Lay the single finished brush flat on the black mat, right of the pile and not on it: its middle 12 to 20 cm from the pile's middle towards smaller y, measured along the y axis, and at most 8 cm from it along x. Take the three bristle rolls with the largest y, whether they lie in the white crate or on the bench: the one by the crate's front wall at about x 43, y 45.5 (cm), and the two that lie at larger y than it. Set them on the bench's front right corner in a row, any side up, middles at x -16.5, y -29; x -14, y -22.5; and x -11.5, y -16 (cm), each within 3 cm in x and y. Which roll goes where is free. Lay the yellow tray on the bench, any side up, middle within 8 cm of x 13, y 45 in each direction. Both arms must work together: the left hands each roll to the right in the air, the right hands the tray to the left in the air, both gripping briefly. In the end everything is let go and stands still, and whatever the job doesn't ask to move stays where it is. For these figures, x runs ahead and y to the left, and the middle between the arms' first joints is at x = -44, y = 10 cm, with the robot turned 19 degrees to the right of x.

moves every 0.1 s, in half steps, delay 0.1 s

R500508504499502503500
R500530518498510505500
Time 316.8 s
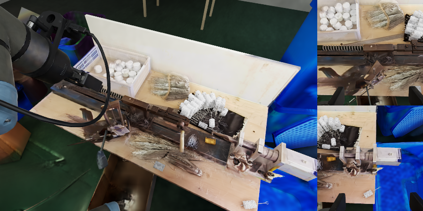C551 R594590273519587545592500461087 L452591336519587545591502458088

R500564533495520513500
R500600547494532520500
R501632553492540526500
R500658551491548528500
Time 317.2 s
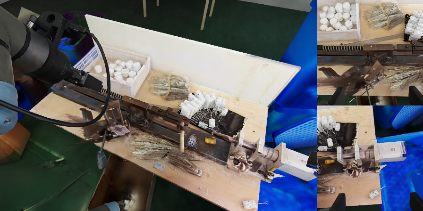C551 R594603279517590540586507449087 L452591336519587545591502458088

R498678541488554530500
R495690527486558531500
R494696510483562530500
R491694491484562527500
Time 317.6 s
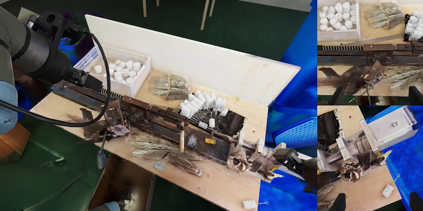C551 R593635286511595528561516423087 L452591336519587545591502458088

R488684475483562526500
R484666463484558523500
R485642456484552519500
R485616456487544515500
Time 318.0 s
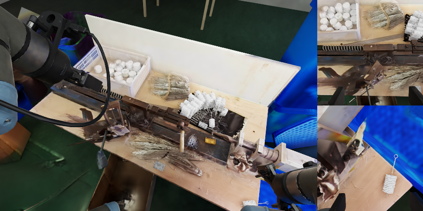C551 R591668281504599515526514404087 L452591336519587545591502458088

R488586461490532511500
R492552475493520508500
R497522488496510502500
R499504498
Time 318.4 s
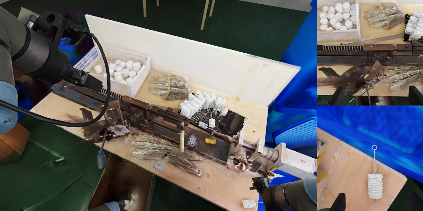C551 R589682275499600509506509401087 L452591336519587545591502458088

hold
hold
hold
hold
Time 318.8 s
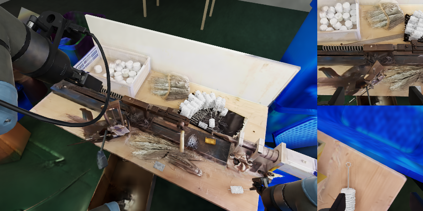C551 R589682275500600508505508400087 L452591336519587545591502458088

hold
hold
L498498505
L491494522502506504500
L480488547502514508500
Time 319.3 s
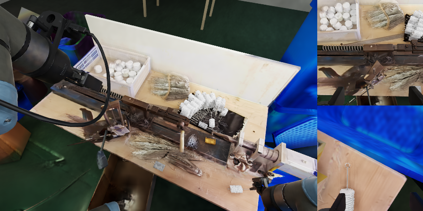C551 R589682275500600508505508400087 L452591337519587545591502458088

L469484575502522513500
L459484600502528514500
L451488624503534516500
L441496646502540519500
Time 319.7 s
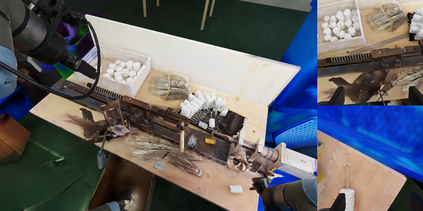C551 R589682275500600508505508400087 L446588351518588544584509446088

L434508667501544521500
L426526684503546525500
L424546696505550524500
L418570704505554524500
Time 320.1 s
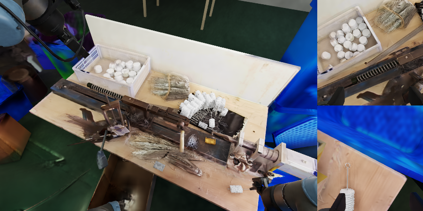C551 R589682275500600508505508400087 L434591381518590541564521426088

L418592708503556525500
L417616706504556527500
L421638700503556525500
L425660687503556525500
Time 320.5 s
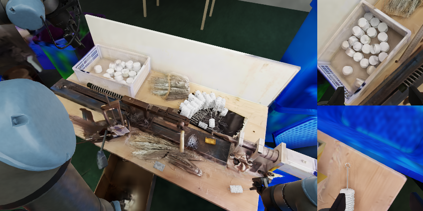C551 R589682275500600508505508400087 L419608418517591537530531410088

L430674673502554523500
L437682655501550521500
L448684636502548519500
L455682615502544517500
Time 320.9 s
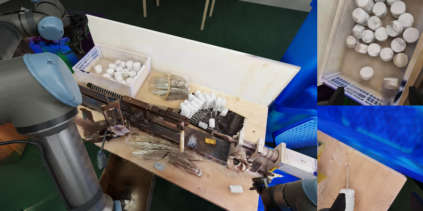C551 R589682275500600508505508400087 L407638449515593533495534406088

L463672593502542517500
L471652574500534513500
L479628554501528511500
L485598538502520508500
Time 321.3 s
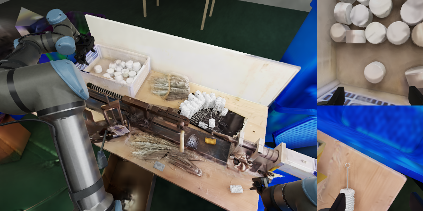C551 R589682275500600508505508400087 L400668466514594530469533411088

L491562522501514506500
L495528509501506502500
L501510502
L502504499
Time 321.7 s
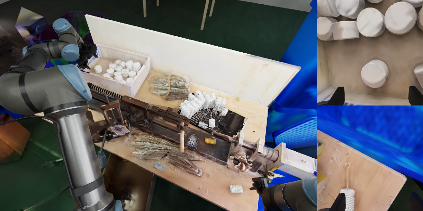C551 R589682275500600508505508400087 L398678469513595530461533414088

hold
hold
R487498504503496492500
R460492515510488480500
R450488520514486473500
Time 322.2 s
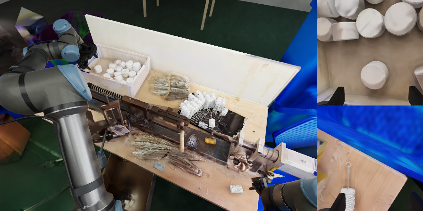C551 R587682275503600510507509401087 L399678469514594530461533414088

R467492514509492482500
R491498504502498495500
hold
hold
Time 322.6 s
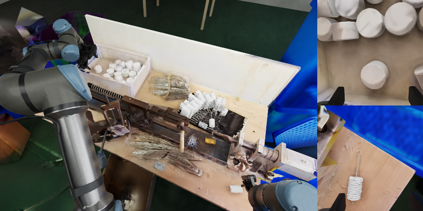C551 R582681278512598515513513402087 L399678469514594530461533414088

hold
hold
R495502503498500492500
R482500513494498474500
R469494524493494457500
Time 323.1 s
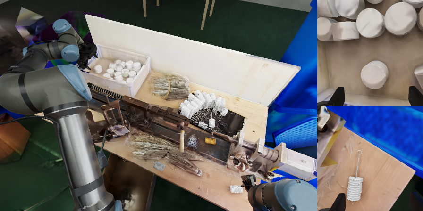C551 R582681278514598514513512402087 L399678469514594530461533414088

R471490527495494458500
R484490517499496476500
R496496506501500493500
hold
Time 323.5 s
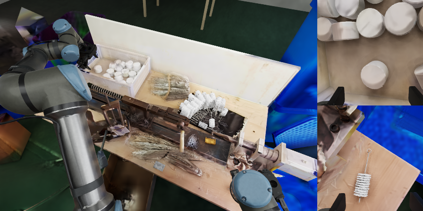C551 R578680282534593512518506402087 L399678469514594530461533414088

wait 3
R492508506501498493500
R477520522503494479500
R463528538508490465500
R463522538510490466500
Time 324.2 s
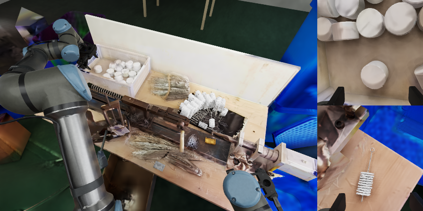C551 R575681284541590514521506402087 L399678469514594530461533414088

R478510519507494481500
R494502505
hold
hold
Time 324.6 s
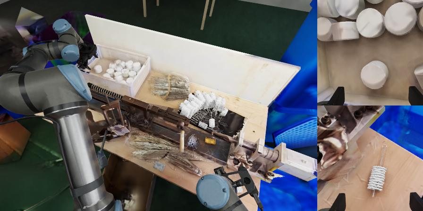C551 R572684288550584519525507403087 L399678469514594530461533414088

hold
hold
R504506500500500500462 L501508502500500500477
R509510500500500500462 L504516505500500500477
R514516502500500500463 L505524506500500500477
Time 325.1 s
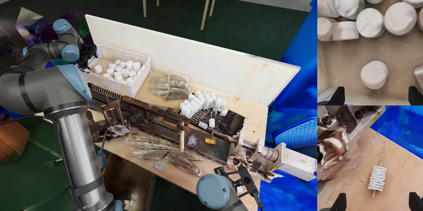C551 R572684288550584519525507403077 L398679470514594530461533414079

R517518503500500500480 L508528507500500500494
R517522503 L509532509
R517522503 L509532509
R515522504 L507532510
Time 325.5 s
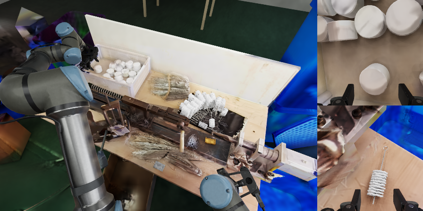C551 R575687288550585519525507403049 L399683471514594530461533414064

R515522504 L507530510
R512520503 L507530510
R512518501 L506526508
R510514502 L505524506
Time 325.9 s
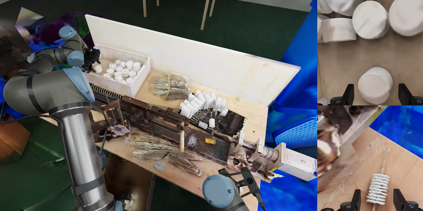C551 R577691289550585519525507403049 L400688473514594530461533414064

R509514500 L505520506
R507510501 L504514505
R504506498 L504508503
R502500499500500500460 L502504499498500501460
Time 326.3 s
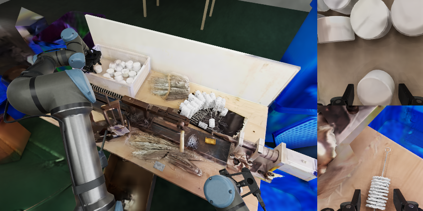C551 R578693290550585519525507403049 L401691473514594530461533414064

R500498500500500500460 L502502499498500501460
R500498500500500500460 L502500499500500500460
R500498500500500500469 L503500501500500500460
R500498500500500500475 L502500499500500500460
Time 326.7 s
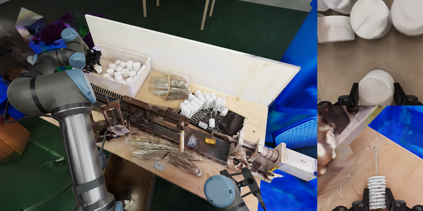C551 R578693290550585519525507403025 L401691473513595530461533414051

R499498498500500500475 L502500499498500501460
R498494496500500500475 L502496499500502500460
R495490494 L502488499
R492486488 L502480499
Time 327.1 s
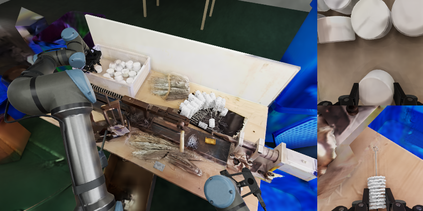C551 R578692289550585519525507403025 L401691473513595530461533414050

R490484485 L498470501
R490482483 L498466501
R490480483 L498464501
R488480484 L498464501
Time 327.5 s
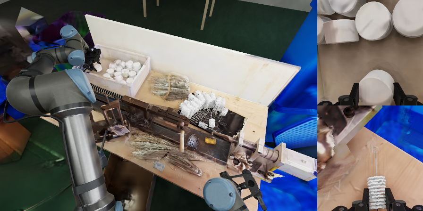C551 R577689287550585519525507403025 L401687473514595529461532414050

R488480484 L498464501
R490482485 L498466501
R490484485 L498468501
R496490491 L498478501
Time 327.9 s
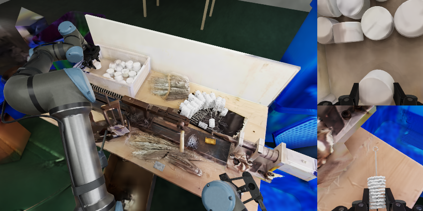C551 R575686284550584519525507403025 L401683473514595529461532414050

R496496495 L498486501
L498492501
L498492501
L498494501
L498494501
L498494501
L498496501
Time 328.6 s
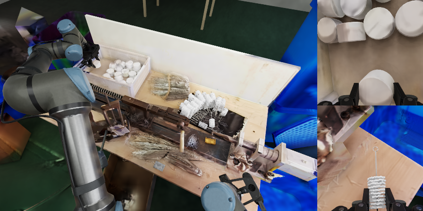C551 R574685283550584519525507403025 L401681473514595530460533414050

hold
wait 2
R494494505503504505490
R472476520504518518490
R444446540508536536490
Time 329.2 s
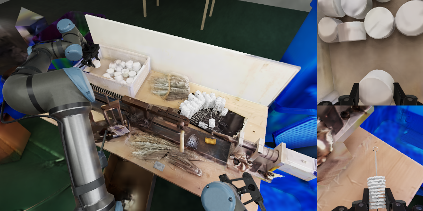C551 R573684284549585519523508403025 L401680474514594530460533414050

R420408556512552552490
R410370563514562562490
R411336560514566566490
R420314552511564565490
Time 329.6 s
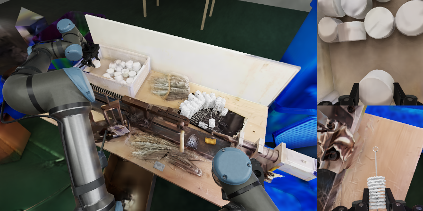C551 R559666293524596513487517402025 L401680474514594530460533414050

R435314536509556560490
R452338521505544548490
R471392509502528532490
R487450502500514513490
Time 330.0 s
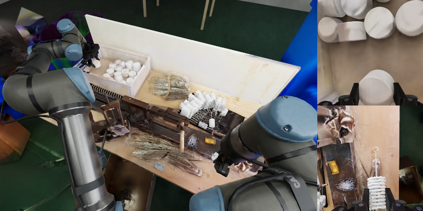C551 R548635299494599515451510414025 L401680474514594530460533414050

R498488501
hold
hold
hold
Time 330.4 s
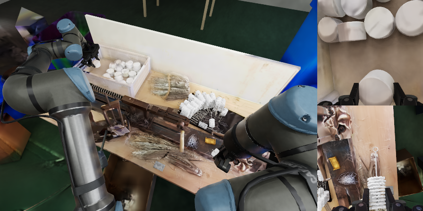C551 R547631300491598515447508416025 L401680474514594530460533414050

hold
R501500506500502500490
R502496523497510504490
R505492548492524506490
R512488576486538511490
R519492600480550514490
R529500621476560516490
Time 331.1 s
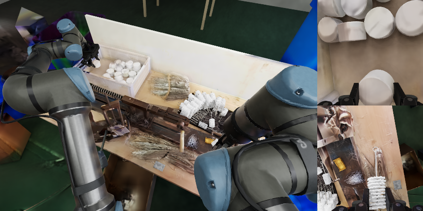C551 R548630309488599511434501425025 L401680474514594530460533414050

R541514640472570516490
R558532652470576517490
R574552658468580517490
R590574654467582518490
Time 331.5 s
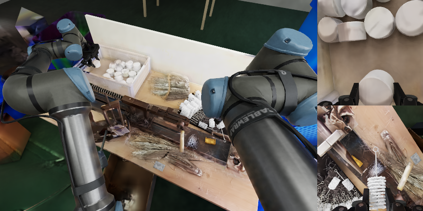C551 R556633335481598501409483462025 L401680474514594530460533414050

R602592648464584517490
R614610636464584517490
R619620618465580515490
R619628596467574514490
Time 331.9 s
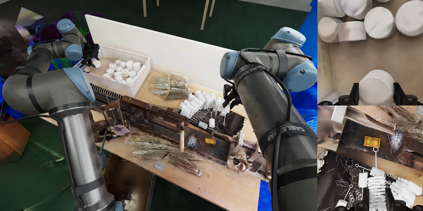C551 R575649361469595493406470517025 L401680474514594530460533414050

R613626574468568513490
R604620554471560514490
R587602538477550511490
R567580523481536507490
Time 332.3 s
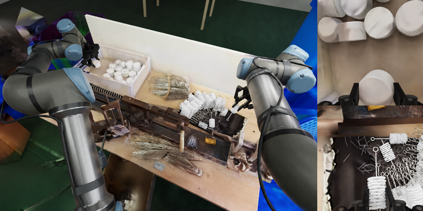C551 R595671375457590491425470559025 L401680474514594530460533414050

R541550511488522503490
R518524505495510503490
R503508501
hold
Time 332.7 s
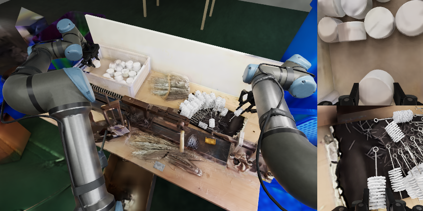C551 R602680377454588491434473570025 L401680474514594530460533414050

hold
hold
R500508500
R499514498
R499522498
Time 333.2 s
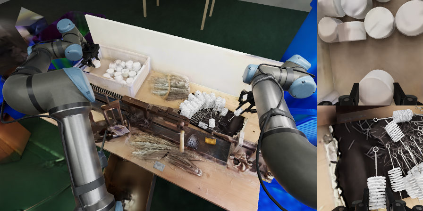C551 R602680377453588491435473570025 L401680474514594530460533414050

R499524498
R500524500
R499524498
R500522500
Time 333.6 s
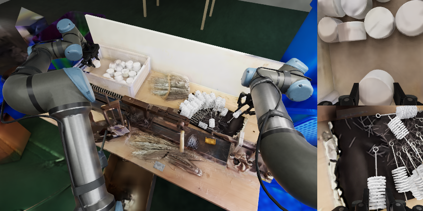C551 R602684377453588491435473571025 L401680474514594530460533414050

R499518498
R500516500
R500514500
R500508500500500500517
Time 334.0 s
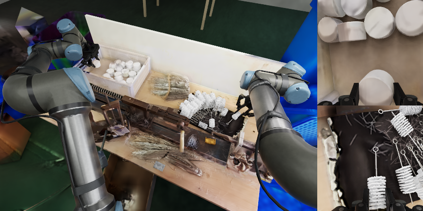C551 R602688377453588491435473571025 L401680474514594530460533414050

R500504500500500500517
R500502500500500500517
R500500500500500500510
R500494500
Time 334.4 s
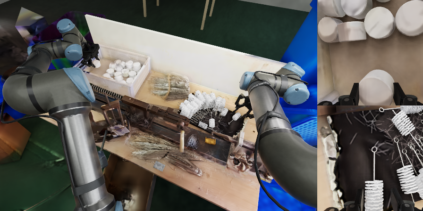C551 R602689377453588491435473571041 L401680474514594530460533414050

R500488500
R500478500
R500472500
R501466502
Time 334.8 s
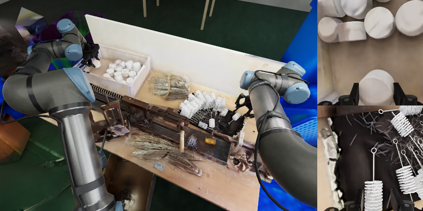C551 R602687377453588490435473571041 L401680474514594530460533414050

R501468502
R501466502500500500526
R500468500500500500526
R500468500502500499524
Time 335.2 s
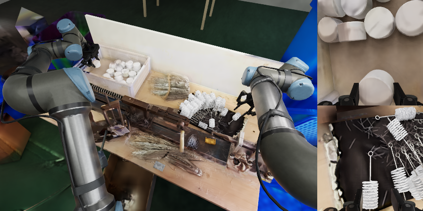C551 R602683377453588490435473571043 L401680474514594530460533414050

R500470500502500499511
R500478500
R500488500
R500496500
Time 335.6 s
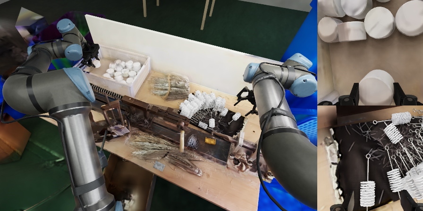C551 R602678377453588491435473571067 L401680474514594530460533414050

R500496500
hold
hold
hold
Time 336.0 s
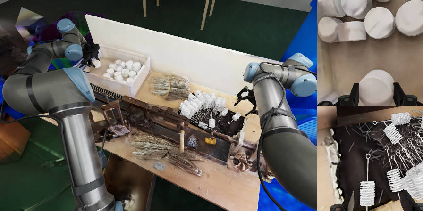C551 R602678377454588491434473570067 L401680474514594530460533414050

hold
R495494503502498499500
R479478508507490497500
R457452512517480494500
R432426515527470491500
R409402515535462490500
R387382510542452486500
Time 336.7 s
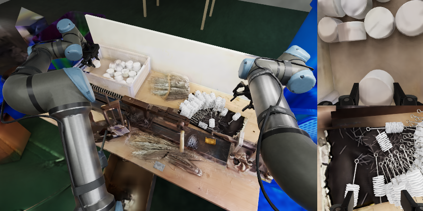C551 R596671378457590494427469561067 L401680474514594530460533414049

R369366501548444484500
R355354485556438482500
R345346468559434480500
R338340445563430479500
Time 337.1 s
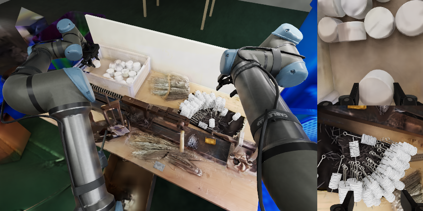C551 R570644378466594511408465517067 L401680474514594530460533414049

R337340425566428475500
R342346403568428476500
R351356383570428475500
R364366365572432474500
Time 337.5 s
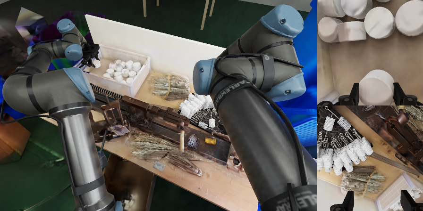C551 R541615364469588536409483463067 L401680474514594530460533414049

R380380351572434474500
R399396345573440476500
R418414342569444478500
R436432344568450481500
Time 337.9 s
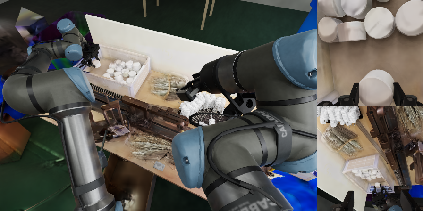C551 R519594337462571559431522431067 L401680474514594530460533414049

R453448352563456483500
R468462364559462485500
R480474381552470488500
R491484398544476490500
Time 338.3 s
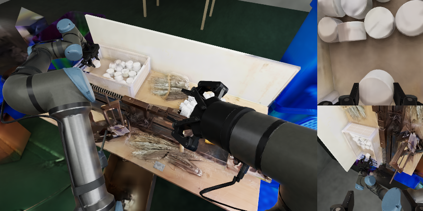C551 R511585311451549572455556431067 L401680474514594530460533414049

R496492418537482493500
R498496441526486494500
R499500465516492497500
R500500487505496497500
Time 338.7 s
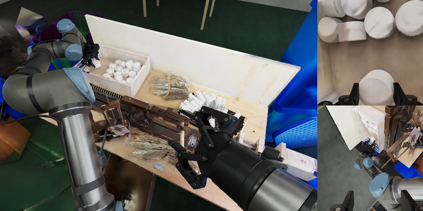C551 R511583296444535575465572440067 L401680474514594530460533414049

hold
hold
hold
hold
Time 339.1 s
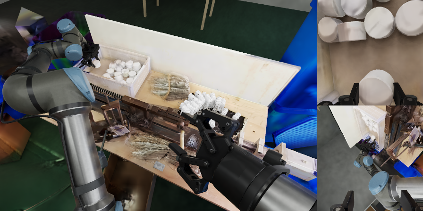C551 R511583295444535575466573441067 L401680474514595530460533414049

L504496494499500498490
L517484481496500495490
L537466458490500489490
L557440435485498483490
L579424411480498476490
L597408387474498473490
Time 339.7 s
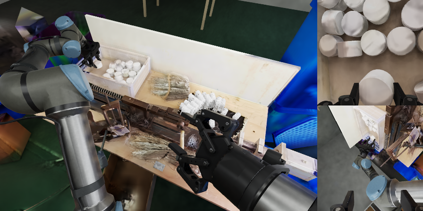C551 R511583295444535575466573441067 L408675465521595523463529412049

L611394362470498470490
L625380336468496466490
L634368313465494464490
L644360296461492461490
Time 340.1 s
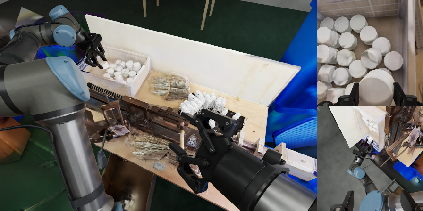C551 R511583295444535575466573441067 L428656439539592505470518406049

L649354280457490461490
L651354265456486459490
L597404347472490474490
L596406345470490474490
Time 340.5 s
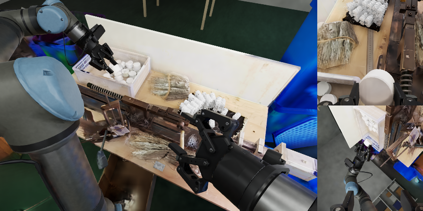C551 R511583295444535575466573441067 L454631400561578486479499402049

L607398322465488473490
L595410341469490477490
L588416347470488479490
L596412334465486477490
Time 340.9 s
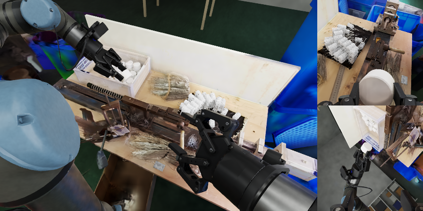C551 R511583295444535575466573441067 L470616372573565477484483403049

L625388276451480468490
L613400292455480471490
L600418312457482474490
L588432331461482479490
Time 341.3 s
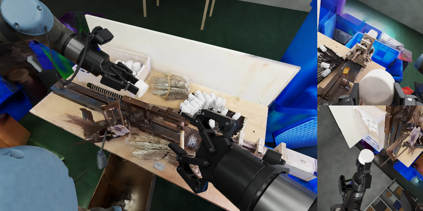C551 R511583295444535575466573441067 L490598337585543471489459409049

L575446355465484482490
L562460379469486486490
L548470406475490490490
L536480432481492493490
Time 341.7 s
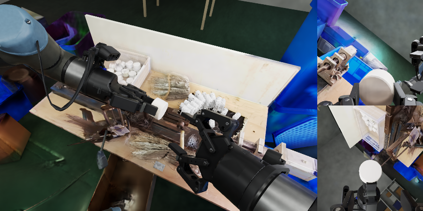C551 R511583295444535575466573441067 L502590313592528471492443419049

L522488458488494494490
L510496480495498498490
L502498495
hold
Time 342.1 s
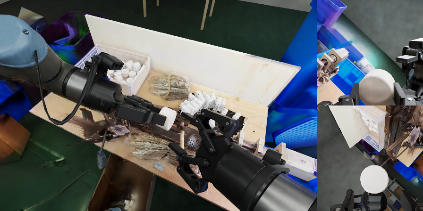C551 R511583295444535575466573441067 L506587304594522473493436424049

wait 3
R498504505
R496506511
R493508519
R493508521
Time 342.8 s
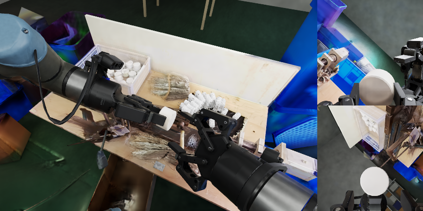C551 R510584297444535575466573441067 L506587304593523472493436424049

R491508522
R491510522
R488510521
R486508522
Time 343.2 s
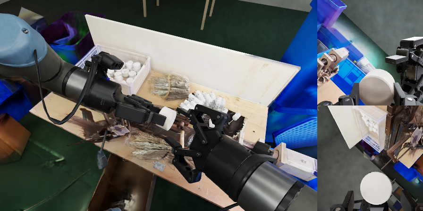C551 R508585301444535575466573441067 L506587304593523472493436424049

R486506518
R487506515
R488506512
R491504513
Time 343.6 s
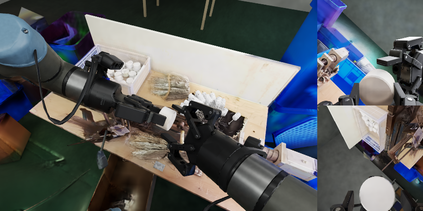C551 R506587304444535575466573441067 L506587304593523472493436424049

R494502510501500502460
R497500504501500502460
R498500501501500502460
R500500500500500500460
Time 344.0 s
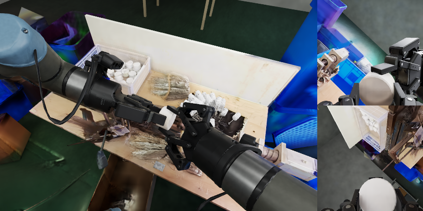C551 R505587305444534575466573441048 L506587304593523473493436424049

R500500500500500500460
R499500498500500500460
R500500500500500500460
hold
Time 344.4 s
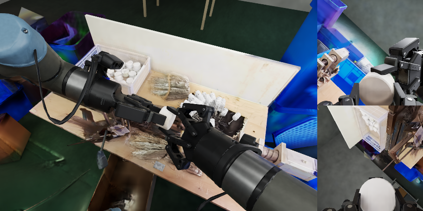C551 R505587305444534575466573441046 L506587304593523473493436423049

L501500497499500498539
L501500497499500498539
R504496498 L497496499500500500539
R506492495 L495492503500500500530
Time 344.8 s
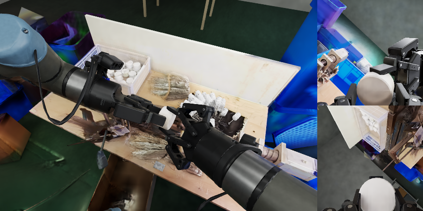C551 R505587305444534575466573441046 L506587304594522472493436424064

R512486492 L492488506500500500517
R515482490 L490486507
R517480490 L488486508
R517480490 L488484508
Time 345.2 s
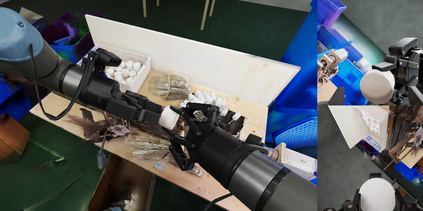C551 R507585304444534575466573441046 L505584305594522472493436424088

R517482490 L488484508
R517482490 L488484508
R517482490 L488484508500500500462
R515482490 L489484510500500500462
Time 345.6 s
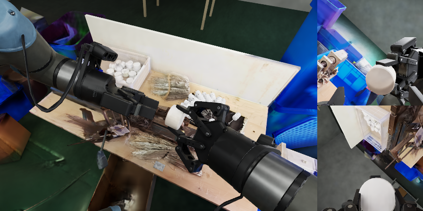C551 R510582302444534575466573441046 L503581305594522472493436424087

R510488493 L492490506500498500462
R505494496 L495496504500498500479
hold
hold
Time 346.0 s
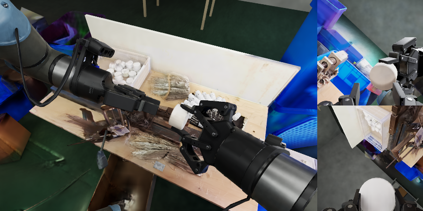C551 R512580301444534575466573441046 L502580306594522473493436424049

hold
R511528510497504493490
R548604535485514469490
R606710554468524438490
R669798543450528406490
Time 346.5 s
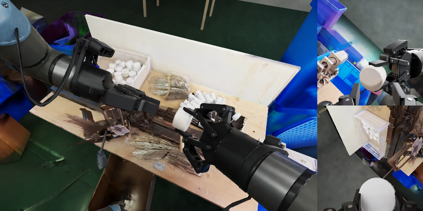C551 R517591305452544576471573439046 L502580306594522473493436424049

R626712517463518433490
R656722478455514424490
R695736431440506411490
R675708434445504422490
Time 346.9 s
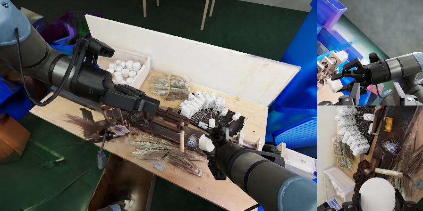C551 R544634306492578562497562421046 L502580306594522473493436424049

R668664402441494428490
R665638381437490433490
R644620393443490441490
R602570413456490459490
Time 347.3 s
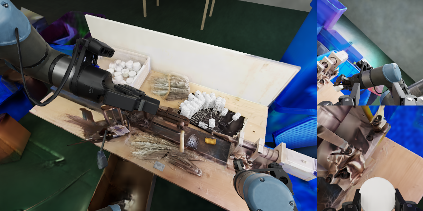C551 R578667288533590527521521405046 L502580307594522473493436424049

R564538440470492474490
R555532449474494479490
R514508487493498495490
hold
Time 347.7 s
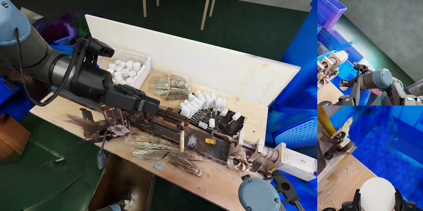C551 R589674277547588513527500404046 L502580307594522473493436424049

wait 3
L497502504499502503500
L486510518499504507500
L471520536498508514500
L451534559495512522500
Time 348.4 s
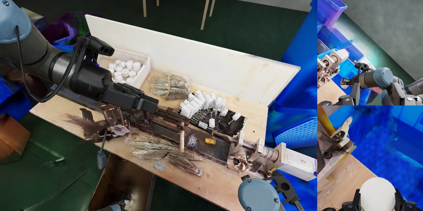C551 R589675277547587513527499404046 L500581309593525472494435424049

L433550583493514532500
L414568608493514541500
L399586631495512549500
L379604656496508555500
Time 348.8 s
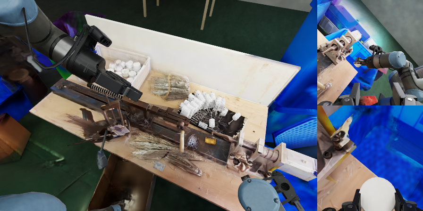C551 R589675277547587513527499404046 L487590325583542463502432427049

L365620680497504563500
L349634703500498569500
L340642721502490574500
L333648734508482576500
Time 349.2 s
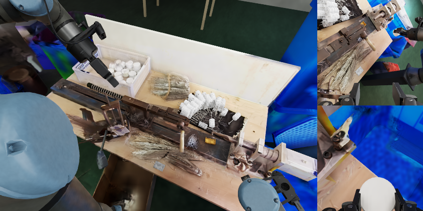C551 R589675277547587513527499404046 L462612358559571462528437427049

L396594652505486548500
L395594655509482547500
L381602673514476553500
L392590654514478547500
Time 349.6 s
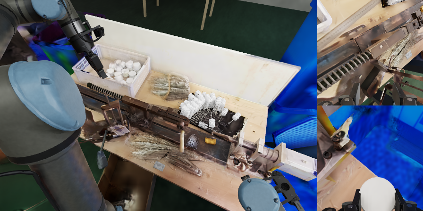C551 R589675277547587513527499404046 L439632391534589471555456429049

L400582643516476543500
L394584653519472544500
L361606700528462558500
L378592672526462550500
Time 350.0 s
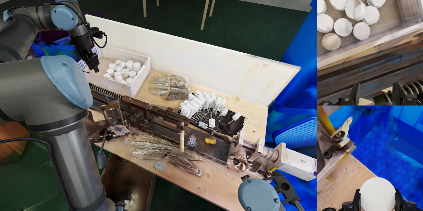C551 R589675277547587513527499404046 L417650421508599486577485438049

L400576643526466541500
L421560613524470531500
L443542581518478523500
L465526548511486514500
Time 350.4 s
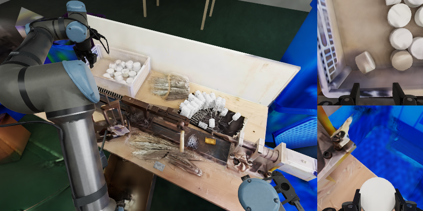C551 R589675277547587513527499404046 L399663447485599501588514455049

L485510520505496506500
L498504505
hold
hold
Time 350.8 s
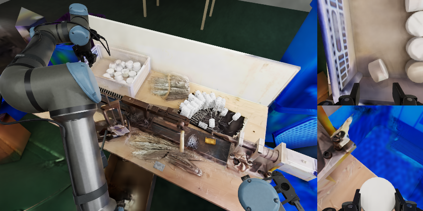C551 R589675277547587513527499404046 L396665451480598504589520459049

hold
L499526503498494501500
L497576508499486503500
L496598511499482503500
L501568506501490502500
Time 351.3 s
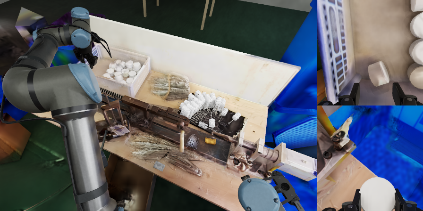C551 R589675277547587513527499404046 L396672452479598503591520464049

L503524501
L503502501
L501496502
L501496502
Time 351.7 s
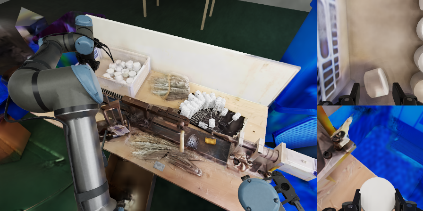C551 R589675277547587513527499404046 L396678452479598502592521467049

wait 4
R500506500 L500504500
R500514500 L498510501
R500524500 L496516500
R500528500 L494522501
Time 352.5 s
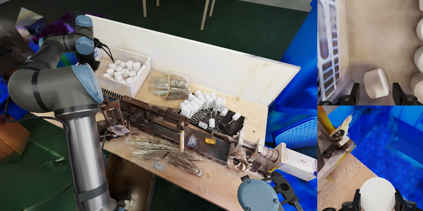C551 R589676277547587513527499404046 L396679452479598503592521466049

R500528500 L493530499
R500528500 L493532499
R500528500 L493532499
R500530500 L493532499
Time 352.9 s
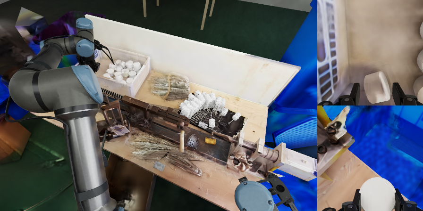C551 R589681277547587513527499404046 L395682453479598503592521466049

R500530500 L493530499
R500530500 L495528498
R501528497 L495526498
R501526497 L495526498
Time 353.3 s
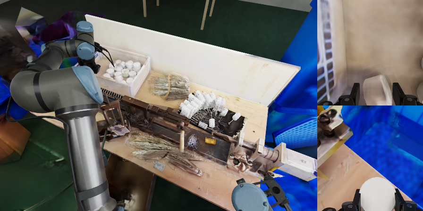C551 R589686278547587513527499404046 L394686453479598503592521466049

R500522500 L495520498
R500520500 L496514497
R500516500 L497508499497500499460
R501516497 L497506499498500501460
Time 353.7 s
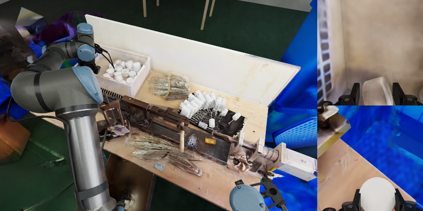C551 R589690277547587513527499404046 L394688453479598503592521466049

R500510500500500500522 L497506499498500501460
R500506500500500500522 L498506496500500500464
R500500500500500500522 L500506496499500498466
R500500500500500500515 L500504496497500499466
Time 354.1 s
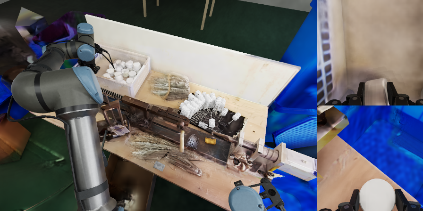C551 R589692277547587513527500404059 L394688453478598503592522466034

R500494500 L501500497497500499467
R500490500 L503494496
R500480500 L504486498
R500474500 L506476499
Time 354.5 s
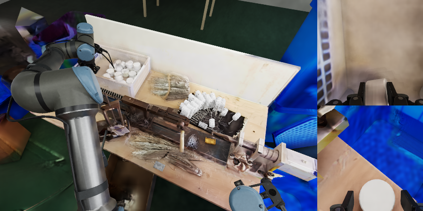C551 R589691277547587513527499404068 L394688452479598502592521466032

R501470502 L507468501
R499470503 L507464501
R499470503 L507466501
R500468500 L507466501
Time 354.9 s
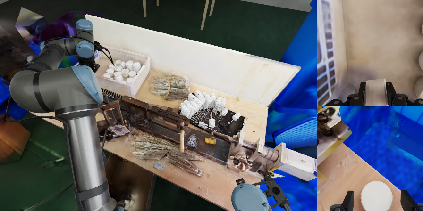C551 R589686277547587513527499404068 L395683452479598502592521466031

R500468500 L507466501
R500470500 L507464501
R501470502 L507466501
R501470502 L507466501
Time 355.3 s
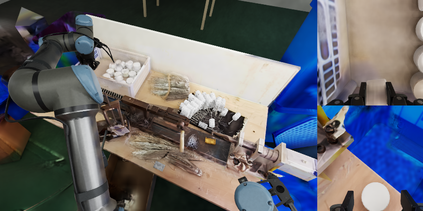C551 R589680277547587513527499404068 L396678452479598502592521466030

R501468502 L506466499
R500470500 L506466499
R500472500 L507468501
R500474500 L505470502
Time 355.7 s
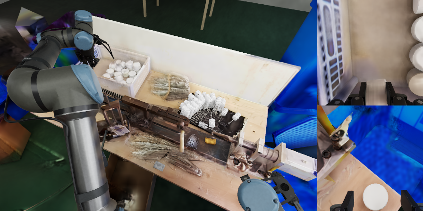C551 R589675277547587513527500404068 L397673452479598502592521466030

R498484501 L504480503
R499492503 L503488501
L501494502
L500496500
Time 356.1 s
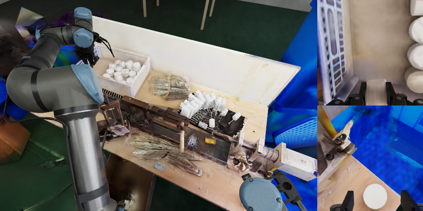C551 R589672277547587513527500404068 L398670452479598502592521466029

L500496500
hold
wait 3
L525488497498502496490
L591462487493508490490
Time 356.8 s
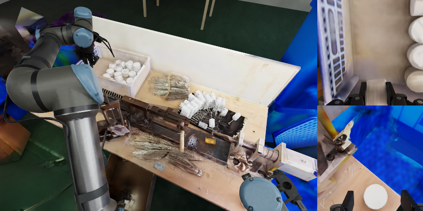C551 R589672277547587513527500404068 L398669452479598502592521466029

L672428471489516481490
L720406450485520478490
L710406439485518478490
L648432449489512486490
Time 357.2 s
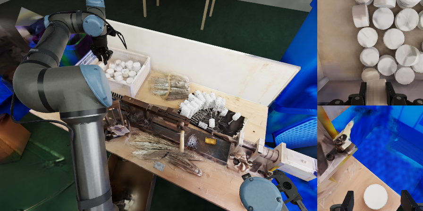C551 R589672277547587513527500404068 L427657446489599496590508456029

L572468474494506492490
L519492493
hold
L500506500
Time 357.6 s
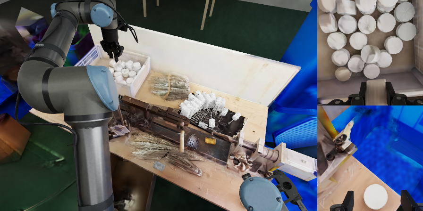C551 R589672277547587513527500404068 L441650441494600493588502453029

L500506500
L500506500
L500506500
L500504500
hold
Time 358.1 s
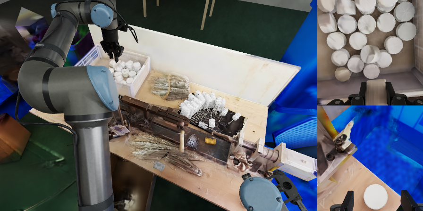C551 R589672277547587513527500404068 L441650441494600493588502453029

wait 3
L527488483496502497490
L596452432490508489490
L690402355479518479490
L655414379485514483490
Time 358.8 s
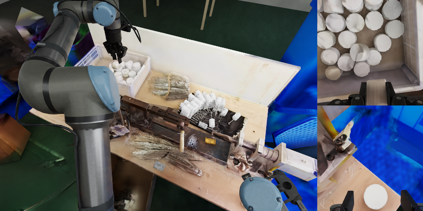C551 R589672277547587513527500404068 L446649437496599490587498451029

L686390329479518479490
L714364257471520476490
L688376281474518479490
L667376256473518480490
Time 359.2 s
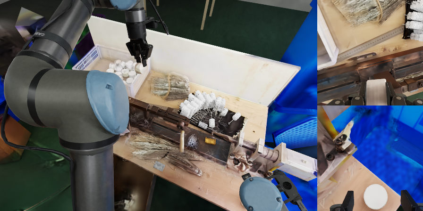C551 R589672277547587513527500404068 L483629405508596475579478443029

L652370221468518480490
L634384252472516483490
L592400281476512487490
L568416303477510489490
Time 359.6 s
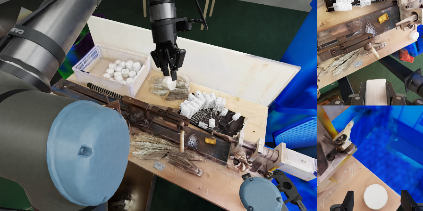C551 R589672277547587513527500404068 L512605355516588455568457441029

L564414296478510491490
L525460408491504495490
L505490478
hold
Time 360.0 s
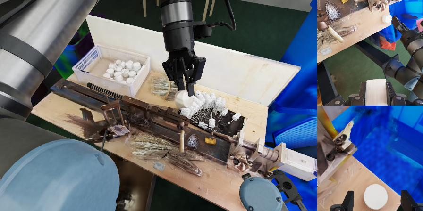C551 R589672277547587513527500404068 L521594329518582445564448443029

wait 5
R491496509504498503500
R466484536511492513500
R429460574521480525500
R391428610533466535500
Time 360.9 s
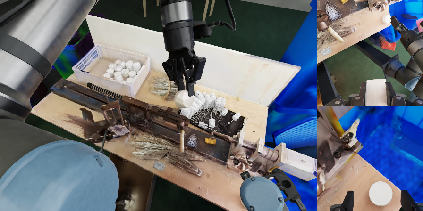C551 R586671281542589518530505405068 L521594329518582445563448443029

R363392630544454541500
R339352637554444543500
R329314629562436541500
R327284607568432536500
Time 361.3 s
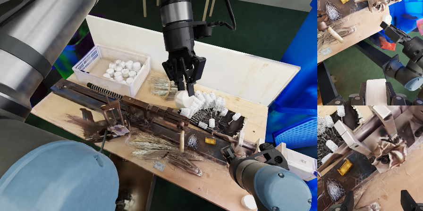C551 R561650304509586551550540423068 L521594329518582445563448443029

R340268577571434528500
R359270543570438522500
R384292513564448514500
R416336496553458508500
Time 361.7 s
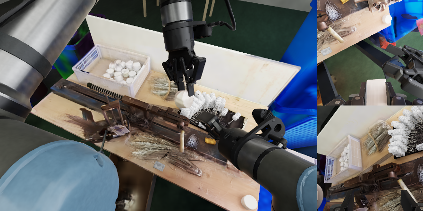C551 R533609318469555578562573473068 L521594329518582445563448443029

R448394489533476504500
R478454495514488502500
R495488498
hold
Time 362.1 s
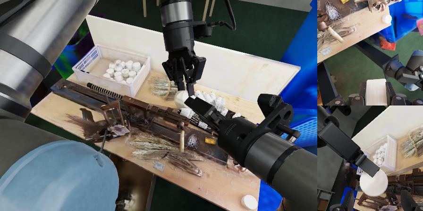C551 R524591317456538581562578497068 L521594329518582445563448443029

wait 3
R495500504
R494502510
R491504518
R491506522
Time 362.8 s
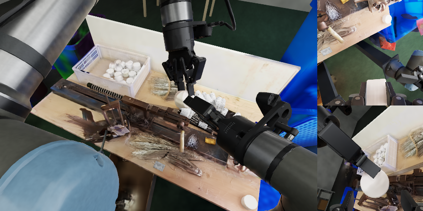C551 R523592318456538581562578497068 L521594329518582445563448443029

R488506526
R487508524
R487508524
R488510521
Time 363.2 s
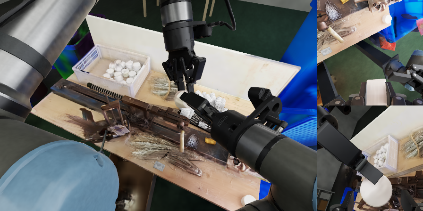C551 R521593322456538581562578497068 L521594329518582445563448443029

R490508520
R490508516
R492506515
R491508513
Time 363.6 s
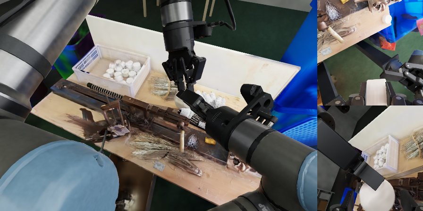C551 R519594325456538581562578497068 L521594329518582445563448443028

R495504509500500500460
R495502504500500500460
R499500503500500500460
R498502501500500500460
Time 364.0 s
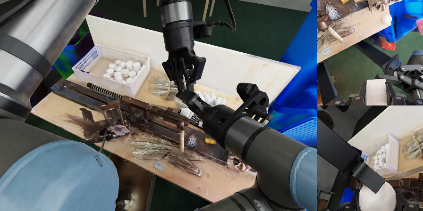C551 R518595327456538581562578497049 L521594329518582445563448443028

R500502500500500500460
R500502500500500500460
R500502500500500500460
hold
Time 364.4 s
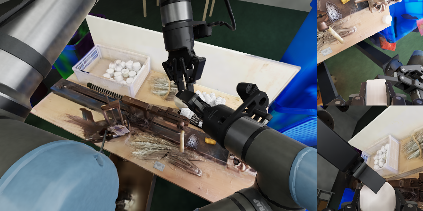C551 R518595327456538581562578497047 L521594329518582445563448443028

L501498497500500500520
R500500500 L501498497500500500520
L500494500500500500520
L498492505500500500513
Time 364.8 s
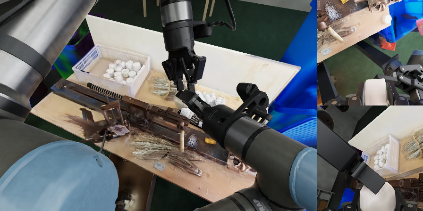C551 R518595327456538581562578497047 L521594328518582445563448443041

L496486511
L495488513
L495488513
L497490512
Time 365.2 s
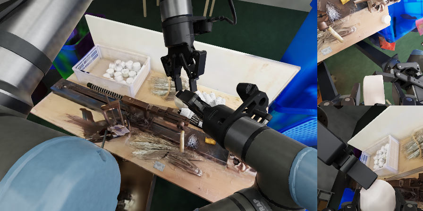C551 R518595327456538581562578497047 L521591329518582445563448443048

L497490512
L497490512
L496492511
L497496508
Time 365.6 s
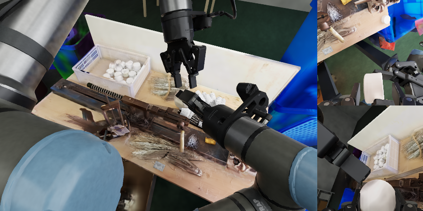C551 R518595327456538581562578497047 L520589331518582445563448443048

L499498507
L497498508
L498496510
L497496508
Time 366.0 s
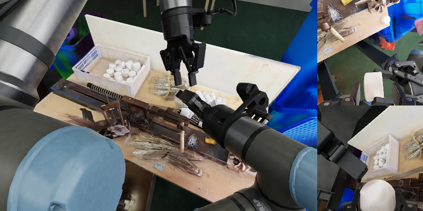C551 R518595327456538581562578497047 L520588332518582445563448443048

L499496507
L497498508
L497498508
L498498505
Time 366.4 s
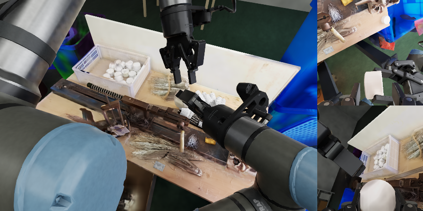C551 R518595327456538581562578497047 L520587333518582445563448443048

L498498505500500500510
L498498505500500500510
L499498507500500500510
L499498507
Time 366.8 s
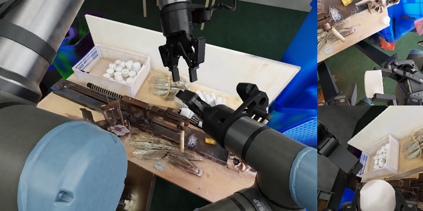C551 R518595327456538581562578497047 L520586333518582445563448443058

L499500507
L498500505
L498498505
L499498507
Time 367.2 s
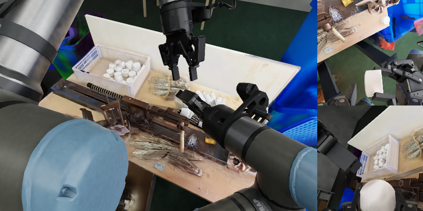C551 R518595327456538581562578497047 L519585334518582445563448443058

L499498507
L498502505
L497502504
L499504503
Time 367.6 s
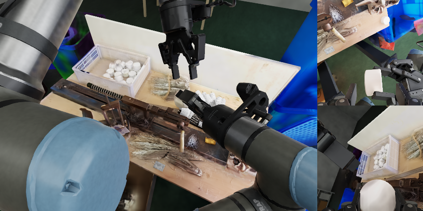C551 R518595327456538581562578497047 L519585334518582445563448443058

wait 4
R510526502493504499490
R534594501476514492490
R573688491452530483490
R616766464429542472490
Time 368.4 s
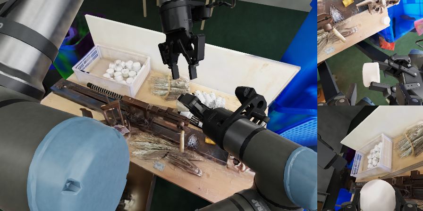C551 R522604327461546580564576487047 L519585334518582445563448443058

R587688465448530480490
R608700435445534473490
R631720395439538465490
R618694403447534468490
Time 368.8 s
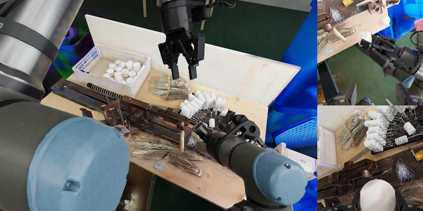C551 R541643318487577563567553449047 L519585334518582445563448443058

R616660386450528466490
R618640372451526463490
R639654342443530456490
R590588392464520471490
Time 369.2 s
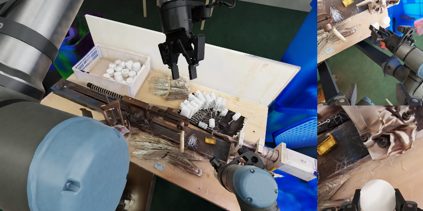C551 R561672299514592536564520425047 L519585334518582445563448443058

R542536449485508487490
R511510486
hold
hold
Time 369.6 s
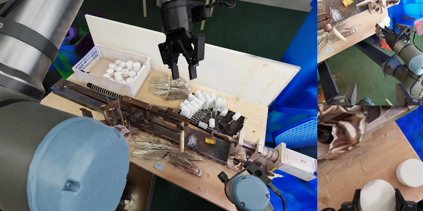C551 R572683286528594520559500419047 L519585334518582445563448443058

hold
L493510521
L476542578506498504500
L443588658516496506500
L402634729525494510500
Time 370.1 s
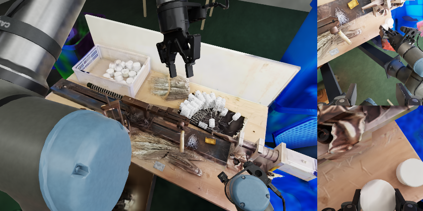C551 R572683286528594520559500419047 L517590343518583447564450442058

L422598666517496507500
L391620690519496511500
L346652725523494516500
L360636698520494515500
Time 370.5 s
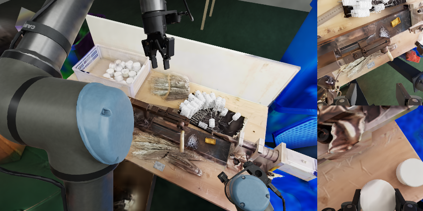C551 R572683286528594520559500419047 L499611378514590459569462438058

L335642688521494516500
L294664694523492520500
L313646670519492517500
L309638638516492519500
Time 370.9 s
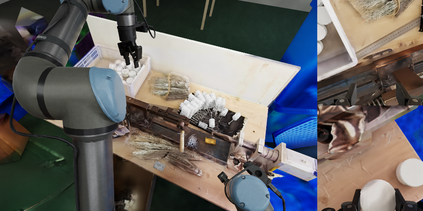C551 R572683286528594520559500419047 L465641416504596473575479438058

L294640626514492520500
L317624608513492518500
L345600574510492515500
L369586554509494514500
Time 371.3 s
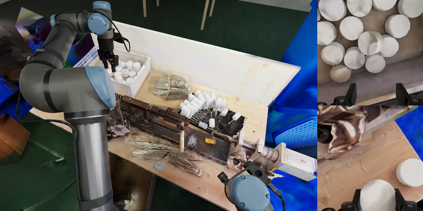C551 R572683286528594520559500419047 L432664437495598481580493440058

L366584553509494514500
L442538521503498505500
L487508504
hold
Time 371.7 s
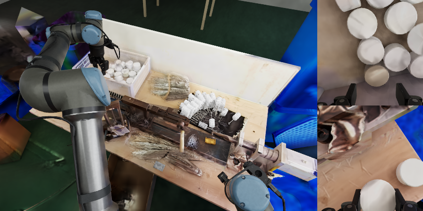C551 R572683286528594520559500419047 L415675444489598484582500442058

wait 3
R500502500 L499506498
R500504500 L498514496
R500506500 L497520493
R500508500 L497518493
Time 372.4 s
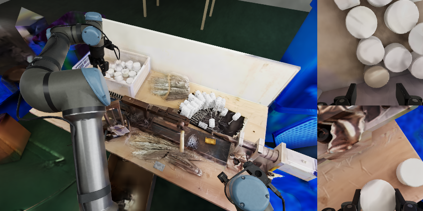C551 R572684286528594520559500419047 L414677443489598484582499442058

R500508500 L496518491
R500508500 L497520493
R500508500 L497518493
R500508500 L497518493
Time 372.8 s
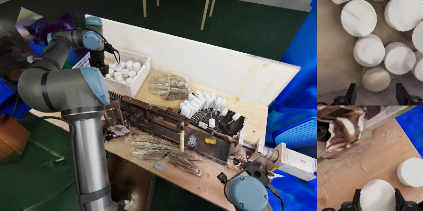C551 R572685286528594520559500419047 L414682442489598484582499442058

R500510500 L497516493
R500510500 L495516494
R500510500 L496512497
R500508500 L497510499
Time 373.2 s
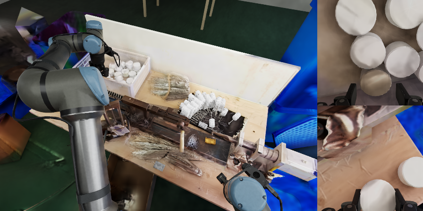C551 R572687286528594520559500419047 L413686440489598484582499442058

R500508500 L500506500
R500510500 L500510500
R500510500 L499512498
R500508500 L500512500
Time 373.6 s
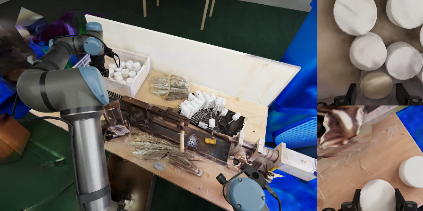C551 R572688286528594520559500419047 L413687440489598484582500442058

R500506500 L499516498
R500506500 L500516500
R500506500 L500520500
R500506500 L500520500
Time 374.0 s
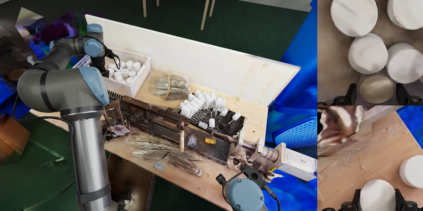C551 R572690286528594520559500419047 L413690440489598484582500442058

R500506500 L500514500
R500506500 L500508500
R500508500 L500502500500500500460
R500512500 L500500500500500500460
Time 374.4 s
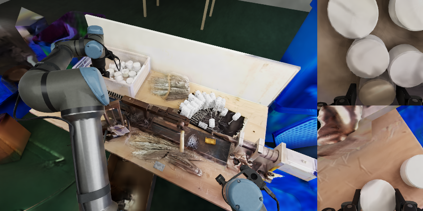C551 R572691286528594520559500419047 L413692440489598484582500442058

R500510500500500500521 L500498500501500502460
R500506500500500500521 L500498500501500502460
R501500502500500500521 L500498500500500500460
R500500500500500500514 L500496500500500500460
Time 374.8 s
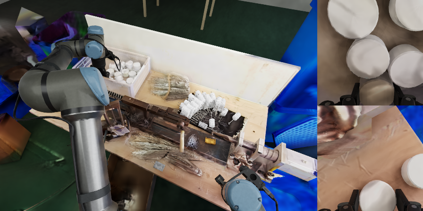C551 R572692286528594520559500419060 L413692440489598484582500442046

R500492500 L500492500500500500460
R500488500 L500488500
R501480502 L501478502
R501476502 L501468502
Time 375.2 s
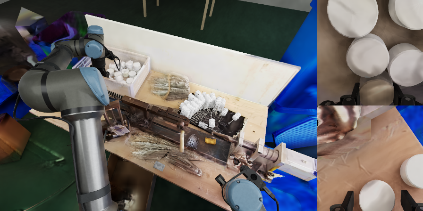C551 R572691285528594520559500419068 L413691440489598484582500442046

R501470502 L502466504
R500470500 L502466504
R499470503 L503466507
R498472501 L504464509
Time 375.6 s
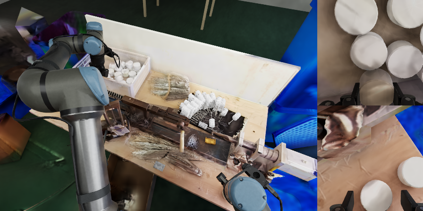C551 R572686285528594520559500419068 L413686440489598484582500442046

R499472503 L505466511
R500474500 L505472511
R501484502 L505486506
R500492500 L504496505
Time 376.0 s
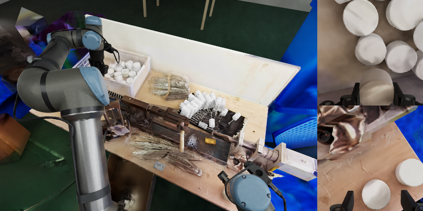C551 R572682286528594520559500419068 L413680442489598484582500442046

hold
hold
hold
hold
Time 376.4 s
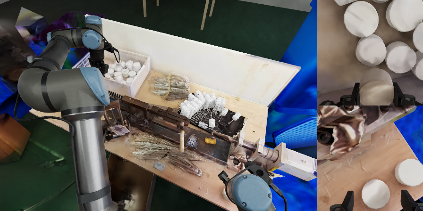C551 R572681285528594520559500419068 L414680442489598484582500442046

L532452493502510490490
L600344472505532469490
L659244443510552451490
L621302455510540464490
L582362463508528476490
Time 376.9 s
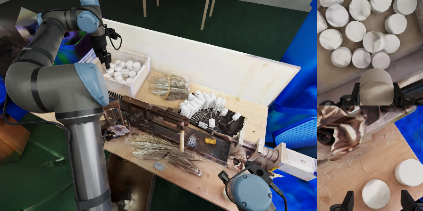C551 R572681286528594520559500419068 L428658438502599487570489430046

L531448485503510492490
L523458487502508495490
L500494500
hold
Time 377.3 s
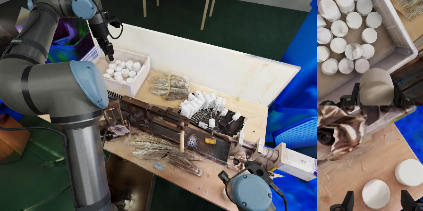C551 R572681286528594520559500419068 L439641433511599489560485422046

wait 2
L506496490499502498490
L521488461494508492490
L547478418484518481490
L574464371477526471490
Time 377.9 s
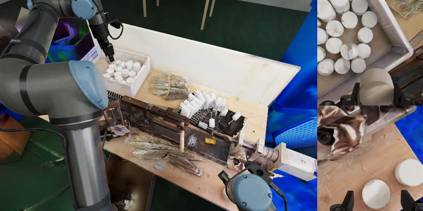C551 R572681286528594520559500419068 L441641429513598486557481420046

L595452332471532463490
L611436298467534454490
L621420271465536446490
L628406254466532439490
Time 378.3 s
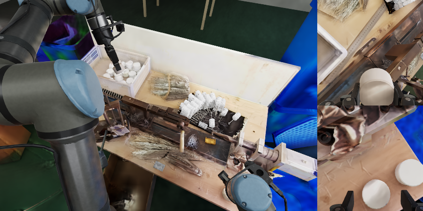C551 R572681286528594520559500419068 L458632398532588464533454417046

L628394245469528435490
L627386248470520432490
L620384256472514432490
L612388275475506434490
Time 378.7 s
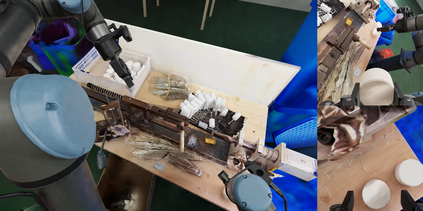C551 R572681286528594520559500419068 L478615358552564444500434425046

L598398298480500441490
L587410325484494448490
L572424354485490456490
L558440386490490465490
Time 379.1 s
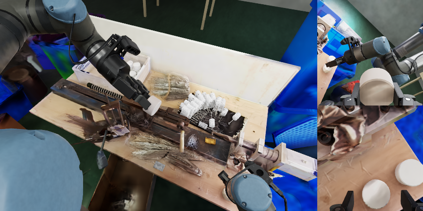C551 R572681286528594520559500419068 L499594317572528436470430435046

L540458417492492475490
L524476448497494484490
L509490478497496495490
L504498494
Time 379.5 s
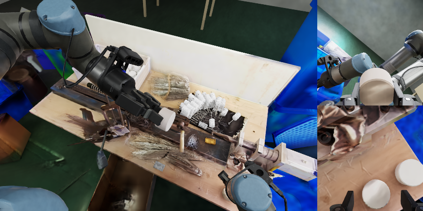C551 R572681286528594520559500419068 L506587302578514439463432437046

hold
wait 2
R495496507501502502500
R477478522511508508500
R450452544523514520500
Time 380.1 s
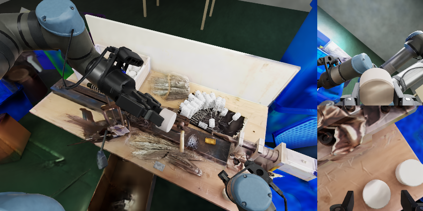C551 R572680286527594521558501419068 L506587302578514439463432437046

R423422561536520534500
R400394573543522544500
R383364574548526554500
R369336569551524564500
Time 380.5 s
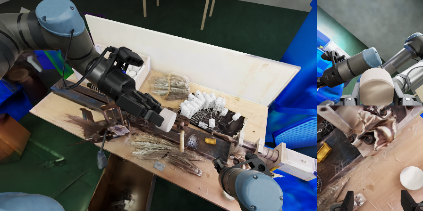C551 R560669295514592536547525416068 L506587302578514439463432437046

R364312554548522572500
R365296534544518579500
R372286510539514581500
R384286489534508579500
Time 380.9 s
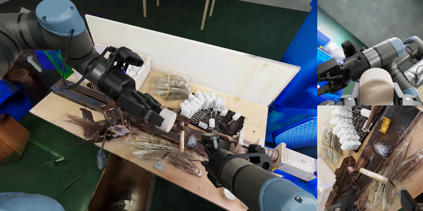C551 R533632306480573565510567427068 L506587302578514439463432437046

R399296469527500576500
R419314457521496567500
R441344451516494557500
R459380456512494543500
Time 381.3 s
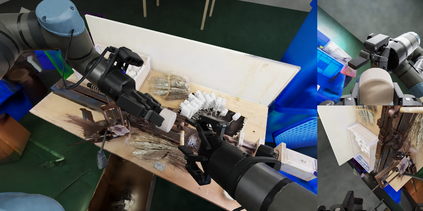C551 R516596301452546575476576439068 L506587302578514439463432437046

R476428469507494528500
R489468487502496513500
R496492497
hold
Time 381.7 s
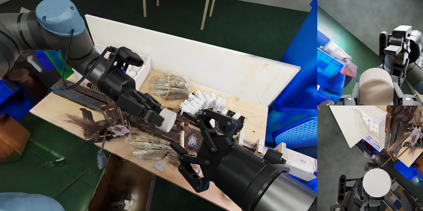C551 R511583296444534575466573441068 L506587302578514439463432437046

hold
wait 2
R496504506
R492508511
R488512517
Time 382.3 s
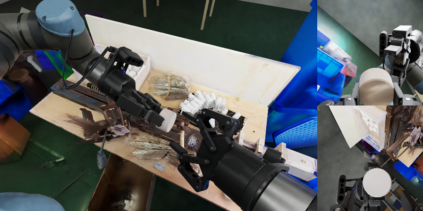C551 R511583296444534575466573441068 L506587302578514439463432437046

R484512519
R484514521
R482512522
R485510520
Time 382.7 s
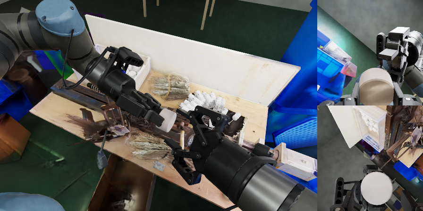C551 R508586300444534575466573441068 L506587302578514439463432437046

R485508520
R488506517
R487506515
R493502508500500500460
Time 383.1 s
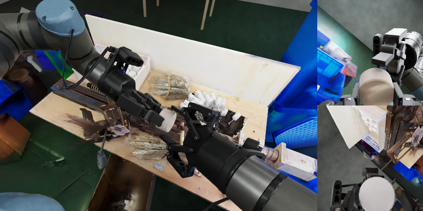C551 R506587303444535575466573441068 L506587302578514439463432437046

R495500504500500500460
R501498502502500499460
R499500503502500499460
R500500500500500500460
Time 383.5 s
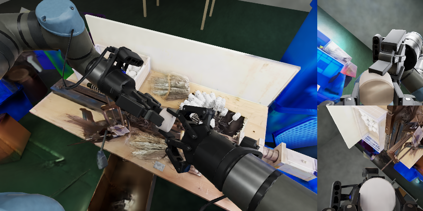C551 R505588304444535575466573441047 L506587302578514439463432437046

R500500500500500500460
R500500500500500500460
hold
L500500500500502500540
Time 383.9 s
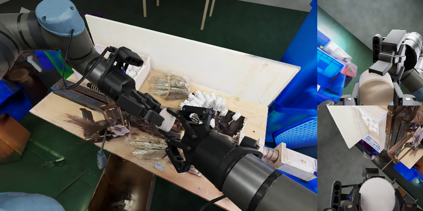C551 R505588304444534575466573441046 L506587302578514439464432437046

R498498501 L500498500500502500540
R502496499 L496494502500502500540
R506492495 L495490504499500498534
R514486491 L492488506499500498520
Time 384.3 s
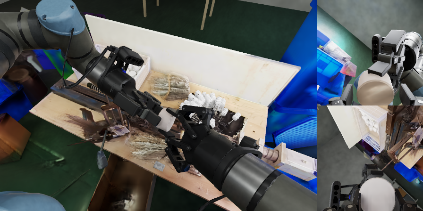C551 R505587304444535575466573441046 L506587302578514439463432437074

R515482490 L490486507500500500507
R518480491 L488484508
R517480490 L490484507
R519480489 L490484507
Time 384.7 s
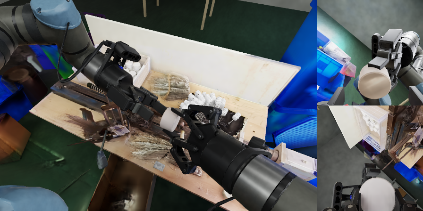C551 R508585302444535575466573441046 L504584303578514439463432437088

R517480490 L490486507
R518480491 L488484508500500500481
R515482490 L488482508500500500481
R510488493 L492488506500500500481
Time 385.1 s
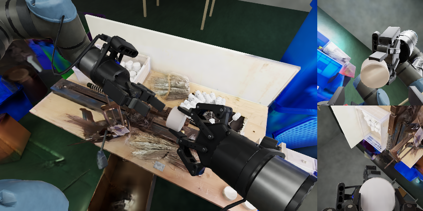C551 R511581301444535575466573441046 L503581304578514439463432437079

R505494496 L495496504
hold
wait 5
R502516508496502497490
R505566529484506485490
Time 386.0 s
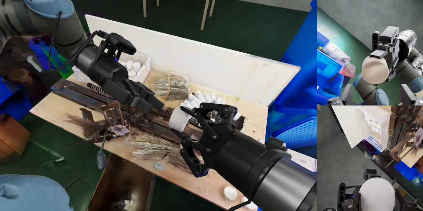C551 R512580300444535575466573441046 L502580305578514439463432437068

R515638550469512468490
R530710559453518449490
R552756548444518434490
R576784524436516422490
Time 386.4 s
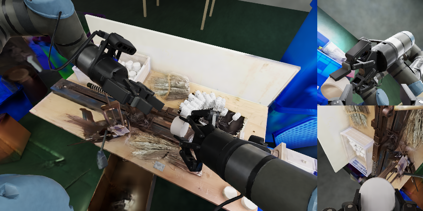C551 R516607308460560569476566429046 L502580305578514439463432437068

R600782492433510412490
R620760458433504408490
R632718437436496409490
R631670426440490416490
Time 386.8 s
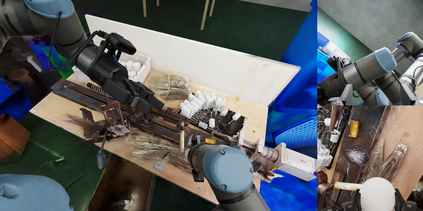C551 R534655306507592538501538407046 L502580305578514439463432437068

R617620430447486428490
R592578442459488442490
R559544465474490464490
R525518483488496484490
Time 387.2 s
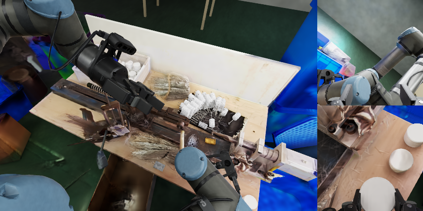C551 R554676295546588511517504402046 L502580305578514439463432437068

R506506495
hold
hold
hold
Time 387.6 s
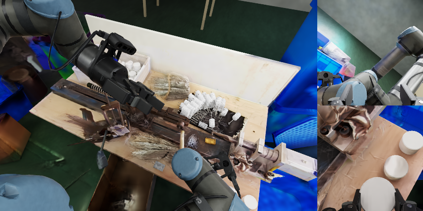C551 R556678293549587509518499402046 L502580305578514439463432437068

R500508500
R500514500
R500522500
R502526499
R502528499
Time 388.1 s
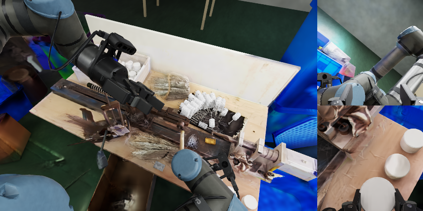C551 R556680293549587509518500402046 L502580305578514439463432437068

R501528497
R499528498
R499530498
R500528500
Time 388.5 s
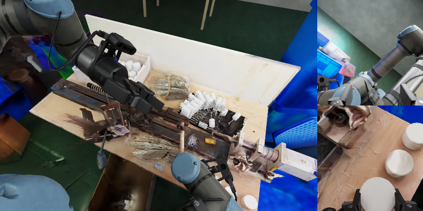C551 R556685293549587509518500402046 L502580305578514439463432437068

R502528499
R502522499
R502520499
R502516499
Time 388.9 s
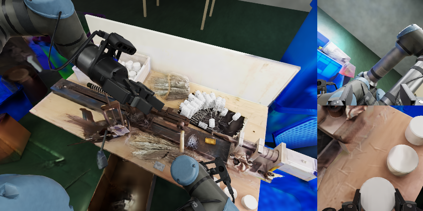C551 R556690293549587509518500402046 L502580305578514439463432437068

R502516499
R502510499500500500522
R500504500500500500522
R500500500500500500522
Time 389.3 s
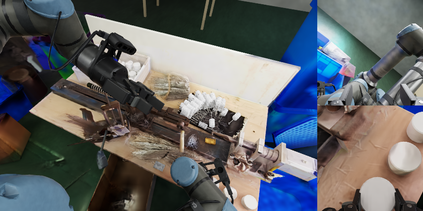C551 R556692293549587509518500402049 L502580305578514439463432437068

R501500497500500500515
R502496499
R500490500
R500480500
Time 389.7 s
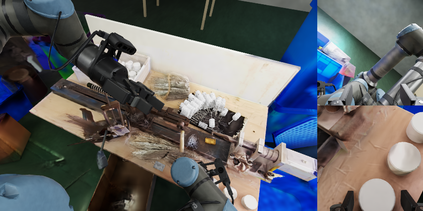C551 R556691293549587509518500402068 L502580305578514439463432437068

R500474500
R500472500
R498472501
R498472501500500500490
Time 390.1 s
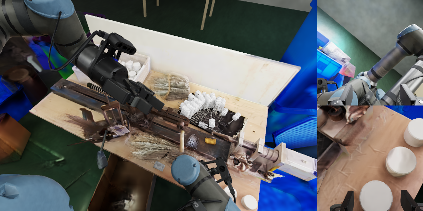C551 R556687293549587509518500402068 L502580305578514439463432437068

R498472501500500500490
R500474500500500500491
R500474500
R498484501
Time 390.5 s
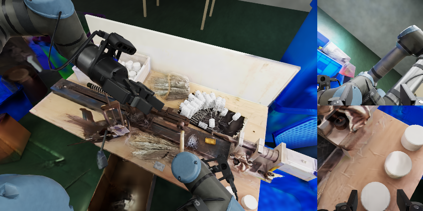C551 R556683293549587509518499402058 L502580305578514439463432437068

R499492503
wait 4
R496496506502504504500
R486484522506518513500
R473464546514540524500
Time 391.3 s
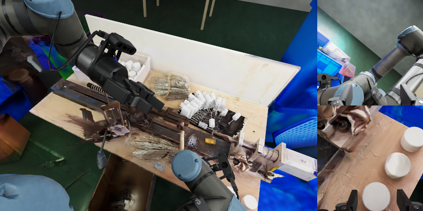C551 R556680294548587509517500401058 L502580305578514439463432437068

R464440573517562536500
R464416595522578545500
R471392616523588553500
R483370626524592555500
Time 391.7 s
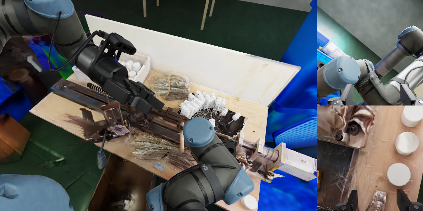C551 R550671305533594504484510402058 L502580305578514439463432437068

R498352630522592556500
R512342623520588555500
R526344610518580551500
R532358589515568544500
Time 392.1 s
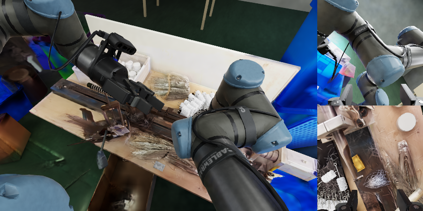C551 R549642331498599510425505434058 L502580305578514439463432437068

R531386565510550535500
R523426538506532522500
R511468514503514510500
R502492504
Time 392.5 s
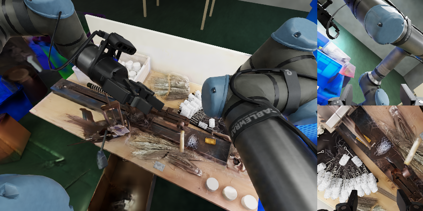C551 R554624342482596520410492458058 L502580305578514439463432437068

hold
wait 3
R501516502494504501500
R505554506479516501500
R512606512460534499500
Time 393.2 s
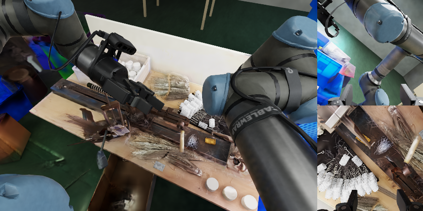C551 R554624342482597518408490461058 L502580305578514439463432437068

R519650511442550495500
R522674505432558488500
R523678493430560485500
R523664482435556480500
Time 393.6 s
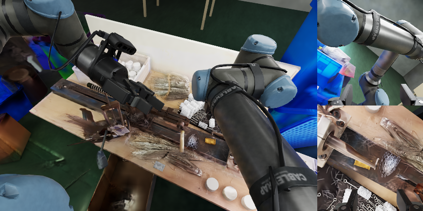C551 R557646344486599492402485489058 L502580305578514439463432437068

R521634479447544481500
R515586484464528486500
R507540492486512494500
R501510497
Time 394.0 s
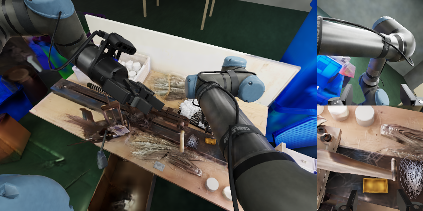C551 R560672341490592461403499522058 L502580305578514439463432437068

hold
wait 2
R499504498
R499512494
R497522490500502500500
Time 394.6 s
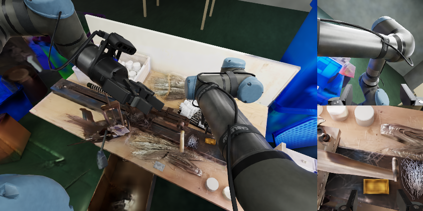C551 R560674340490591461403500523058 L502580305578514439463432437068

R497526488
R495528489
R495526489
R497524490
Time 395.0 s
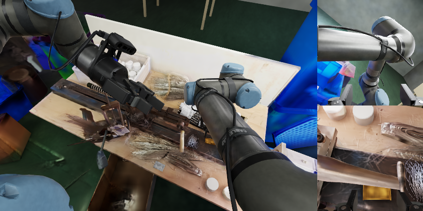C551 R560678338490591461403500524058 L502580305578514439463432437068

R497522490
R498520492
R497518493
R497512495
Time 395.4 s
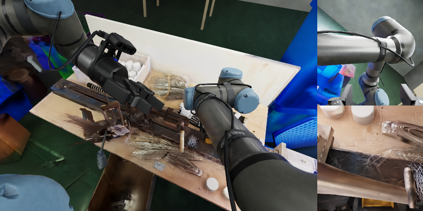C551 R560682337490592461403500524058 L502580305578514439463432437068

R498508496
R500502500498500501460
R500500500498500501460
R500500500500500500460
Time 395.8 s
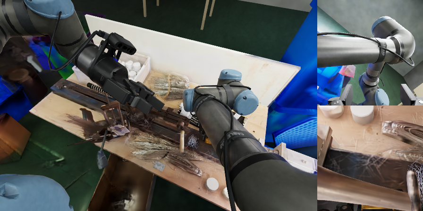C551 R559683336490591461403500524050 L502580305578514439463432437068

R500500500500500500460
R500500500499500498460
R500498500499500498460
R501494502
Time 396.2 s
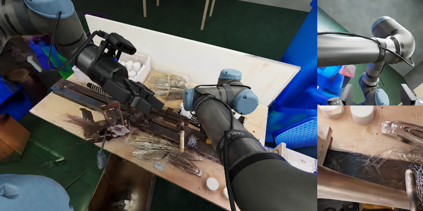C551 R559683336490591460403500524045 L502580305578514439463432437068

R502490504
R502480508
R503474512
R504470513
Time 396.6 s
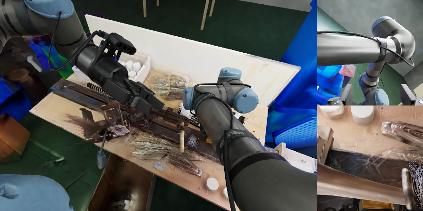C551 R559681337491591460403500524045 L502580305578514439463432437068

R503472512
R503472512
R503472512
R503472512
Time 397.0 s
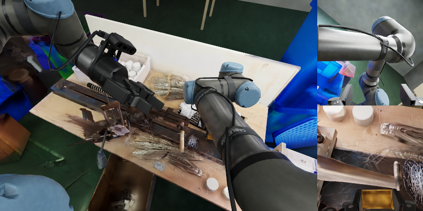C551 R560676339491591461403500524045 L502580305578514439463432437068

R503476510
R503484507
R502492504
hold
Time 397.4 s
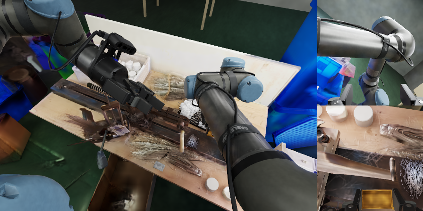C551 R560673340491591461403500524045 L502580305578514439463432437068

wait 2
R499494503505500502490
R496480511517496503490
R491460518535492503490
R487442524546488504490
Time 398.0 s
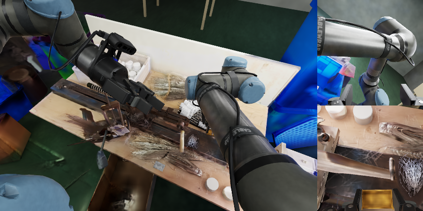C551 R560671342490594466403498523045 L502580305578514439463432437068

R485432520551488504490
R488436517546488504490
R490454507532492502490
R495478503516496501490
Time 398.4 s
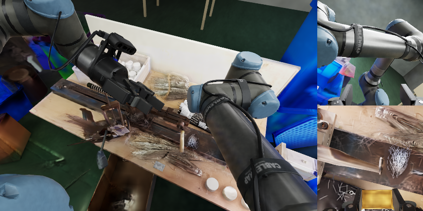C551 R558660345489599494401490514045 L502580305578514439463432437068

R498494501
hold
hold
hold
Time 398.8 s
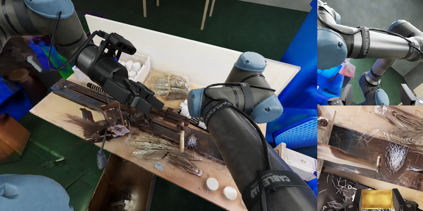C551 R557658345489599499401489512045 L502580305578514439463432437068

R496494500503498501490
R483478502510488502490
R461456503522476505490
R441430502536462505490
R425410496547450506490
R412390487556440506490
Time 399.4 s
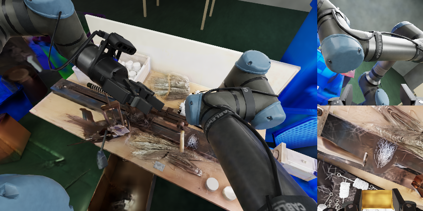C551 R550649346485598512401486494045 L502580305578514439463432437068

R403374473564434505490
R397362456572430501490
R397354438578428496490
R402352421581428494490
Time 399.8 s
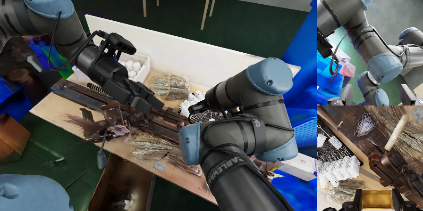C551 R533627341472586542413496450045 L502580305578514439463432437068

R411354403584432491490
R422364389584436491490
R434376381583444487490
R449392380576452488490
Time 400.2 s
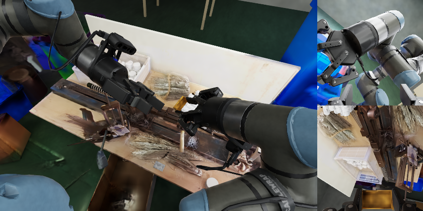C551 R517601323453559565442535426045 L502580305578514439463432437068

R462410388570460489490
R475430401558468492490
R482450422546478494490
R492472451527488496490
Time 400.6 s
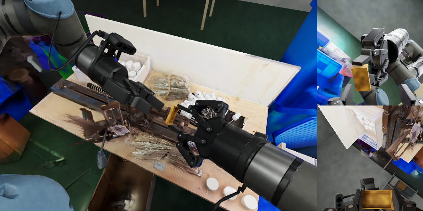C551 R510585304439533572462568437045 L502580305578514439463432437068

R496490478513494498490
R500498496
hold
hold
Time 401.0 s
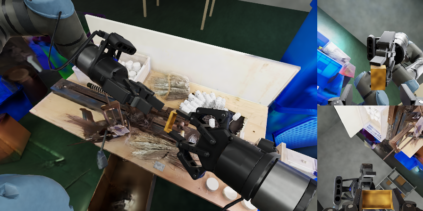C551 R510582299436527572466573441045 L502580305578514439463432437068

hold
hold
L506500495499500498478
L510500489499498498478
L516500481499498498479
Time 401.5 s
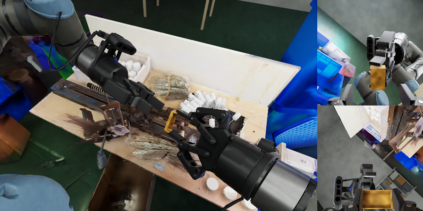C551 R510582299436527572466573441045 L502580304578514439463432437059

L518498478499498498495
L523500478
L524500480
L522502481
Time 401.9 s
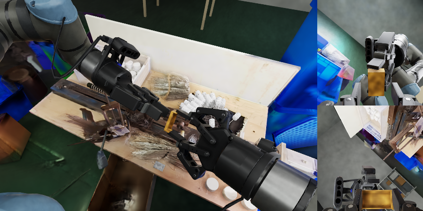C551 R510582299436527572466573441045 L505580301579512440463432437046

L521502483
L517502485
L516502488
L509502491500500500460
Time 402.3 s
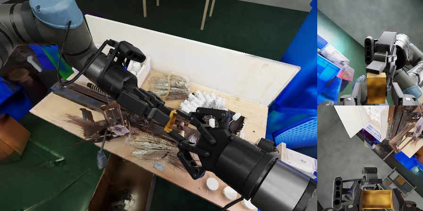C551 R510582299436527572466573441045 L509581298579512440463432437046

L506500495500500500460
L501500497500500500460
L502500499500500500472
L501500497500500500474
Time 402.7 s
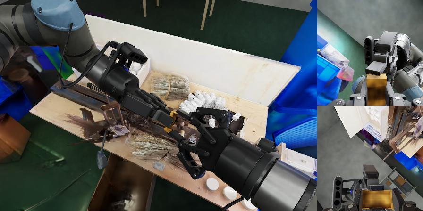C551 R510582299436528572466573441045 L510581298579512440463432437027

L501500497500500500474
L501500497500500500474
hold
R500500500500500500540 L501498497
R500500500500500500540
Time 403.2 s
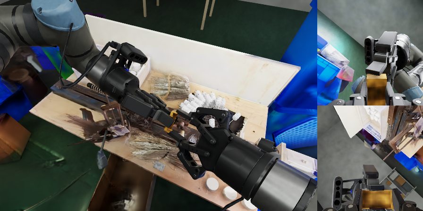C551 R510582299436528572466573441045 L510581298579512440463432437027

R503496496500500500540 L499494498
R506492495500500500534 L496490502
R512486492500500500522 L493486503
R516484492500500500509 L490484507
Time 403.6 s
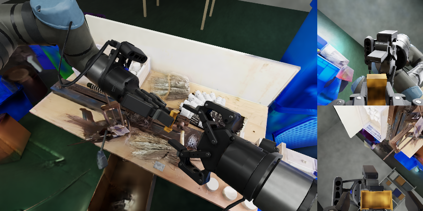C551 R510581299436528572466573441083 L509580298579512440463432437027

R517480490 L490484507
R517480490 L490484507
R517480490 L490484507
R519482489 L490484507
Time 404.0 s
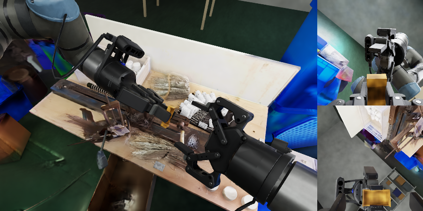C551 R513578297436528572466573441087 L508577298579512440463432437026

R517482490 L488482508
R515484490 L488482508
R509490496 L492488506
R505496497 L497496504
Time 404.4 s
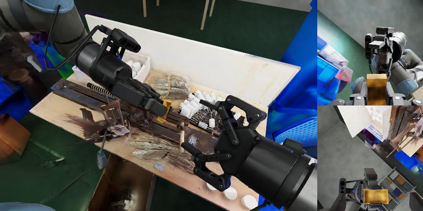C551 R516575295436528572466573441087 L506574300579512440463432437026

hold
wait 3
L496502500506500499490
L487514500521504497490
L472530502543512493490
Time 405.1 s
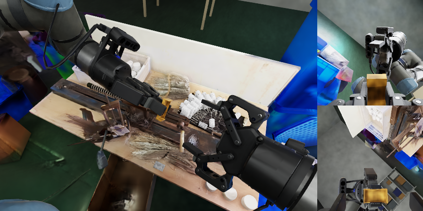C551 R516575295436528572466573441087 L506574300579513440463432437026

L458546505565520491490
L442558512582526490490
L427568524594532493490
L415572541602540495490
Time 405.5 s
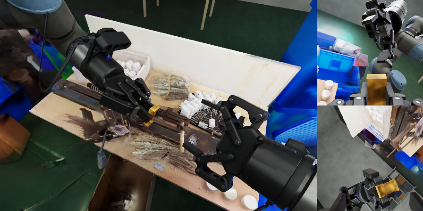C551 R517575295436528572466573441087 L497583302572534440450466420026

L404570555606546500490
L393560569605550505490
L387548579600552514490
L383530585593552522490
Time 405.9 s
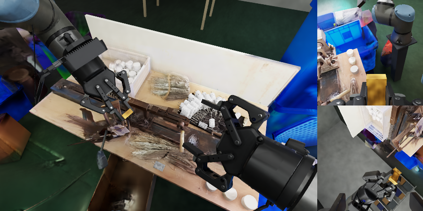C551 R517575295436528572466573441087 L479595313556570456428516433026

L387514583582548527490
L395498577569544529490
L410488566555536527490
L429484547542528522490
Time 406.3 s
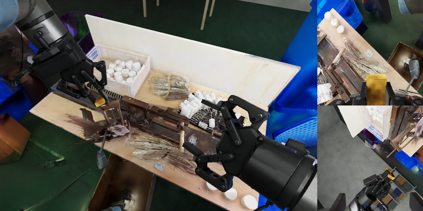C551 R517575295436528572466573441087 L459597328533593485409528470026

L456488528525516515490
L481494511512506507490
L495498503
hold
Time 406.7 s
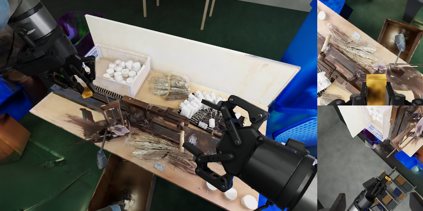C551 R517575295436528572466573441087 L452595333524597497404523483026

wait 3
L498506505500502500490
L487522524503508501490
L471548550505516502490
L453576574510522502490
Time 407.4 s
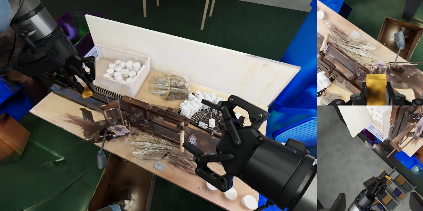C551 R517575295436528572466573441087 L450598335524597497404523486026

L439600589512530503490
L428622599515536504490
L420640601516540506490
L414656594516542506490
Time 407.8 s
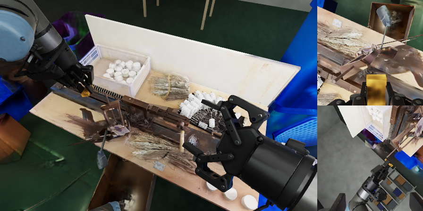C551 R517575295436528572466573441087 L439616351521598501403521507026

L411666583517546507490
L411670569515548508490
L416670551516548510490
L422664537515544508490
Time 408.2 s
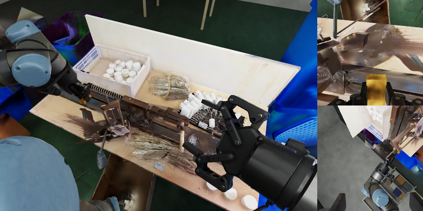C551 R517575295436528572466573441087 L423646366518598506408514536026

L433654521515542508490
L441638511511540510490
L453620500511536510490
L462598494508528507490
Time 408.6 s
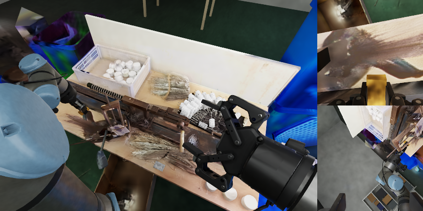C551 R517575295436528572466573441087 L411672370514598511420505560026

L474574492506520504490
L484544494502514504490
L495520498501506502490
L497506499
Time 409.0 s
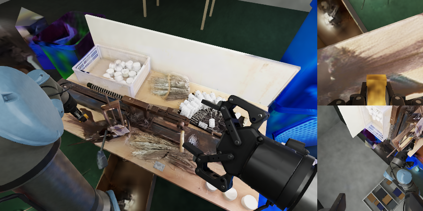C551 R517575295436528572466573441087 L407684369512598512429500570026

hold
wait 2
L500508500
L500514500
L500522500
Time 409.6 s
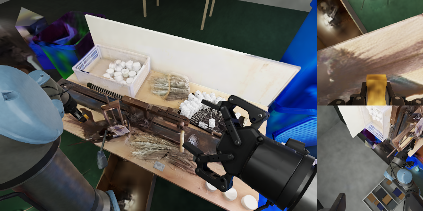C551 R517575295436528572466573441087 L407685369512598512429500570026

L500524500
L502526499
L502524499
L500522500
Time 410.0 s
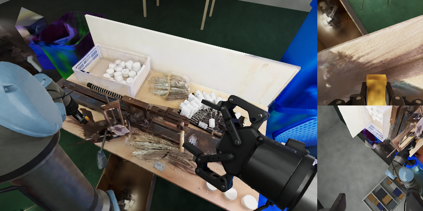C551 R517575295436528572466573441087 L407690369512598512429500570026

L500518500
L500514500
L502514499
L500510500500500500522
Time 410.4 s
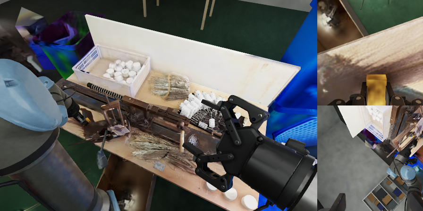C551 R517575295436528572466573441087 L407692369512598512429500570026

L500506500500500500522
L500500500500500500522
L500500500500500500514
L500494500
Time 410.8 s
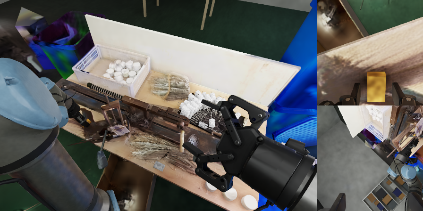C551 R517575295436528572466573441087 L407694369512598512429500570048

L500490500
L500480500
L499472503
L499468503
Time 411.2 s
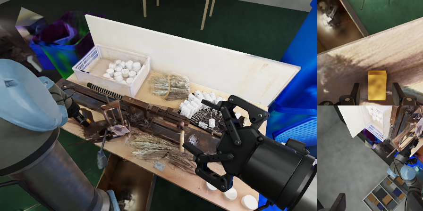C551 R517575295436528572466573441087 L407692369513598512429501570048

L499468503
L500470500501500502540
L500470500501500502540
L500472500500500500539
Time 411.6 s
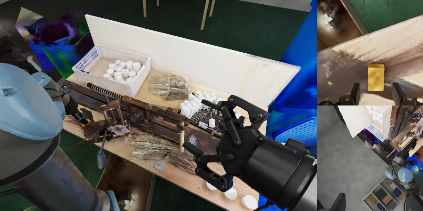C551 R517575295436528572466573441087 L407687369512598512428500570056

L499472503500500500525
L499480503500500500512
L499490503
hold
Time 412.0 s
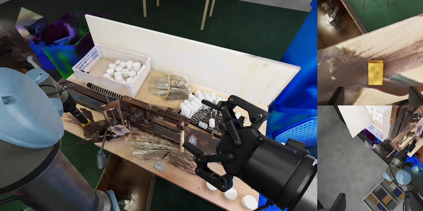C551 R517575295436528572466573441087 L407683369512599512428500570088

hold
hold
hold
hold
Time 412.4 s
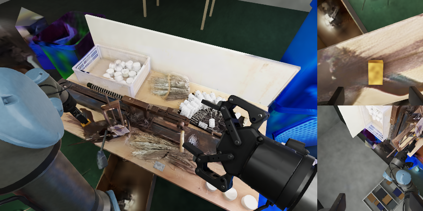C551 R517575295436528572466573441087 L407683369512599512428500570088

hold
hold
hold
hold
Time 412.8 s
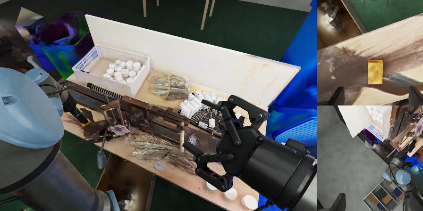C551 R517575295436528572466573441087 L407683369512599512428500570088

hold
hold
hold
hold
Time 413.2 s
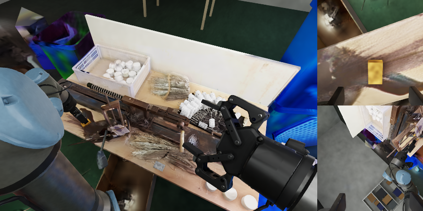C551 R517575295436528572466573441087 L407683369512599512428500570088

done
